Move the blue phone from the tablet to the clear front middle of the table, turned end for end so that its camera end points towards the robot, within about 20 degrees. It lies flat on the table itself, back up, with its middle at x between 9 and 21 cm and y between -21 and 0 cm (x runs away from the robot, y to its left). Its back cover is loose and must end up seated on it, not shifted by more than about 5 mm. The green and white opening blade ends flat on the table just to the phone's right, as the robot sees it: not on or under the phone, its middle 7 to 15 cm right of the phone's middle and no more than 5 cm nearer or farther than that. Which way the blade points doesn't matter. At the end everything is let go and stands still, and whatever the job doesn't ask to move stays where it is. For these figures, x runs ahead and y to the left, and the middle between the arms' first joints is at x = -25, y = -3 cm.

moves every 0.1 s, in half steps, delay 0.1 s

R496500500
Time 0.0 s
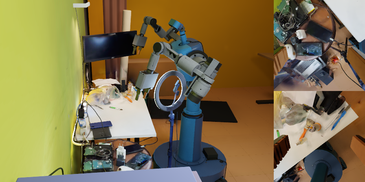C520 R498624817470595496555521581068 L505639593470595499556519580068

R486496499
R474496497504504500500
R460498494506504499500
R447500486506502499500
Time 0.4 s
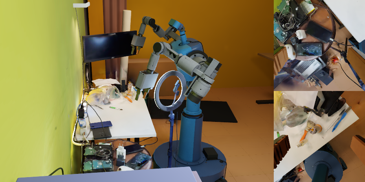C520 R494624817470595498556520580068 L505639593470595499556519580068

R438506479508504501500
R429510472510504501500
R419518465510502499500
R415528453510502499500
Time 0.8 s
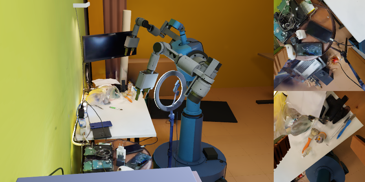C520 R479626812470595504559515580068 L505639593470595499556519580068

R414540442510502499500
R413552430510500501500
R418564417510498501500
R425574408510496501500
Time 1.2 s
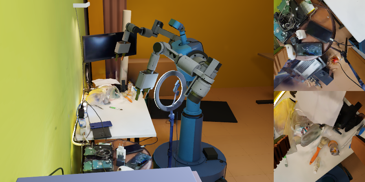C520 R460636799471595511560509580068 L505639593470595499556519580068

R434586398510494501500
R447594390508492501500
R464600384506490499500
R481604377506490499500
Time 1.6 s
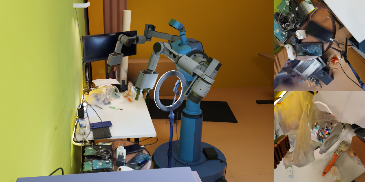C520 R447656777470594515556504583068 L505639593470595499556519580068

R495602379504490500500
R509598378502488500500
R520592386502490500500
R532584389500490500500
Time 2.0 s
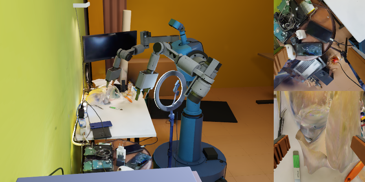C520 R446678751469594516550502587068 L505639593470595499556519580068

R537574399500490500500
R538562412500492500500
R536550425498492500500
R532536441498494500500
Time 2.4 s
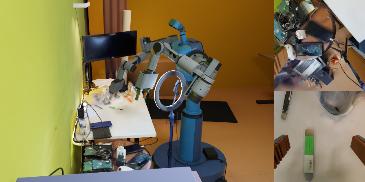C520 R454694731468594513544502590068 L505639593470595499556519580068

R523524458
R513510475500498502500
R503500492
hold
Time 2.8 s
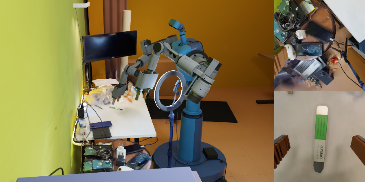C520 R458700723468594512542503591068 L505639593470595499556519580068

R498496500
R498496500
R496494502
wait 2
R496508502500500500471
R494516503500500498471
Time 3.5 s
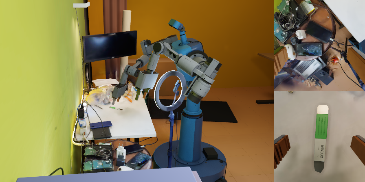C520 R458700723468594511542503591058 L505639593470595499556519580068

R494516503500498498491
R496514502
R498508502
R496508502
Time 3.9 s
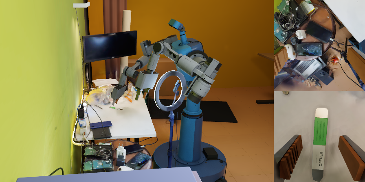C520 R457703724468594512542503591040 L505639593470595499556519580068

R496512502
R496510502
R496510502
R496510502
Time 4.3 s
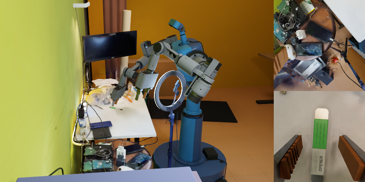C520 R456705725468594512542503591040 L505639593470595499556519580068

R496508502
R498506502
hold
R500504500
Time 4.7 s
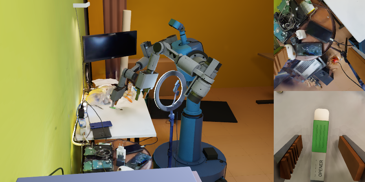C520 R455706725468594512542503591040 L505639593470595499556519580068

R498506500
R500506500
R500504500
R500504500
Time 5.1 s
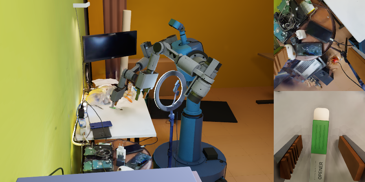C520 R455708725468594512542503591040 L505639593470595499556519580068

R500504500
R500504500
hold
R500502500498500500495
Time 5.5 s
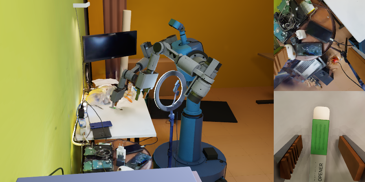C520 R455709725468594512542503591040 L505639593470595499556519580068

R498504500498500500495
R498504502
R500504500
R500504500
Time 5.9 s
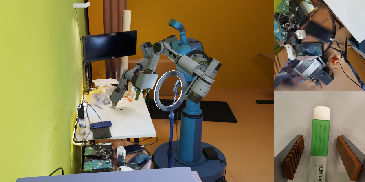C520 R455709725468594511542504591036 L505639593470595499556519580068

hold
R500502500
R500504500
R500502500500500500477
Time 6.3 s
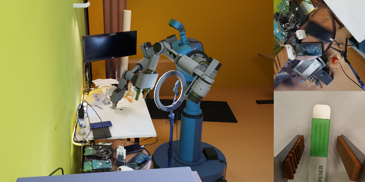C520 R455710725468594511542504591036 L505639593470595499556519580068

R500500500500500500477
R500500500500500500493
R498500500500500500495
R498500500500500500495
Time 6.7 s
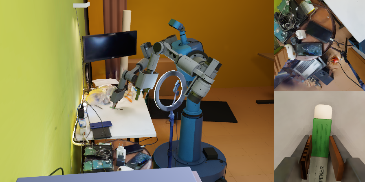C520 R455710725468594511541503591018 L505639593470595499556519580068

R500500500500500500495
R500500500500500500505
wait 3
R500490500
R500482500
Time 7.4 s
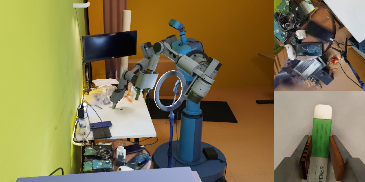C520 R455710725468594511541503591018 L505639593470595499556519580068

R500478500
R500474502
R498480502
R498492500
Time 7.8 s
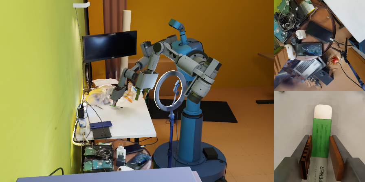C520 R455706725468594511541503591018 L505639593470595499556519580068

hold
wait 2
R501496490502486504500
R504492478503472506500
R501496488502484504500
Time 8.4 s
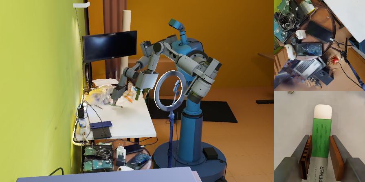C520 R455704723466594509534504594018 L505639593470595499556519580068

R501498486502486504500
R505496476503478506500
R504496478501482506500
R504496478501482506500
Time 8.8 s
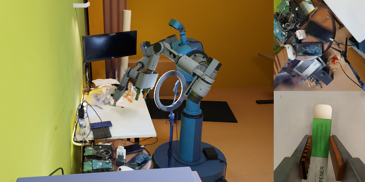C520 R456703719461592505521503598018 L505639593470595499556519580068

R505494474501478508500
R505496474501480508500
R505496476501482506500
R505494474499480506500
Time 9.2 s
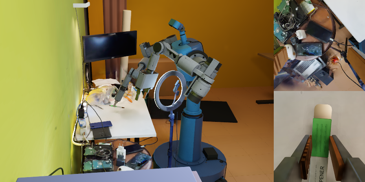C520 R457702713456590500505503600018 L505639593470595499556519580068

R505496474499478508500
R505496476501480508500
R505496474501480508500
R505496472499480508500
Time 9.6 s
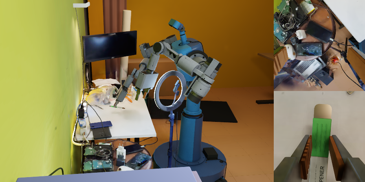C520 R458701708451587493489502599018 L505639593470595499556519580068

R504498484500488504500
R504498484500488504500
R505496476497482508500
R505496474497480508500
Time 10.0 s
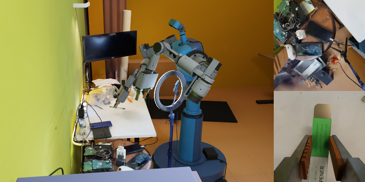C520 R459700703448584486477502597018 L505639593470595499556519580068

R503498486500490504500
R504496484499490506500
R505494474497482508500
R507496475497480508500
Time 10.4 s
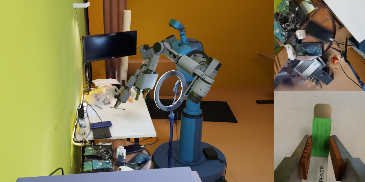C520 R460699698446582479466502594018 L505639593470595499556519580068

R503498486500488504500
R504498484498488504500
R505496474495482508500
R507496475497480508500
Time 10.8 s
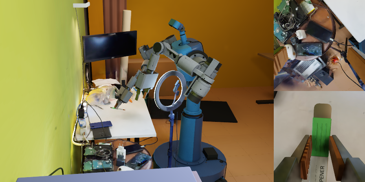C520 R461698694446579470454502589018 L505639593470595499556519580068

R503498486500488504500
R503498486498488504500
R505496476495482508500
R505496474495480508500
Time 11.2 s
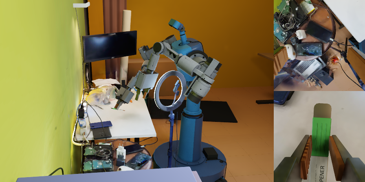C520 R462697689446575462444502583018 L505639593470595499556519580068

R504498484498488504500
R503498486496490504500
R506496481495484506500
R504498482496484504500
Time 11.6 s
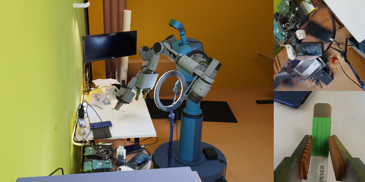C520 R463696685448572454435501576018 L505639593470595499556519580068

R504498482496488504500
R501498492498494502500
R503498492498492502500
R503498486498490504500
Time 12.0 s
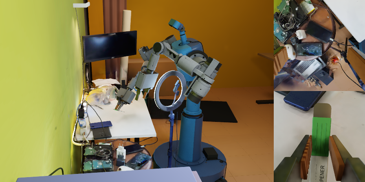C520 R464696682451569447428502569018 L505639593470595499556519580068

R503500486498490504500
R503500488496490504500
R503500490496492502500
R501500492498492502500
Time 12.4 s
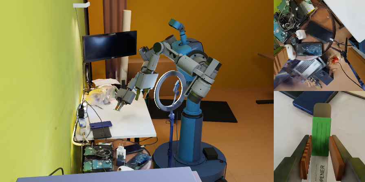C520 R465695679453567442423501564018 L505639593470595499556519580068

R501498492498494502500
R501500492498496502500
R501500492498494502500
R501500494498494502500
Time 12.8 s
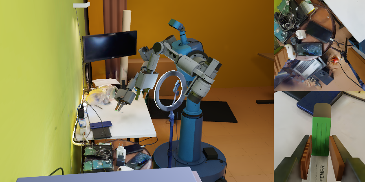C520 R465695677455565439420501560018 L505639593470595499556519580068

R501500494498496502500
R501500494500496502500
R503500494500496500500
R502500496498496500500
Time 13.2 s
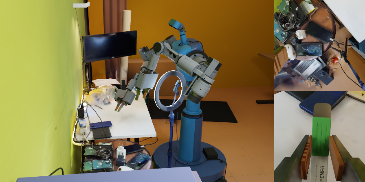C520 R465696676456564437418501557018 L505639593470595499556519580068

R500500496498496502500
R500500496498496502500
R503500494
R500500496500496500500
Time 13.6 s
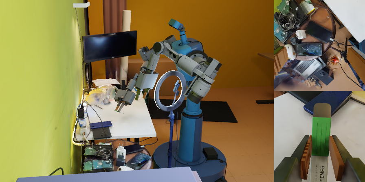C520 R466695675458563434416501555018 L505639593470595499556519580068

R500500496500494500500
R501500494498496500500
R501500494498498502500
R502500496498498502500
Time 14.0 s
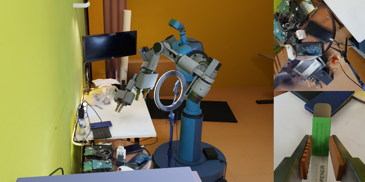C520 R466696674460562433415501552018 L505639593470595499556519580068

hold
hold
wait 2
R498510496
R497518492498498502500
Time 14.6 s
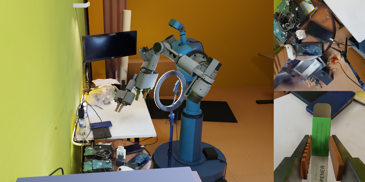C520 R466696674460561432414501551018 L505639593470595499556519580068

R499512494
R499512494498500500500
R497514492496500502500
R499514492
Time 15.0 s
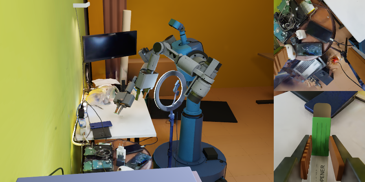C520 R465699672460560431414501551018 L505639593470595499556519580068

R498510496
R498508496
R498510496498500502500
R498512496
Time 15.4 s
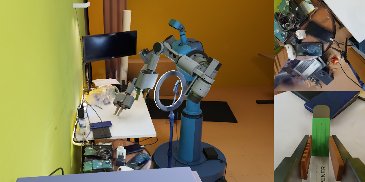C520 R465701671459558430414501551018 L505639593470595499556519580068

R498512496
R500508496498500502500
R500508498
R498508498
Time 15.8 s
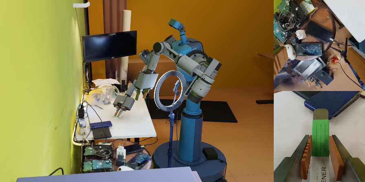C520 R464703670459557429414500551018 L505639593470595499556519580068

R498506498498500500500
R500506498
R500506498
R500506498498500502500
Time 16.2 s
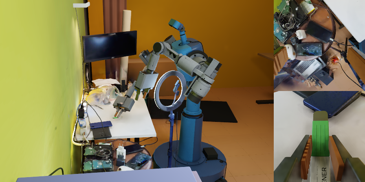C520 R464705670459556428414501551018 L505639593470595499556519580068

hold
R498504500
R498504500
R500504498
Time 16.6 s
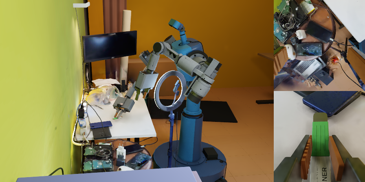C520 R464706670458555428414501551018 L505639593470595499556519580068

R500504500
R500504500498500502500
R500506500
R500506498
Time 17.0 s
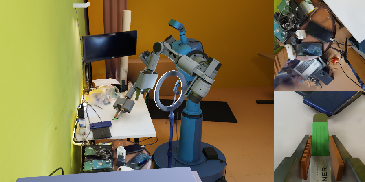C520 R464706670458554427414500551018 L505639593470595499556519580068

R500504500
R500504500
R500504500498500502500
hold
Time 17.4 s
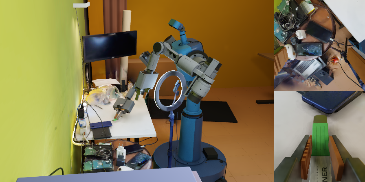C520 R464707670458554427414500551018 L505639593470595499556519580068

hold
hold
hold
hold
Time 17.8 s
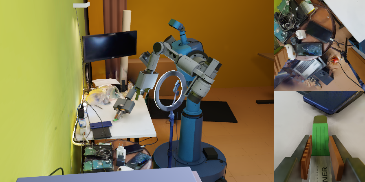C520 R464707669457553427414500551018 L505639593470595499556519580068

R500504500
R500506498
R500504498
R500504498
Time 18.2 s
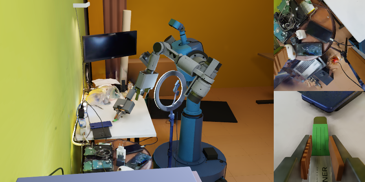C520 R464708669457553427414500551018 L505639593470595499556519580068

R500504498
hold
R500502498500504496500
R500500496503508494500
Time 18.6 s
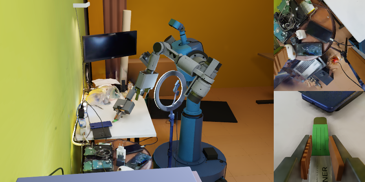C520 R464709669457553427414500551018 L505639593470595499556519580068

R500500500500500500500
R500500500500500500500
hold
hold
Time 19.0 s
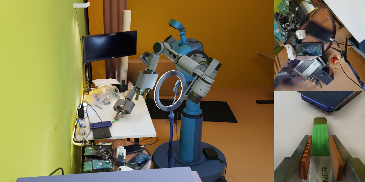C520 R464709669457554428415502553018 L505639593470595499556519580068

hold
hold
R496498500504504496500
R492496497511508493500
R492496495513510491500
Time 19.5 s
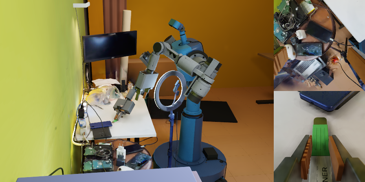C520 R464709669456557431416502555018 L505639593470595499556519580068

R493498493513512489500
R495498491507506495500
R497496488
R495500491500500500500
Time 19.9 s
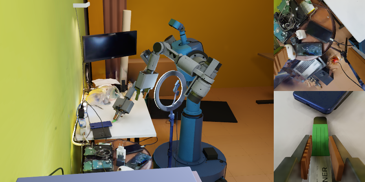C520 R462708667455564438420502560018 L505639593470595499556519580068

R494500495
R497498494
R496500496
R497500494
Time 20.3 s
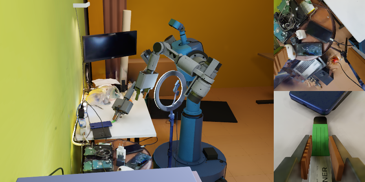C520 R461709667455564438420502560018 L505639593470595499556519580068

R497500494
R498500496
R498498496
R496500496
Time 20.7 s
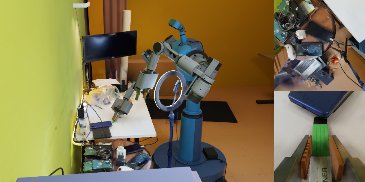C520 R460709666455564438420502560018 L505639593470595499556519580068

R496500496498500502500
R500498496
R500500498
R498500496498500502500
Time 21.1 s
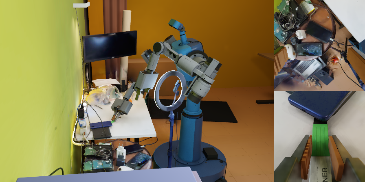C520 R460709665455564438420502560018 L505639593470595499556519580068

R497500494496500504500
R498500496
R498500496496500502500
R496500496496500504500
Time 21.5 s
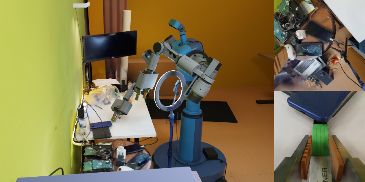C520 R459709664453561436420502560018 L505639593470595499556519580068

R498500496496500504500
hold
hold
hold
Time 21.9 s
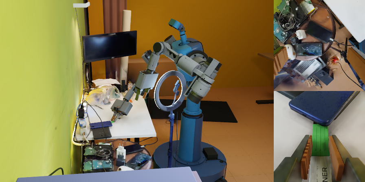C520 R459709663452559435420502560018 L505639593470595499556519580068

hold
R502498500494504495500
R502494500489510491500
R502496500489510491500
R504496500489510493500
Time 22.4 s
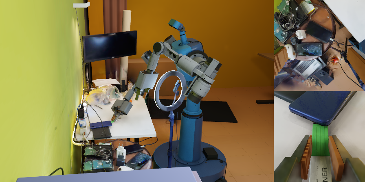C520 R459708663452558434424510564018 L505639593470595499556519580068

R503496508489508493500
R500500516492502495500
R498502520494502495500
R499502514496502498500
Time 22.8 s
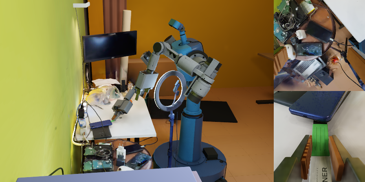C520 R460707665452555432428518566018 L505639593470595499556519580068

R499502514496500498500
R501500512
R497500512
R497500510498500498500
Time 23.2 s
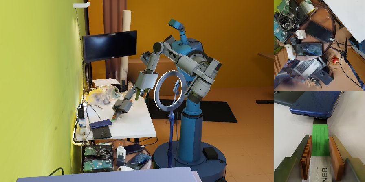C520 R460708668453555431428521566018 L505639593470595499556519580068

R499500510
R499500508
R499500508498500500500
R499498506
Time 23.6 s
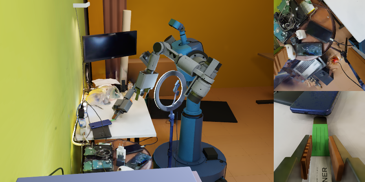C520 R459708670453554430428523566018 L505639593470595499556519580068

R497500506
R500500504
R499500506
R497500506498498498500
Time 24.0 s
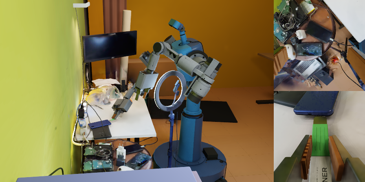C520 R459707671453554430428523566018 L505639593470595499556519580068

R498500504
R500500504
R499500506
R497500506
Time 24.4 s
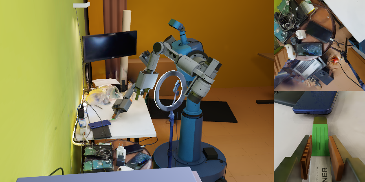C520 R459708672455554429428525565018 L505639593470595499556519580068

R500500504
R500498504
R497498506
R498500504
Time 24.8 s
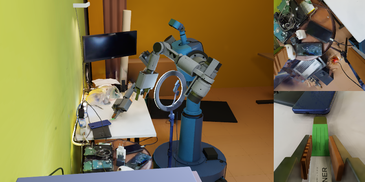C520 R459707673455554429428525565018 L505639593470595499556519580068

hold
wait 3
R503502494508496505500
R505504487517490508500
R508502483521490508500
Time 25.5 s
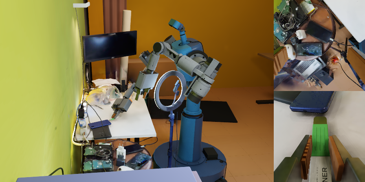C520 R459708673455556431425519564018 L505639593470595499556519580068

R508502481519492508500
R508502481519490508500
R508502483521492508500
R506500481512496505500
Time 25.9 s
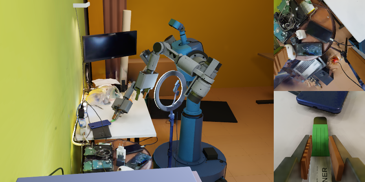C520 R460709669456564437420504560018 L505639593470595499556519580068

R505500476
R500500480
R500500484496502502500
R500498486494500503500
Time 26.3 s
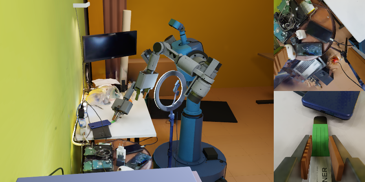C520 R460709665455565438420501559018 L505639593470595499556519580068

R497500490493498505500
R495500491493500505500
R497502494493500505500
R498498498495498506500
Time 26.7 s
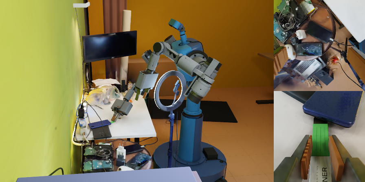C520 R459709663453560435420501559018 L505639593470595499556519580068

R500496502497496508500
R497498508497496508500
R495500512499496506500
R497500508
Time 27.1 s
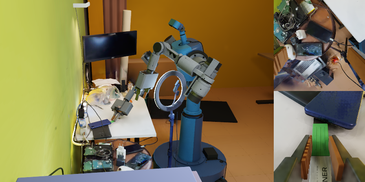C520 R459708664451556433418498557018 L505639593470595499556519580068

R497500506
R497500508500498500500
R497500508
R497500508498498500500
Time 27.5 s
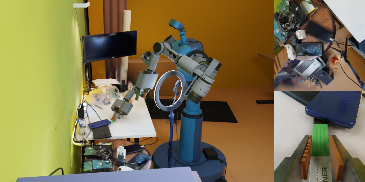C520 R459708665452555432417498556018 L505639593470595499556519580068

R498500504
R497500506
R497500506
R495500506
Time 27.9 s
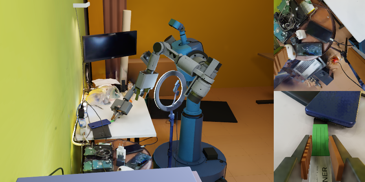C520 R458708666453555431417498556018 L505639593470595499556519580068

R498500504
R498500504500498500500
R498500504
R498500504
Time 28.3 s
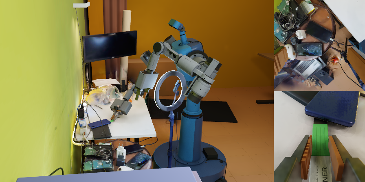C520 R458709667453555431416498555018 L505639593470595499556519580068

R498500504
R498500504
R497500506
R497500506
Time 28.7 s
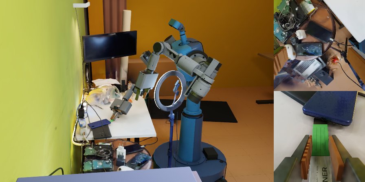C520 R457708668453555431416498555018 L505639593470595499556519580068

R498500504500498500500
R498498504
R498498504
hold
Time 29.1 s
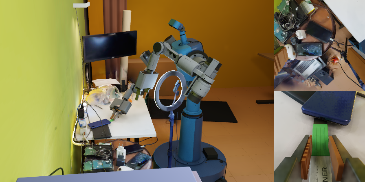C520 R457708669454555430416498554018 L505639593470595499556519580068

hold
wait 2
R500502500505504492500
R498504500509508487500
R498502498509512487500
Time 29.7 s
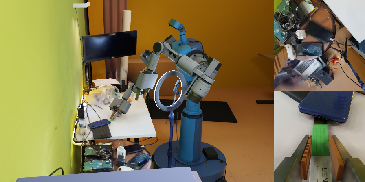C520 R456709670454558433417500556018 L505639593470595499556519580068

R496500498507512489500
R490500499505506494500
R486498499
R486498499496502502500
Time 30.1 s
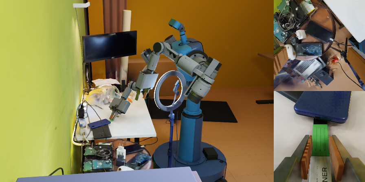C520 R455709669454564438421502561018 L505639593470595499556519580068

R488498497494502503500
R488500501493502505500
R490500501493502505500
R494500501495500506500
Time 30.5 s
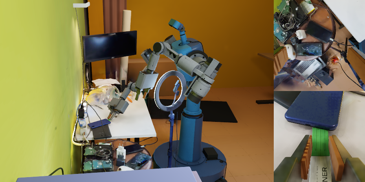C520 R452708669451560436422502562018 L505639593470595499556519580068

R500496500493500507500
R500494502493498507500
R500496504497496506500
hold
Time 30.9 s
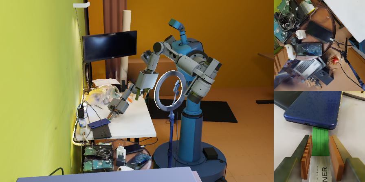C520 R451708670449555434421502562018 L505639593470595499556519580068

R502500500
R506498501
R510500503500496502500
R510502505
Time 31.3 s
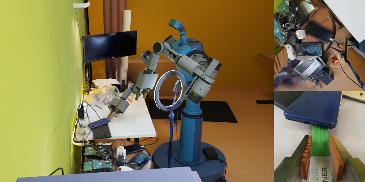C520 R452707670449554433421502561018 L505639593470595499556519580068

R510500505500496500500
R510500503
R506502503500498498500
R506502503500496500500
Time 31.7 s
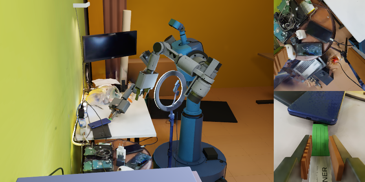C520 R454707670451554431419501559018 L505639593470595499556519580068

R508500501
R506500503500498500500
R506500503
R506500503498498500500
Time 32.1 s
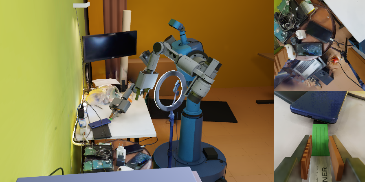C520 R455707671452554431418501557018 L505639593470595499556519580068

R506500501
R504500500
R504500500500498500500
R506500503
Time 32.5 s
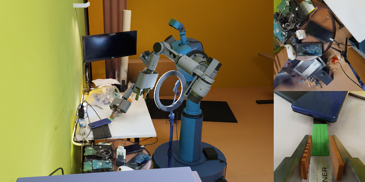C520 R456707671453554430417501556018 L505639593470595499556519580068

R506500503500498498500
R504500500
R504500500
R506498501500498500500
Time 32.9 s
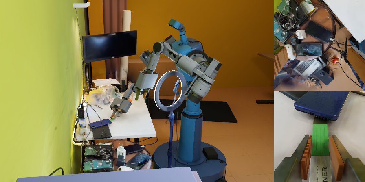C520 R457708671455554429416502555018 L505639593470595499556519580068

R506500503
R504500502
hold
hold
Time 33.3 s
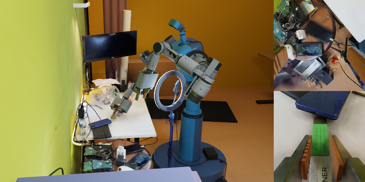C520 R458707671455554429416502554018 L505639593470595499556519580068

hold
hold
hold
R502504498504502498500
R502508498511506495500
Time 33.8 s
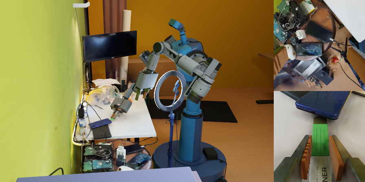C520 R458708672455555429416502555018 L505639593470595499556519580068

R502506496513506493500
R502504496511504491500
R494500495505502494500
R486498497
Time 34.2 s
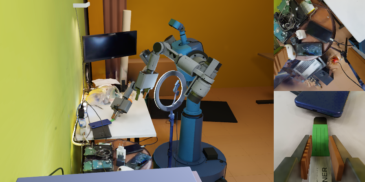C520 R458709671456562435418501557018 L505639593470595499556519580068

R484498498498500502500
R484500500494500503500
R490502499
R498498500496500504500
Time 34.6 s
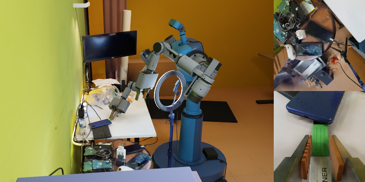C520 R455709671455560434418501558018 L505639593470595499556519580068

R500494500495498508500
R500498502495498508500
R500498502
R504498498
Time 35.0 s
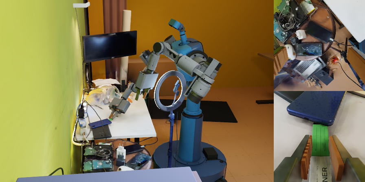C520 R455708671453556432418500557018 L505639593470595499556519580068

R507500495
R509500493
R511500495
R509500495
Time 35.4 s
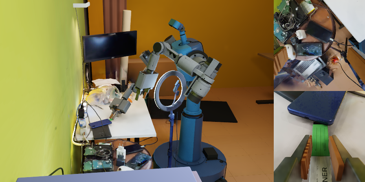C520 R456708671453556432418500557018 L505639593470595499556519580068

R506500497
R506500497
R507500495
R504500496
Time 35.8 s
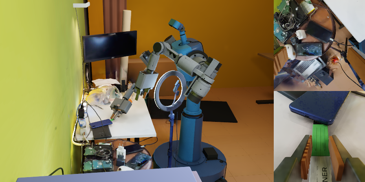C520 R457708669453556432418500557018 L505639593470595499556519580068

R504500496
R504500496
R504500496
R504500496
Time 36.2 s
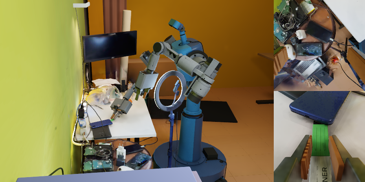C520 R458708669452556432418500557018 L505639593470595499556519580068

R504500496
R504500498
R504500496
R504500496
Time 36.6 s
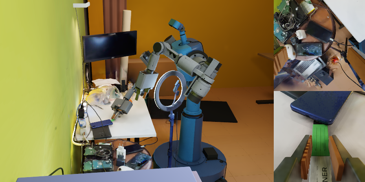C520 R459708669453556432418500557018 L505639593470595499556519580068

R504500498500498500500
R502500498
R502500496
R502500496
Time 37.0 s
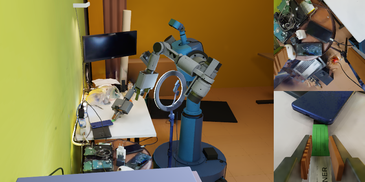C520 R460708668453556432418500557018 L505639593470595499556519580068

hold
hold
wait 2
R502502500502502498500
R502504498505504494500
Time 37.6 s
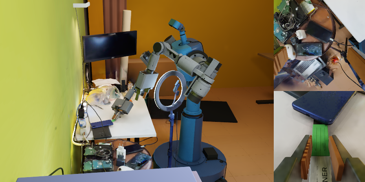C520 R460708667453556432418500557018 L505639593470595499556519580068

R500504498507502493500
R500504498511502491500
R505502492507502493500
R510500485
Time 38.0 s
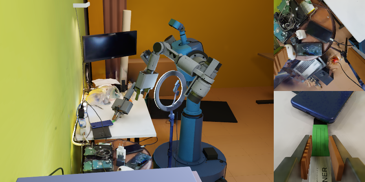C520 R460709667455562436418501558018 L505639593470595499556519580068

R510500483
R510500483
R510500483
R512500483
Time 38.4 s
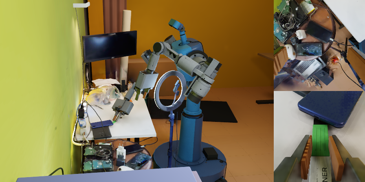C520 R462709664455563436419501558018 L505639593470595499556519580068

R512500483498500502500
R510502485493500505500
R507500493493498507500
R502498500497496510500
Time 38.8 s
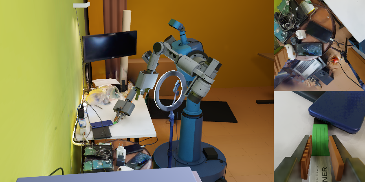C520 R464708660454559434418501558018 L505639593470595499556519580068

R498498504497496506500
R500498504498496504500
R497500508498496502500
R497502512
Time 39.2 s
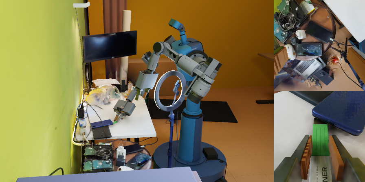C520 R464708660454555431416499555018 L505639593470595499556519580068

R497500512
R497502514
R499502512
R499502512
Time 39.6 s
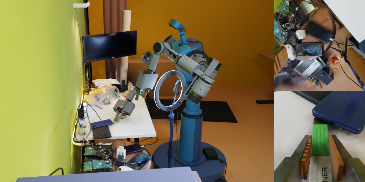C520 R464708662455555430416500554018 L505639593470595499556519580068

R497502510
R497502510
R499500508
R499500508
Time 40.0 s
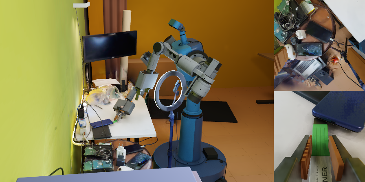C520 R464708664455555430416500554018 L505639593470595499556519580068

R497502508
R497502508
R499500506
R497500506
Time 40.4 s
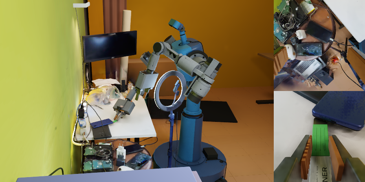C520 R464708666455555430416500554018 L505639593470595499556519580068

R497502506
hold
R500500504
R499500506
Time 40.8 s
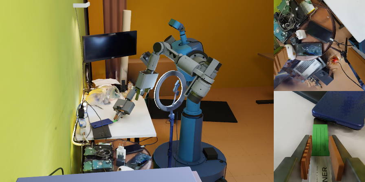C520 R463708666455555430416500554018 L505639593470595499556519580068

R497502506
R497502506
R499500506
R499500506
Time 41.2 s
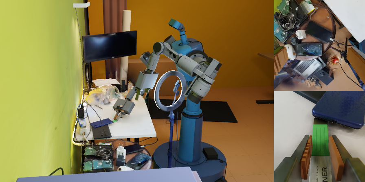C520 R463708667455555430416500554018 L505639593470595499556519580068

R497502506
hold
hold
hold
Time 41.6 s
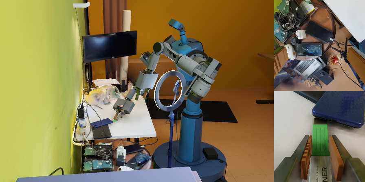C520 R463708668455555430416500554018 L505639593470595499556519580068

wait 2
R500502500502502496500
R502504498505506492500
R502502496507506491500
R502504498511504491500
R496502504507504495500
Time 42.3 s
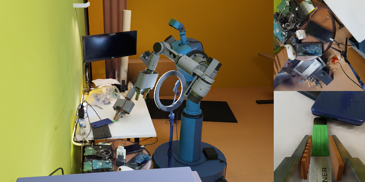C520 R463709668455560434418501557018 L505639593470595499556519580068

R489500505
R487502511
R487500511
R487500511
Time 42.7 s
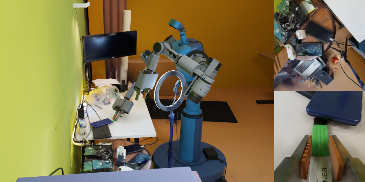C520 R461709669455562435418501558018 L505639593470595499556519580068

R487500511
R487502513
R487502511
R487500511498500500500
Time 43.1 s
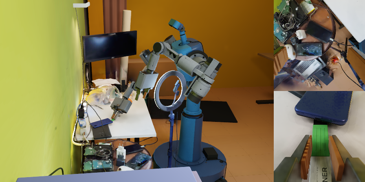C520 R458709671455562435418501558018 L505639593470595499556519580068

R487500511496500504500
R493500507493498505500
R500498502493498507500
R500498502495500506500
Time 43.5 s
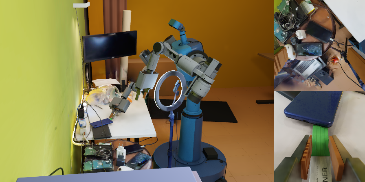C520 R455708673453558433418501558018 L505639593470595499556519580068

R502500502
R504500498
R507500495
R511502493
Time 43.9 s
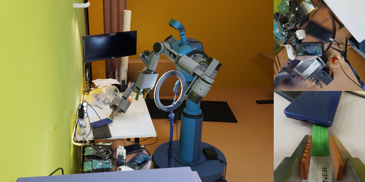C520 R455708674452556432418500557018 L505639593470595499556519580068

R513502493
R508500497
R508500497
R511502495
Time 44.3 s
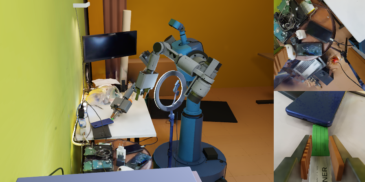C520 R458707672452556432418500557018 L505639593470595499556519580068

R509502495
R507502495500498500500
R509500495
R507500495
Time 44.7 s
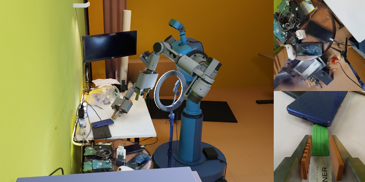C520 R459708671453555432418500557018 L505639593470595499556519580068

R504502496500498500500
R504502498
R504500496500498498500
R504502496
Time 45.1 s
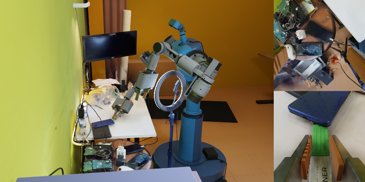C520 R460708671454555431417500556018 L505639593470595499556519580068

R506502497
R504500496502498500500
hold
R504502498
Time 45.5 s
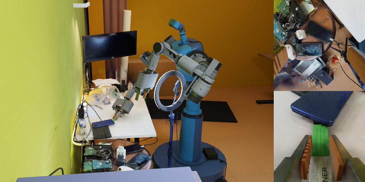C520 R461708670455556430416500555018 L505639593470595499556519580068

R504502496
R504502496
R504500496
hold
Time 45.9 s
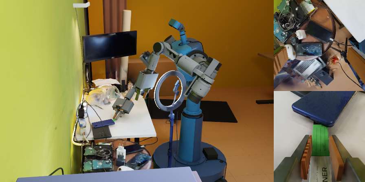C520 R462708669455556430416500554018 L505639593470595499556519580068

R504502498
R504502496
hold
hold
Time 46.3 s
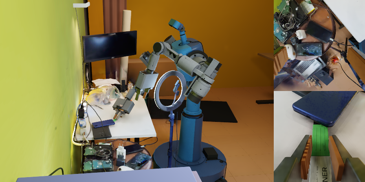C520 R462708669455556430416500554018 L505639593470595499556519580068

hold
hold
hold
hold
hold
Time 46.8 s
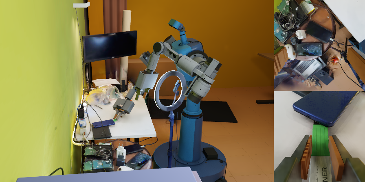C520 R463708668455556430416500554018 L505639593470595499556519580068

R500502498502502496500
R502504498505504494500
R504502500507504493500
R502502502511502493500
R507502511509500495500
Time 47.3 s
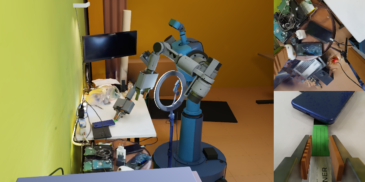C520 R463709668456560434417501556018 L505639593470595499556519580068

R514500520504500496500
R515500526504500496500
R513500528504500496500
R508500519
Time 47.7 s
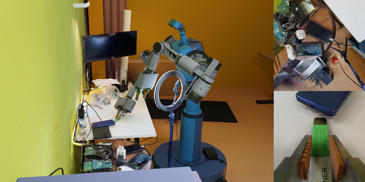C520 R467708672458564436417501556018 L505639593470595499556519580068

R504496519504504498500
R506492523506508497500
R505492527506508497500
R504494521504506498500
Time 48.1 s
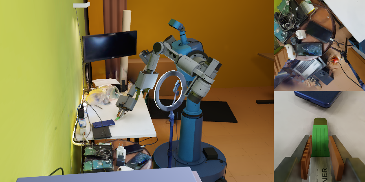C520 R468707676456566439419501559018 L505639593470595499556519580068

R504494521506506497500
R505490525506506497500
R505490527506506497500
R502494522506506497500
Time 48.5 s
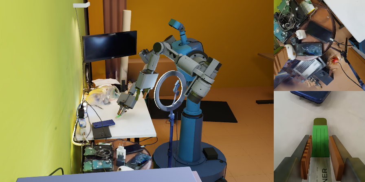C520 R469705681455569444422500562018 L505639593470595499556519580068

R504496521504508496500
R505496525504508496500
R505496529506508497500
R504498521504506498500
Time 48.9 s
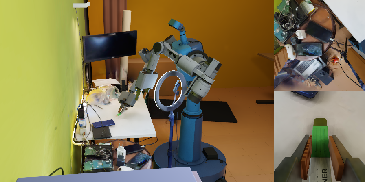C520 R470703686453572449426500567018 L505639593470595499556519580068

R504496519504506498500
R507496527507510495500
R507496529507510495500
R504498519504506498500
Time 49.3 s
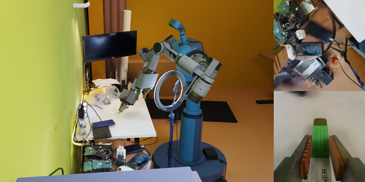C520 R470702691451574454430498572018 L505639593470595499556519580068

R506498519504506496500
R507498525505510494500
R507500529504510496500
R506500521504506498500
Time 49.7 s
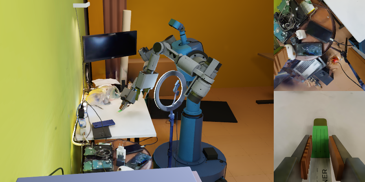C520 R471701695450576459435498576018 L505639593470595499556519580068

R504500519504506496500
R507500525505510494500
R507500529505510494500
R504500519504506496500
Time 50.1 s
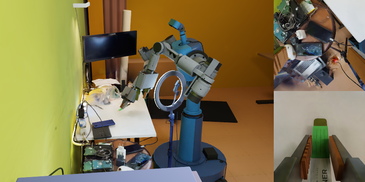C520 R472700700449578464440498580018 L505639593470595499556519580068

R506500519504506496500
R509502527504510496500
R507502529505510494500
R506502519502506496500
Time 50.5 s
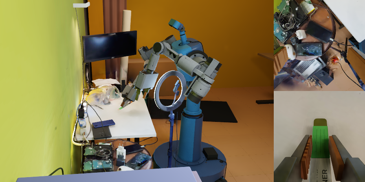C520 R473700705448580469446497584018 L505639593470595499556519580068

R506502519502506496500
R507502527505510494500
R507502529505510494500
R506502519504506496500
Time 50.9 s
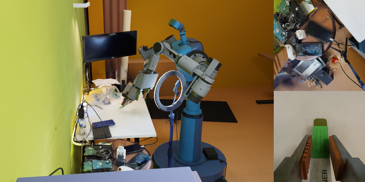C520 R474699710448582474451497587018 L505639593470595499556519580068

R506502519504508496500
R509504525505510494500
R509504529505510494500
R506502521502506496500
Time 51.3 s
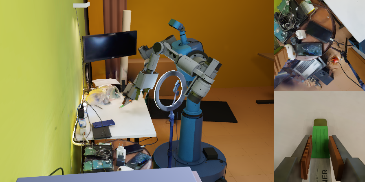C520 R475700715449583479457496590018 L505639593470595499556519580068

R506502519502506496500
R507504527505510494500
R509504529505510494500
R506504519502506496500
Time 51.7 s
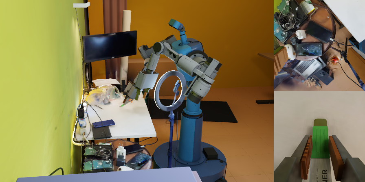C520 R475700720449585484464496593018 L505639593470595499556519580068

R506504519503506494500
R509504527505510494500
R509504529505510494500
R506504519503506494500
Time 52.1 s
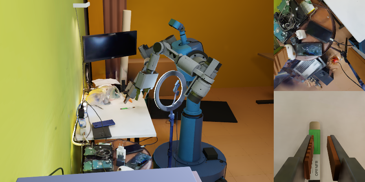C520 R476700724451586489470495595014 L505639593470595499556519580068

R506504521503508494500
R500500500500500500500
R500500500500500500500
R505502509
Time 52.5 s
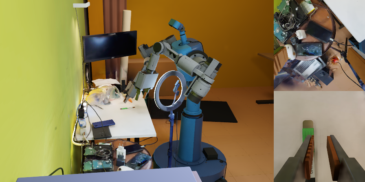C520 R476700727451587490474496596014 L505639593470595499556519580068

R504502504
R504504500
R504504500
R506504499503498492528
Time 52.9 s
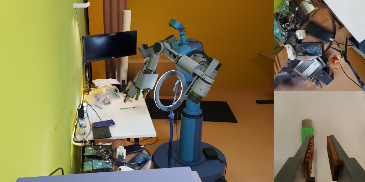C520 R476700727451587491474496597014 L505639593470595499556519580068

R507504495503498486528
R505504492501498486506
R505502492501498488500
R505502494501498488500
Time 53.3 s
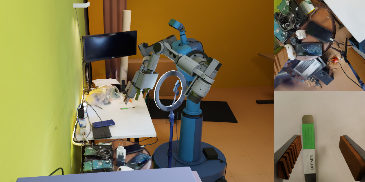C520 R477701726459591492473497596042 L505639593470595499556519580068

R505504494501498490500
R503502494503498492500
R505502494503498490500
R507502495501498490500
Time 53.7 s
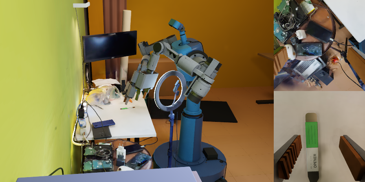C520 R477701725465593492472497596042 L505639593470595499556519580068

R504502496501498492500
R504502496501498492500
R505502494501498492500
R505502494501498492500
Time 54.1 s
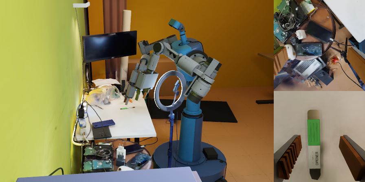C520 R478701725470595492471499596042 L505639593470595499556519580068

R505504494503498490500
R504502496503498490500
R505502494501498492500
R504502496501500494500
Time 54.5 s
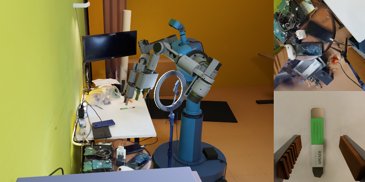C520 R478702723476597493470499595042 L505639593470595499556519580068

R504500496
hold
hold
hold
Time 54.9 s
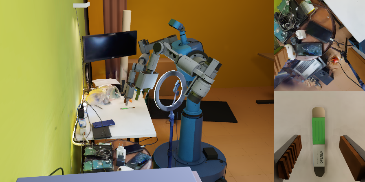C520 R478702723478597493470500595042 L505639593470595499556519580068

hold
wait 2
R500508500
R500514500
R500516498500498500500
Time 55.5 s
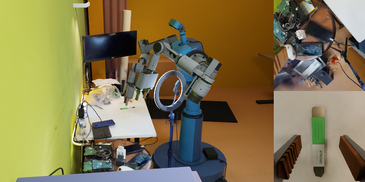C520 R478703723478597494470500595042 L505639593470595499556519580068

R500512498
R502510500
R500510500
R500510498
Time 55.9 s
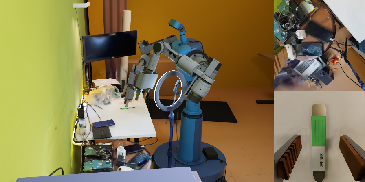C520 R478705723478597493469500595042 L505639593470595499556519580068

R500510498
R500510500
R500506500500498500500
R502506498500498500493
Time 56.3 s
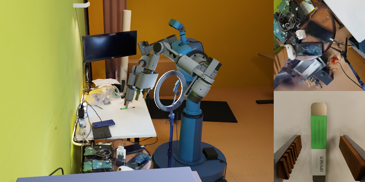C520 R478707723478597493469500595042 L505639593470595499556519580068

R500506500500500500493
R500506500
R500506500
R502504500
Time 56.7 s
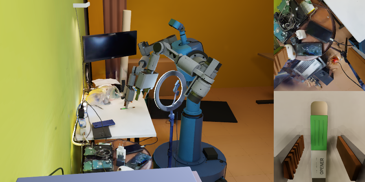C520 R478708723478597493469499595036 L505639593470595499556519580068

R502504500
R500506500
R500506500
R500504498
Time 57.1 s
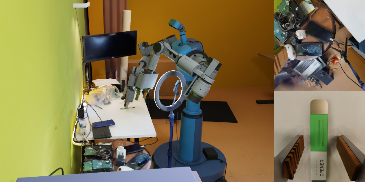C520 R478709723478597493469499595036 L505639593470595499556519580068

R500504498
R500504500
R500506500
hold
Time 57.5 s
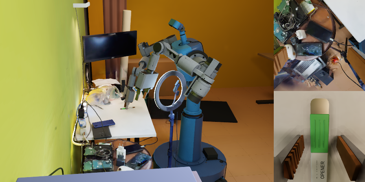C520 R478710723478597493469499595036 L505639593470595499556519580068

R502502500500500500495
R502504500500500498495
R500502500500500498480
R500500500500500500481
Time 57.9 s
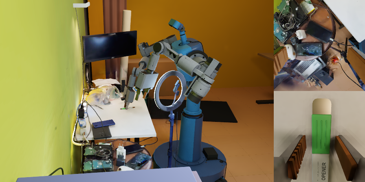C520 R478711722478597493468500595025 L505639593470595499556519580068

R500502502500500500494
R502502500500500500495
R500500500500500500495
R500500502500500500495
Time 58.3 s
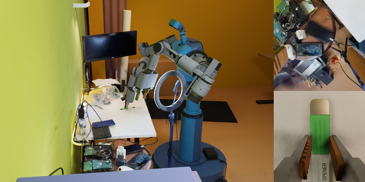C520 R479711721478597492468500595018 L505639593470595499556519580068

R500500502500500500505
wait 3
R498492500
R494482499498502502500
R496474500
R498472500
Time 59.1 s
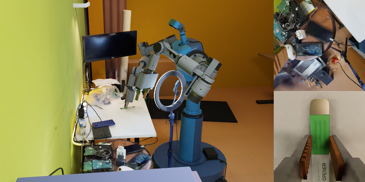C520 R478709722478597492469500595018 L505639593470595499556519580068

R500480500
R500492498
hold
hold
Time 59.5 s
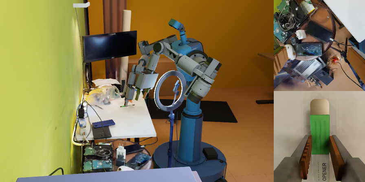C520 R478706722478597492469500595018 L505639593470595499556519580068

hold
R501498512502504500500
R503498525502508500500
R505498527502510500500
R505500527502510500500
R504500523500506502500
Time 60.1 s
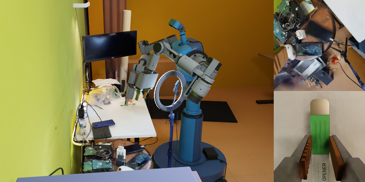C520 R479705727477597495475499597018 L505639593470595499556519580068

R504502523500506502500
R504504523502508500500
R504506523502508500500
R504504521500508500500
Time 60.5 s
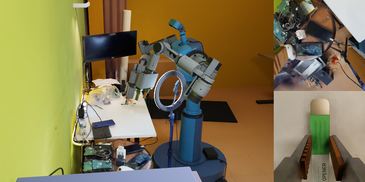C520 R480705731476597497480498598018 L505639593470595499556519580068

R504504519500506500500
R502504516502506500500
R502504514
R503504510500504500500
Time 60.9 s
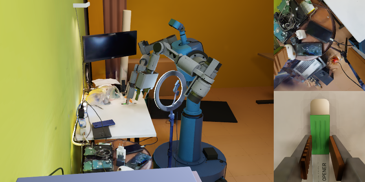C520 R480706735476597499485498599018 L505639593470595499556519580068

R503504510
R503504510500504500500
R501504510
R501504508502502500500
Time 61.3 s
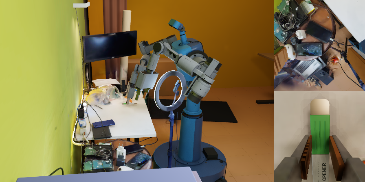C520 R481707738476597499488498599018 L505639593470595499556519580068

R501504506
R501502506500502500500
R501502506
R502504504500502500500
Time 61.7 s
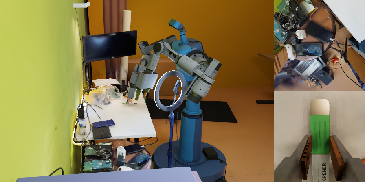C520 R481708739476597500489497599018 L505639593470595499556519580068

R502502504
R502502504500502500500
R500502504
R500502504
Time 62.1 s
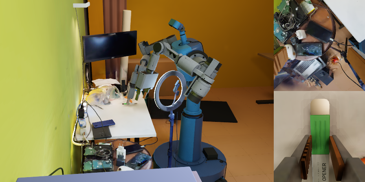C520 R481708740476597501491497600018 L505639593470595499556519580068

R500502502
R502504502
R502504502500502500500
R500504502
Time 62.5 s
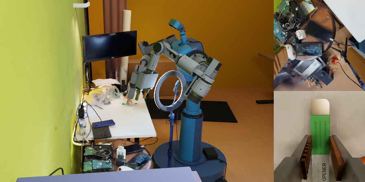C520 R482709741476597501491497600018 L505639593470595499556519580068

R500504500
R500504500
R500504502
hold
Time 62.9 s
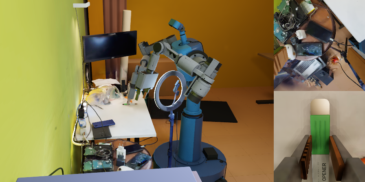C520 R482710741476597501492497600018 L505639593470595499556519580068

hold
hold
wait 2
R500500500500502500514
R500500500500502500512
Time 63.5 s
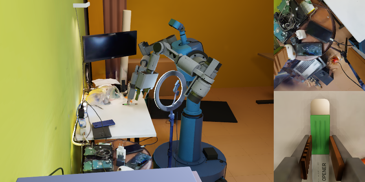C520 R482710741476597501492497600023 L505639593470595499556519580068

hold
hold
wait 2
R500490500
R500478500
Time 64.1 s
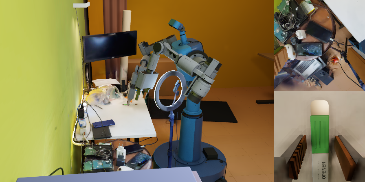C520 R482710741476597501493497600030 L505639593470595499556519580068

R500472500
R500472500
R500480500
R498480500500500500470
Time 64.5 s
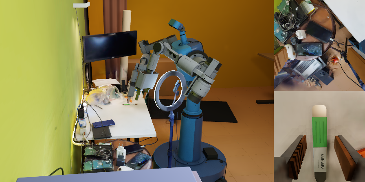C520 R482705741476597501493497600030 L505639593470595499556519580068

R498474500500500500470
R500472500
R500482502
R498494500
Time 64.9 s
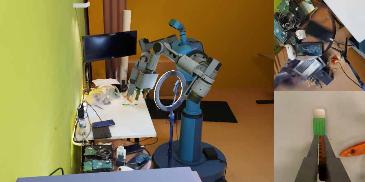C520 R482700741476597501492497600000 L505639593470595499556519580068

hold
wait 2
R497502492498498500500
R489508469494490501500
R479514435490480503500
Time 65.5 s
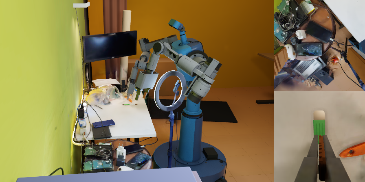C520 R481700740476597500491498600000 L505639593470595499556519580068

R468518406483474504500
R462520385479468508500
R456518369476462514500
R453510360476460518500
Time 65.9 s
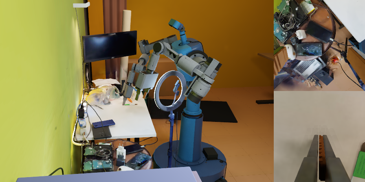C520 R473703718473594481469510594000 L505639593470595499556519580068

R457502357475460523500
R459494359475460527500
R462488369478460532500
R466480384480466534500
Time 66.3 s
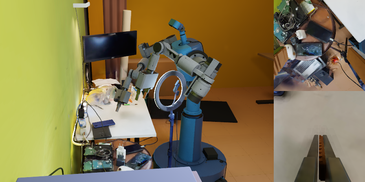C520 R462703688465582455438515577000 L505639593470595499556519580068

R477474397484470533500
R481474413487474531500
R487474430489480527500
R493478453492486521500
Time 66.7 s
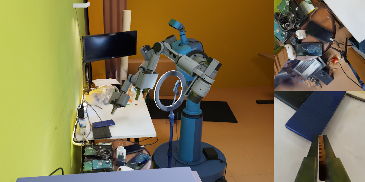C520 R456698668458567438420505560000 L505639593470595499556519580068

R499488474497492512500
R499496490
hold
hold
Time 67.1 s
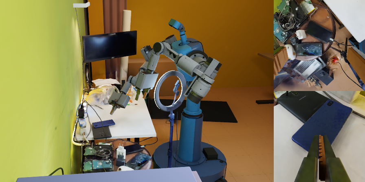C520 R456696663457562435417500556000 L505639593470595499556519580068

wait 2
R498512498496504504500
R496524496491508505500
R498530496493506507500
R498528496493506507500
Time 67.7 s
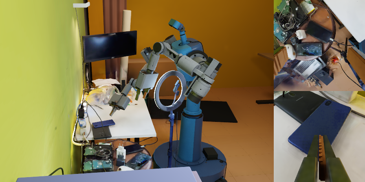C520 R455699662452558434419500559000 L505639593470595499556519580068

R500520496493506505500
R502516496496500504500
R502514498498494504500
R502510498496494504500
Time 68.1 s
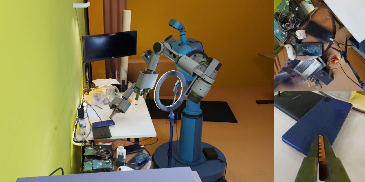C520 R455703662449553432420500560000 L505639593470595499556519580068

R500508500494496503500
R502510502496496502500
R504510502498496502500
R504508502502502498500
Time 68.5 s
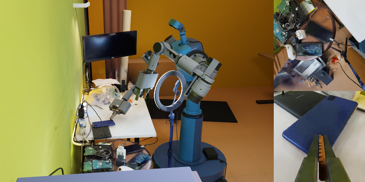C520 R455704661450549429418500557000 L505639593470595499556519580068

R504504502507506495500
R508504505509506495500
R510504505509504493500
R509504507507502495500
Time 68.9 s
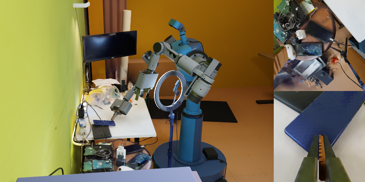C520 R457706662450555433420500560000 L505639593470595499556519580068

R509504507
R507506509504498498500
R509506507
R509506507502500498500
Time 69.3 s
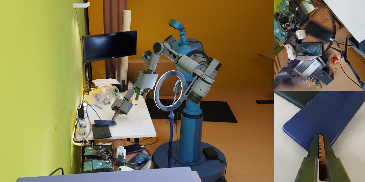C520 R459706663451558434420500559000 L505639593470595499556519580068

R511506507
R511504509502498498500
R509504511
R501500506
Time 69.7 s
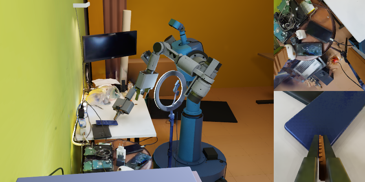C520 R462706664453559434418500558000 L505639593470595499556519580068

R498496502
R500492500
R498492502
R498492502
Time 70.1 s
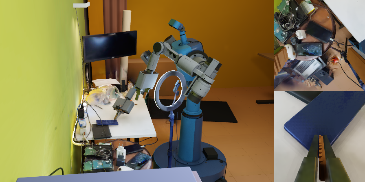C520 R462706665453559435419500558000 L505639593470595499556519580068

R500492502
R500492502
R498492502500498500500
R500484500
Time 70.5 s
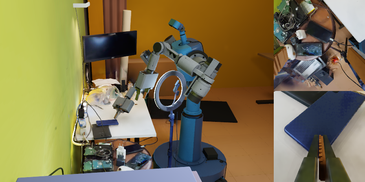C520 R462704665453559435419500558000 L505639593470595499556519580068

R502476502
R500472502498500502500
R498472502
R498474502498498502500
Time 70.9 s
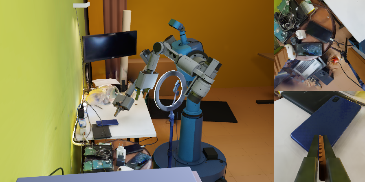C520 R462699665454559434418500558000 L505639593470595499556519580068

R498478502
R500492502
hold
hold
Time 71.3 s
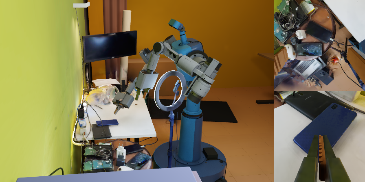C520 R462696665454558433418500557000 L505639593470595499556519580068

hold
R496510496
R495522491498498502500
R497524488
R497524488498496500500
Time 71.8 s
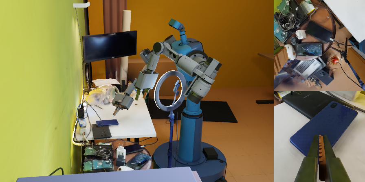C520 R461698665453557432418500557000 L505639593470595499556519580068

R497524488
R495524487498498500500
R499516490
R503510494
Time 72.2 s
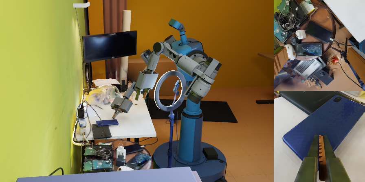C520 R460704662455556430416500554000 L505639593470595499556519580068

R500512498
R500510500
R502508500
R500508500
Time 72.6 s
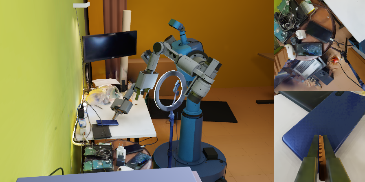C520 R460706662455556430416500554000 L505639593470595499556519580068

R500508498
R512506503502498500500
R523504511502498498500
R522508518504498498500
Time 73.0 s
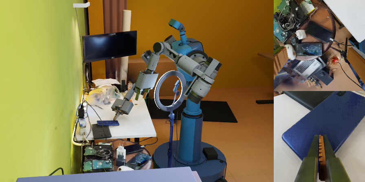C520 R462706661456555429415500553000 L505639593470595499556519580068

R520506516504498498500
R520504516504498498500
R523504514504498498500
R523504514504498496500
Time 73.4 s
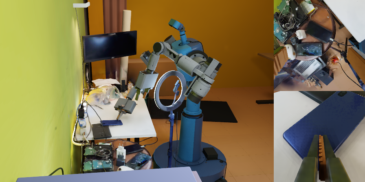C520 R467706664458557430414500551000 L505639593470595499556519580068

R523504514
R523504514502500498500
R523504514504498498500
R523504514504498498500
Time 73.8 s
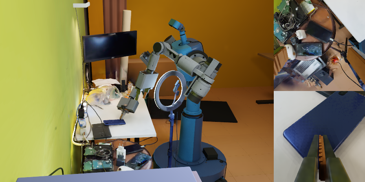C520 R473706666460560430413500550000 L505639593470595499556519580068

R523504514504498496500
R521504514
R521506514504500498500
R523506514504498498500
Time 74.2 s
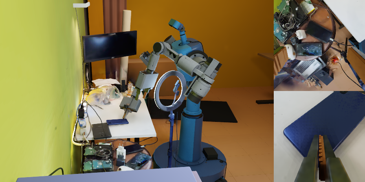C520 R478706668462562431412500548000 L505639593470595499556519580068

R525504515504498496500
R523502514
R523502514504498498500
R523504513
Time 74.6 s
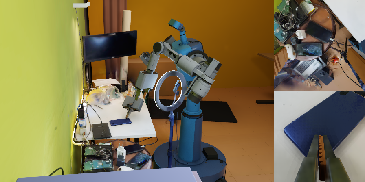C520 R483707671464564432412500547000 L505639593470595499556519580068

R523502513504498498500
R523504514504498496500
R523504513504498496500
R523502514
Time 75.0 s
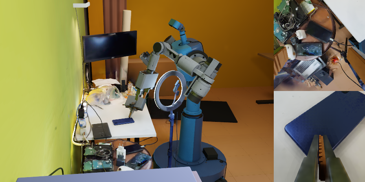C520 R488707674466567434411500545000 L505639593470595499556519580068

R523502514502498498500
R523504514504498498500
R525502513504498498500
R525502513504498498500
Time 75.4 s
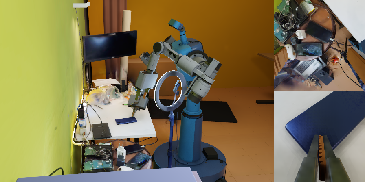C520 R493707676468569435410500544000 L505639593470595499556519580068

R523504513504498496500
R523502513
R523502514504498498500
R513502509
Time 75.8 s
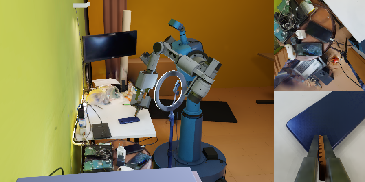C520 R498707679470571436409500542000 L505639593470595499556519580068

R511502507
R517502510502500498500
R515504508
R513502507502498498500
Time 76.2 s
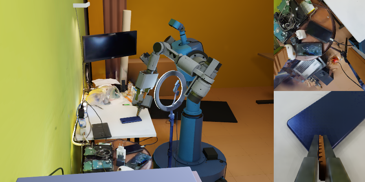C520 R502707680471572437409500542000 L505639593470595499556519580068

R515502510
R513502507
R508502505502500500500
R504490504
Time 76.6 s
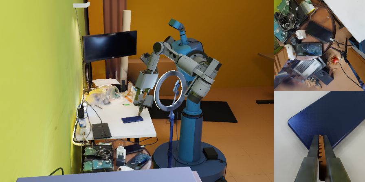C520 R504707682472573437409500541000 L505639593470595499556519580068

R502478502
R500474500
R500474500
R500476500
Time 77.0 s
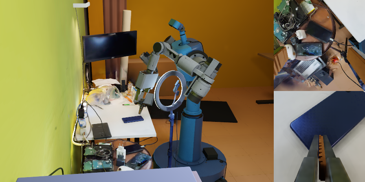C520 R505704682472574438409500541000 L505639593470595499556519580068

R498488500
hold
hold
hold
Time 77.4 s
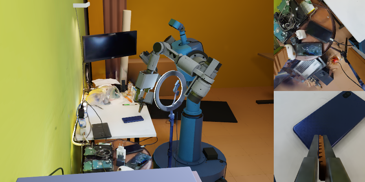C520 R505701682472574438409500541000 L505639593470595499556519580068

R496502496
R486506482498504498500
R473510467496508496500
R465510452497508494500
R458508441495510493500
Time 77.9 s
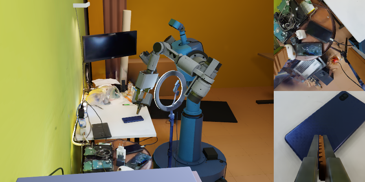C520 R500703678471574439411503545000 L505639593470595499556519580068

R454504437493514493500
R454500437491514493500
R458494437490514495500
R464490446492514495500
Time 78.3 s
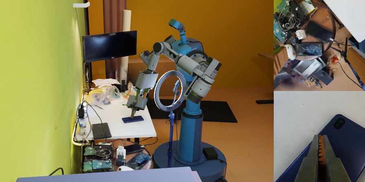C520 R490704665469572438416510554000 L505639593470595499556519580068

R469488454492510497500
R478488465494508497500
R488492479496504498500
R497496490
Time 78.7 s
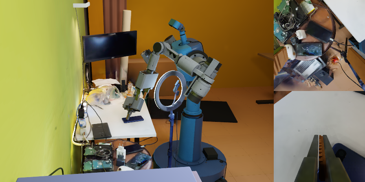C520 R484703657466570437421515559000 L505639593470595499556519580068

hold
hold
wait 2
R500512502
R500524502502502500500
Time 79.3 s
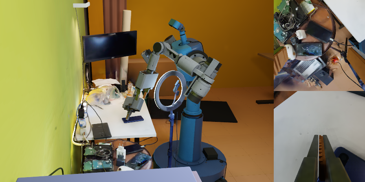C520 R483703656466569436421516559000 L505639593470595499556519580068

R502522502
R502516500
R500520502
R500514504
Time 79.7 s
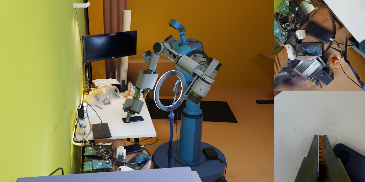C520 R483707657465570437422515560000 L505639593470595499556519580068

R499506508
R492502515502502498500
R487502523504504496500
R485500527506504497500
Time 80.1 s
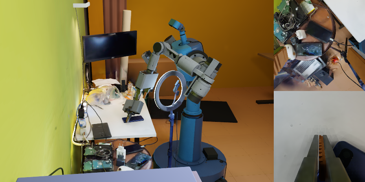C520 R483708658466570438422515561000 L505639593470595499556519580068

R485502527506504497500
R485502525506504497500
R487500525506504497500
R489500527506504497500
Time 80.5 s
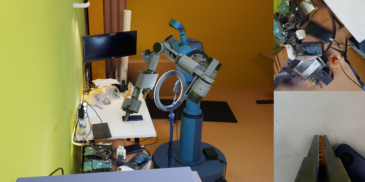C520 R480709664466574443424514564000 L505639593470595499556519580068

R489500525506504497500
R489500525506504497500
R491500525507504495500
R493502527507504495500
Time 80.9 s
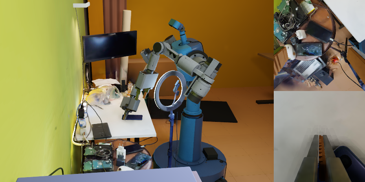C520 R478709669466578447427513567000 L505639593470595499556519580068

R493502527506502497500
R493500527506502497500
R495500530507504495500
R497500530507504495500
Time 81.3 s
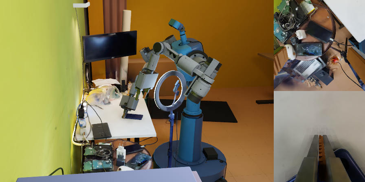C520 R476709675468582452429512569000 L505639593470595499556519580068

R497500526506504497500
R497502526506504497500
R499502528506502497500
R501500528506502497500
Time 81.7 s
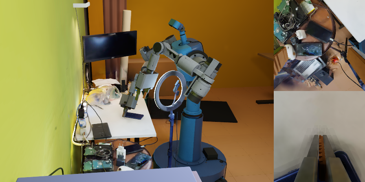C520 R476709681469585457430511571000 L505639593470595499556519580068

R501500528505504494500
R503500528505504494500
R503502528506502497500
R505502527506502497500
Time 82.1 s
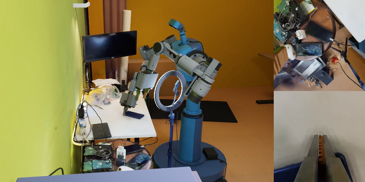C520 R477709687471588461432510573000 L505639593470595499556519580068

R505500529507502495500
R507500529507502495500
R509500527506502497500
R509502527507502495500
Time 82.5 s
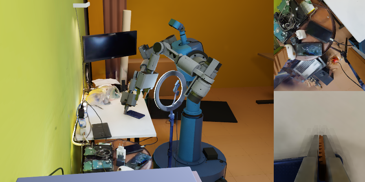C520 R478709693474590466433509574000 L505639593470595499556519580068

R509502525505502494500
R512500523504502496500
R511500525506502497500
R513500526507502495500
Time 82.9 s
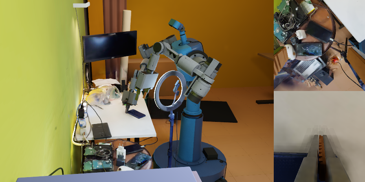C520 R481710698477592470435508575000 L505639593470595499556519580068

R514500524507502495500
R514500522507500495500
R516502524507500495500
R516502524506500497500
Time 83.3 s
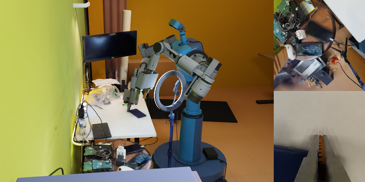C520 R484710703480595475436507576000 L505639593470595499556519580068

R514500520504500496500
R516500518505500494500
R520502520507500495500
R520500520507500495500
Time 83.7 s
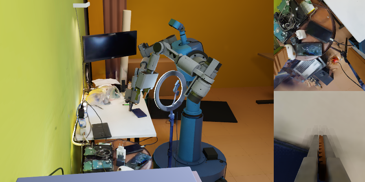C520 R488710708484596479435506576000 L505639593470595499556519580068

R518500518506500497500
R517500514504498496500
R519502512504498496500
R517502512504500496500
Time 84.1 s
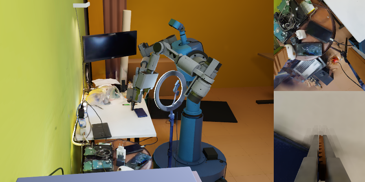C520 R492710711487598483435505576000 L505639593470595499556519580068

R515500512504500496500
R513500509504498496500
R511500507
R502496502
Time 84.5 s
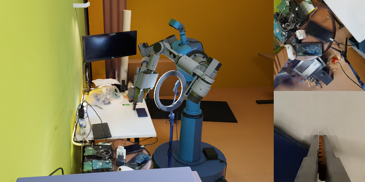C520 R495710713489598485434504575000 L505639593470595499556519580068

R492490499
R494482499
R496474500
R496472502
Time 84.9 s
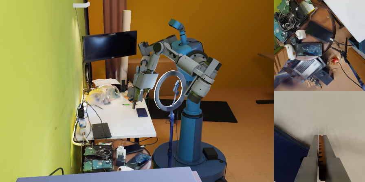C520 R494707714490598486435504575000 L505639593470595499556519580068

R496478500
R498490500
hold
hold
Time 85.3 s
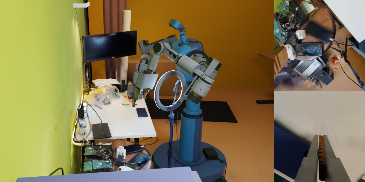C520 R494703713489598486434504575000 L505639593470595499556519580068

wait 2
R535504470500490496500
R619508406499470490500
R681500367496454485500
R656492392495462487500
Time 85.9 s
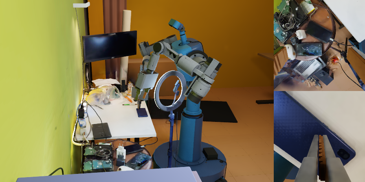C520 R510704701496599484424508565000 L505639593470595499556519580068

R569494453498484496500
R513500491
hold
hold
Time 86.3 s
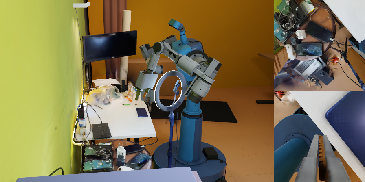C520 R525703691502598482417512555000 L505639593470595499556519580068

hold
R500512500
R500524498
R502520498
R500518498
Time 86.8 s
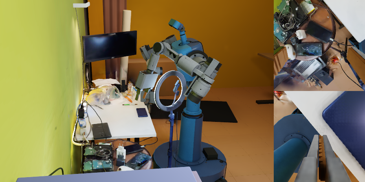C520 R524706692502599483417511555000 L505639593470595499556519580068

R498520498
R496514500
R494508499
R482502496498502500500
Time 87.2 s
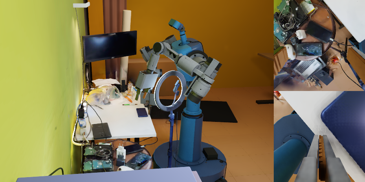C520 R523709691502599483417511555000 L505639593470595499556519580068

R475500491498504500500
R473500491498504502500
R475498491498504502500
R483500494
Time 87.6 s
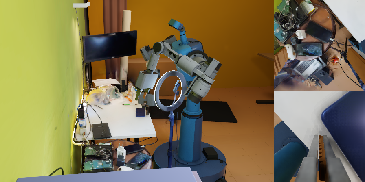C520 R519710690501598482419512557000 L505639593470595499556519580068

R483500494500504500500
R474500495500504502500
R472498495498504502500
R474498495498506502500
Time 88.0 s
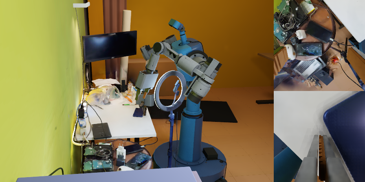C520 R514710689500598481420511559000 L505639593470595499556519580068

R474500497
R474500497500504502500
R472500499500506502500
R474500499500506502500
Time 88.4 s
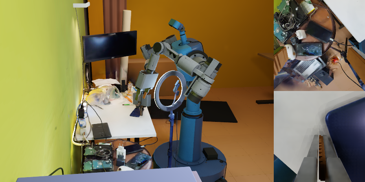C520 R508710688498598481422511562000 L505639593470595499556519580068

R474500501
R474500501500504500500
R474498501500506502500
R474498503500506502500
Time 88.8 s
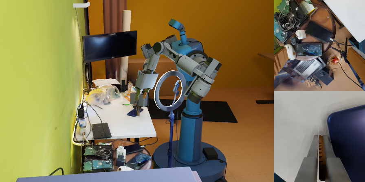C520 R502710688496598481425510565000 L505639593470595499556519580068

R473500505500506502500
R473500507500506502500
R473500507
R473500507500504500500
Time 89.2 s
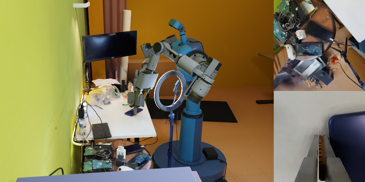C520 R496710690494598481427509568000 L505639593470595499556519580068

R475500509500508502500
R477500512500506502500
R475500511500504502500
R475500511500506502500
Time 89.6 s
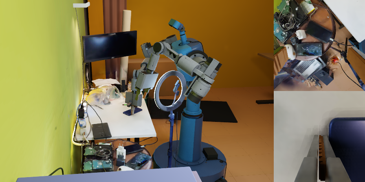C520 R491710691493598481430509571000 L505639593470595499556519580068

R476500514502506500500
R476500516502506500500
R478500514500506502500
R481500512500506502500
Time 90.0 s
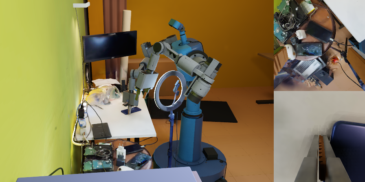C520 R486710694491598482433508574000 L505639593470595499556519580068

R480500516502506500500
R478500518502506500500
R478500518502506502500
R482500516
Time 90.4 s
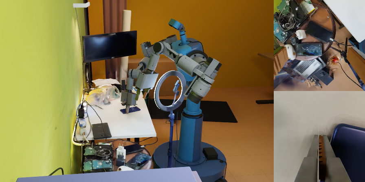C520 R482710697489598483436506577000 L505639593470595499556519580068

R484500516500504500500
R486500517502506500500
R486500515
R489500513500504500500
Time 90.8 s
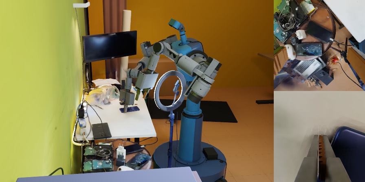C520 R478710701488598484439505579000 L505639593470595499556519580068

R489500513
R491502511502502500500
R498496502
R501490494
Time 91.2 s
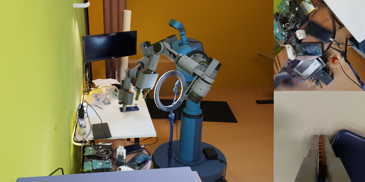C520 R476710704488598485441505580000 L505639593470595499556519580068

R501480494
R500474496
R500474496
R500478498
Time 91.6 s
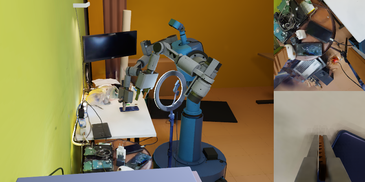C520 R476706702488598486440504580000 L505639593470595499556519580068

R500490500
hold
hold
hold
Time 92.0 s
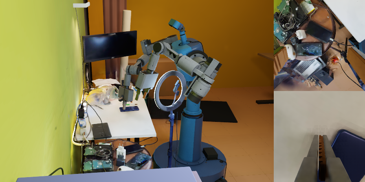C520 R476704702488598486440504580000 L505639593470595499556519580068

R500488500500502500540
R500476500500502500540
R498472500500500500518
R498472500
R500472500
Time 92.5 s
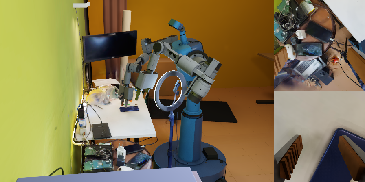C520 R476699702488598486441504581040 L505639593470595499556519580068

R500472500
R498472500
R498472502
R500472502
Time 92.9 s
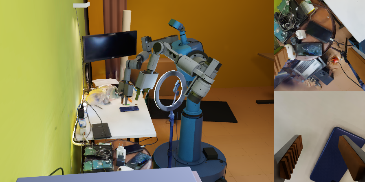C520 R476693702488598486441504581040 L505639593470595499556519580068

R500472500
R498486500
hold
hold
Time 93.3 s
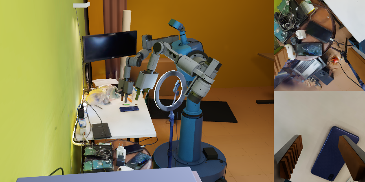C520 R476689702488598486441504581040 L505639593470595499556519580068

hold
hold
hold
hold
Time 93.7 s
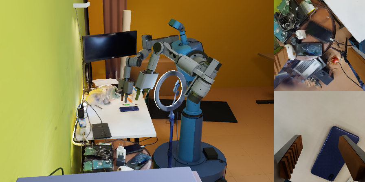C520 R476689702488598486441504581040 L505639593470595499556519580068

hold
hold
hold
hold
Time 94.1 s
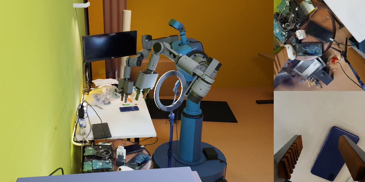C520 R476689702488598486441504581040 L505639593470595499556519580068

hold
hold
hold
hold
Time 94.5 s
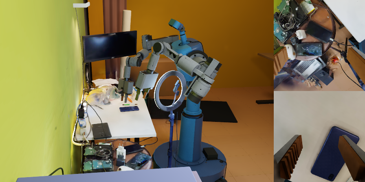C520 R476689702488598486441504581040 L505639593470595499556519580068

done
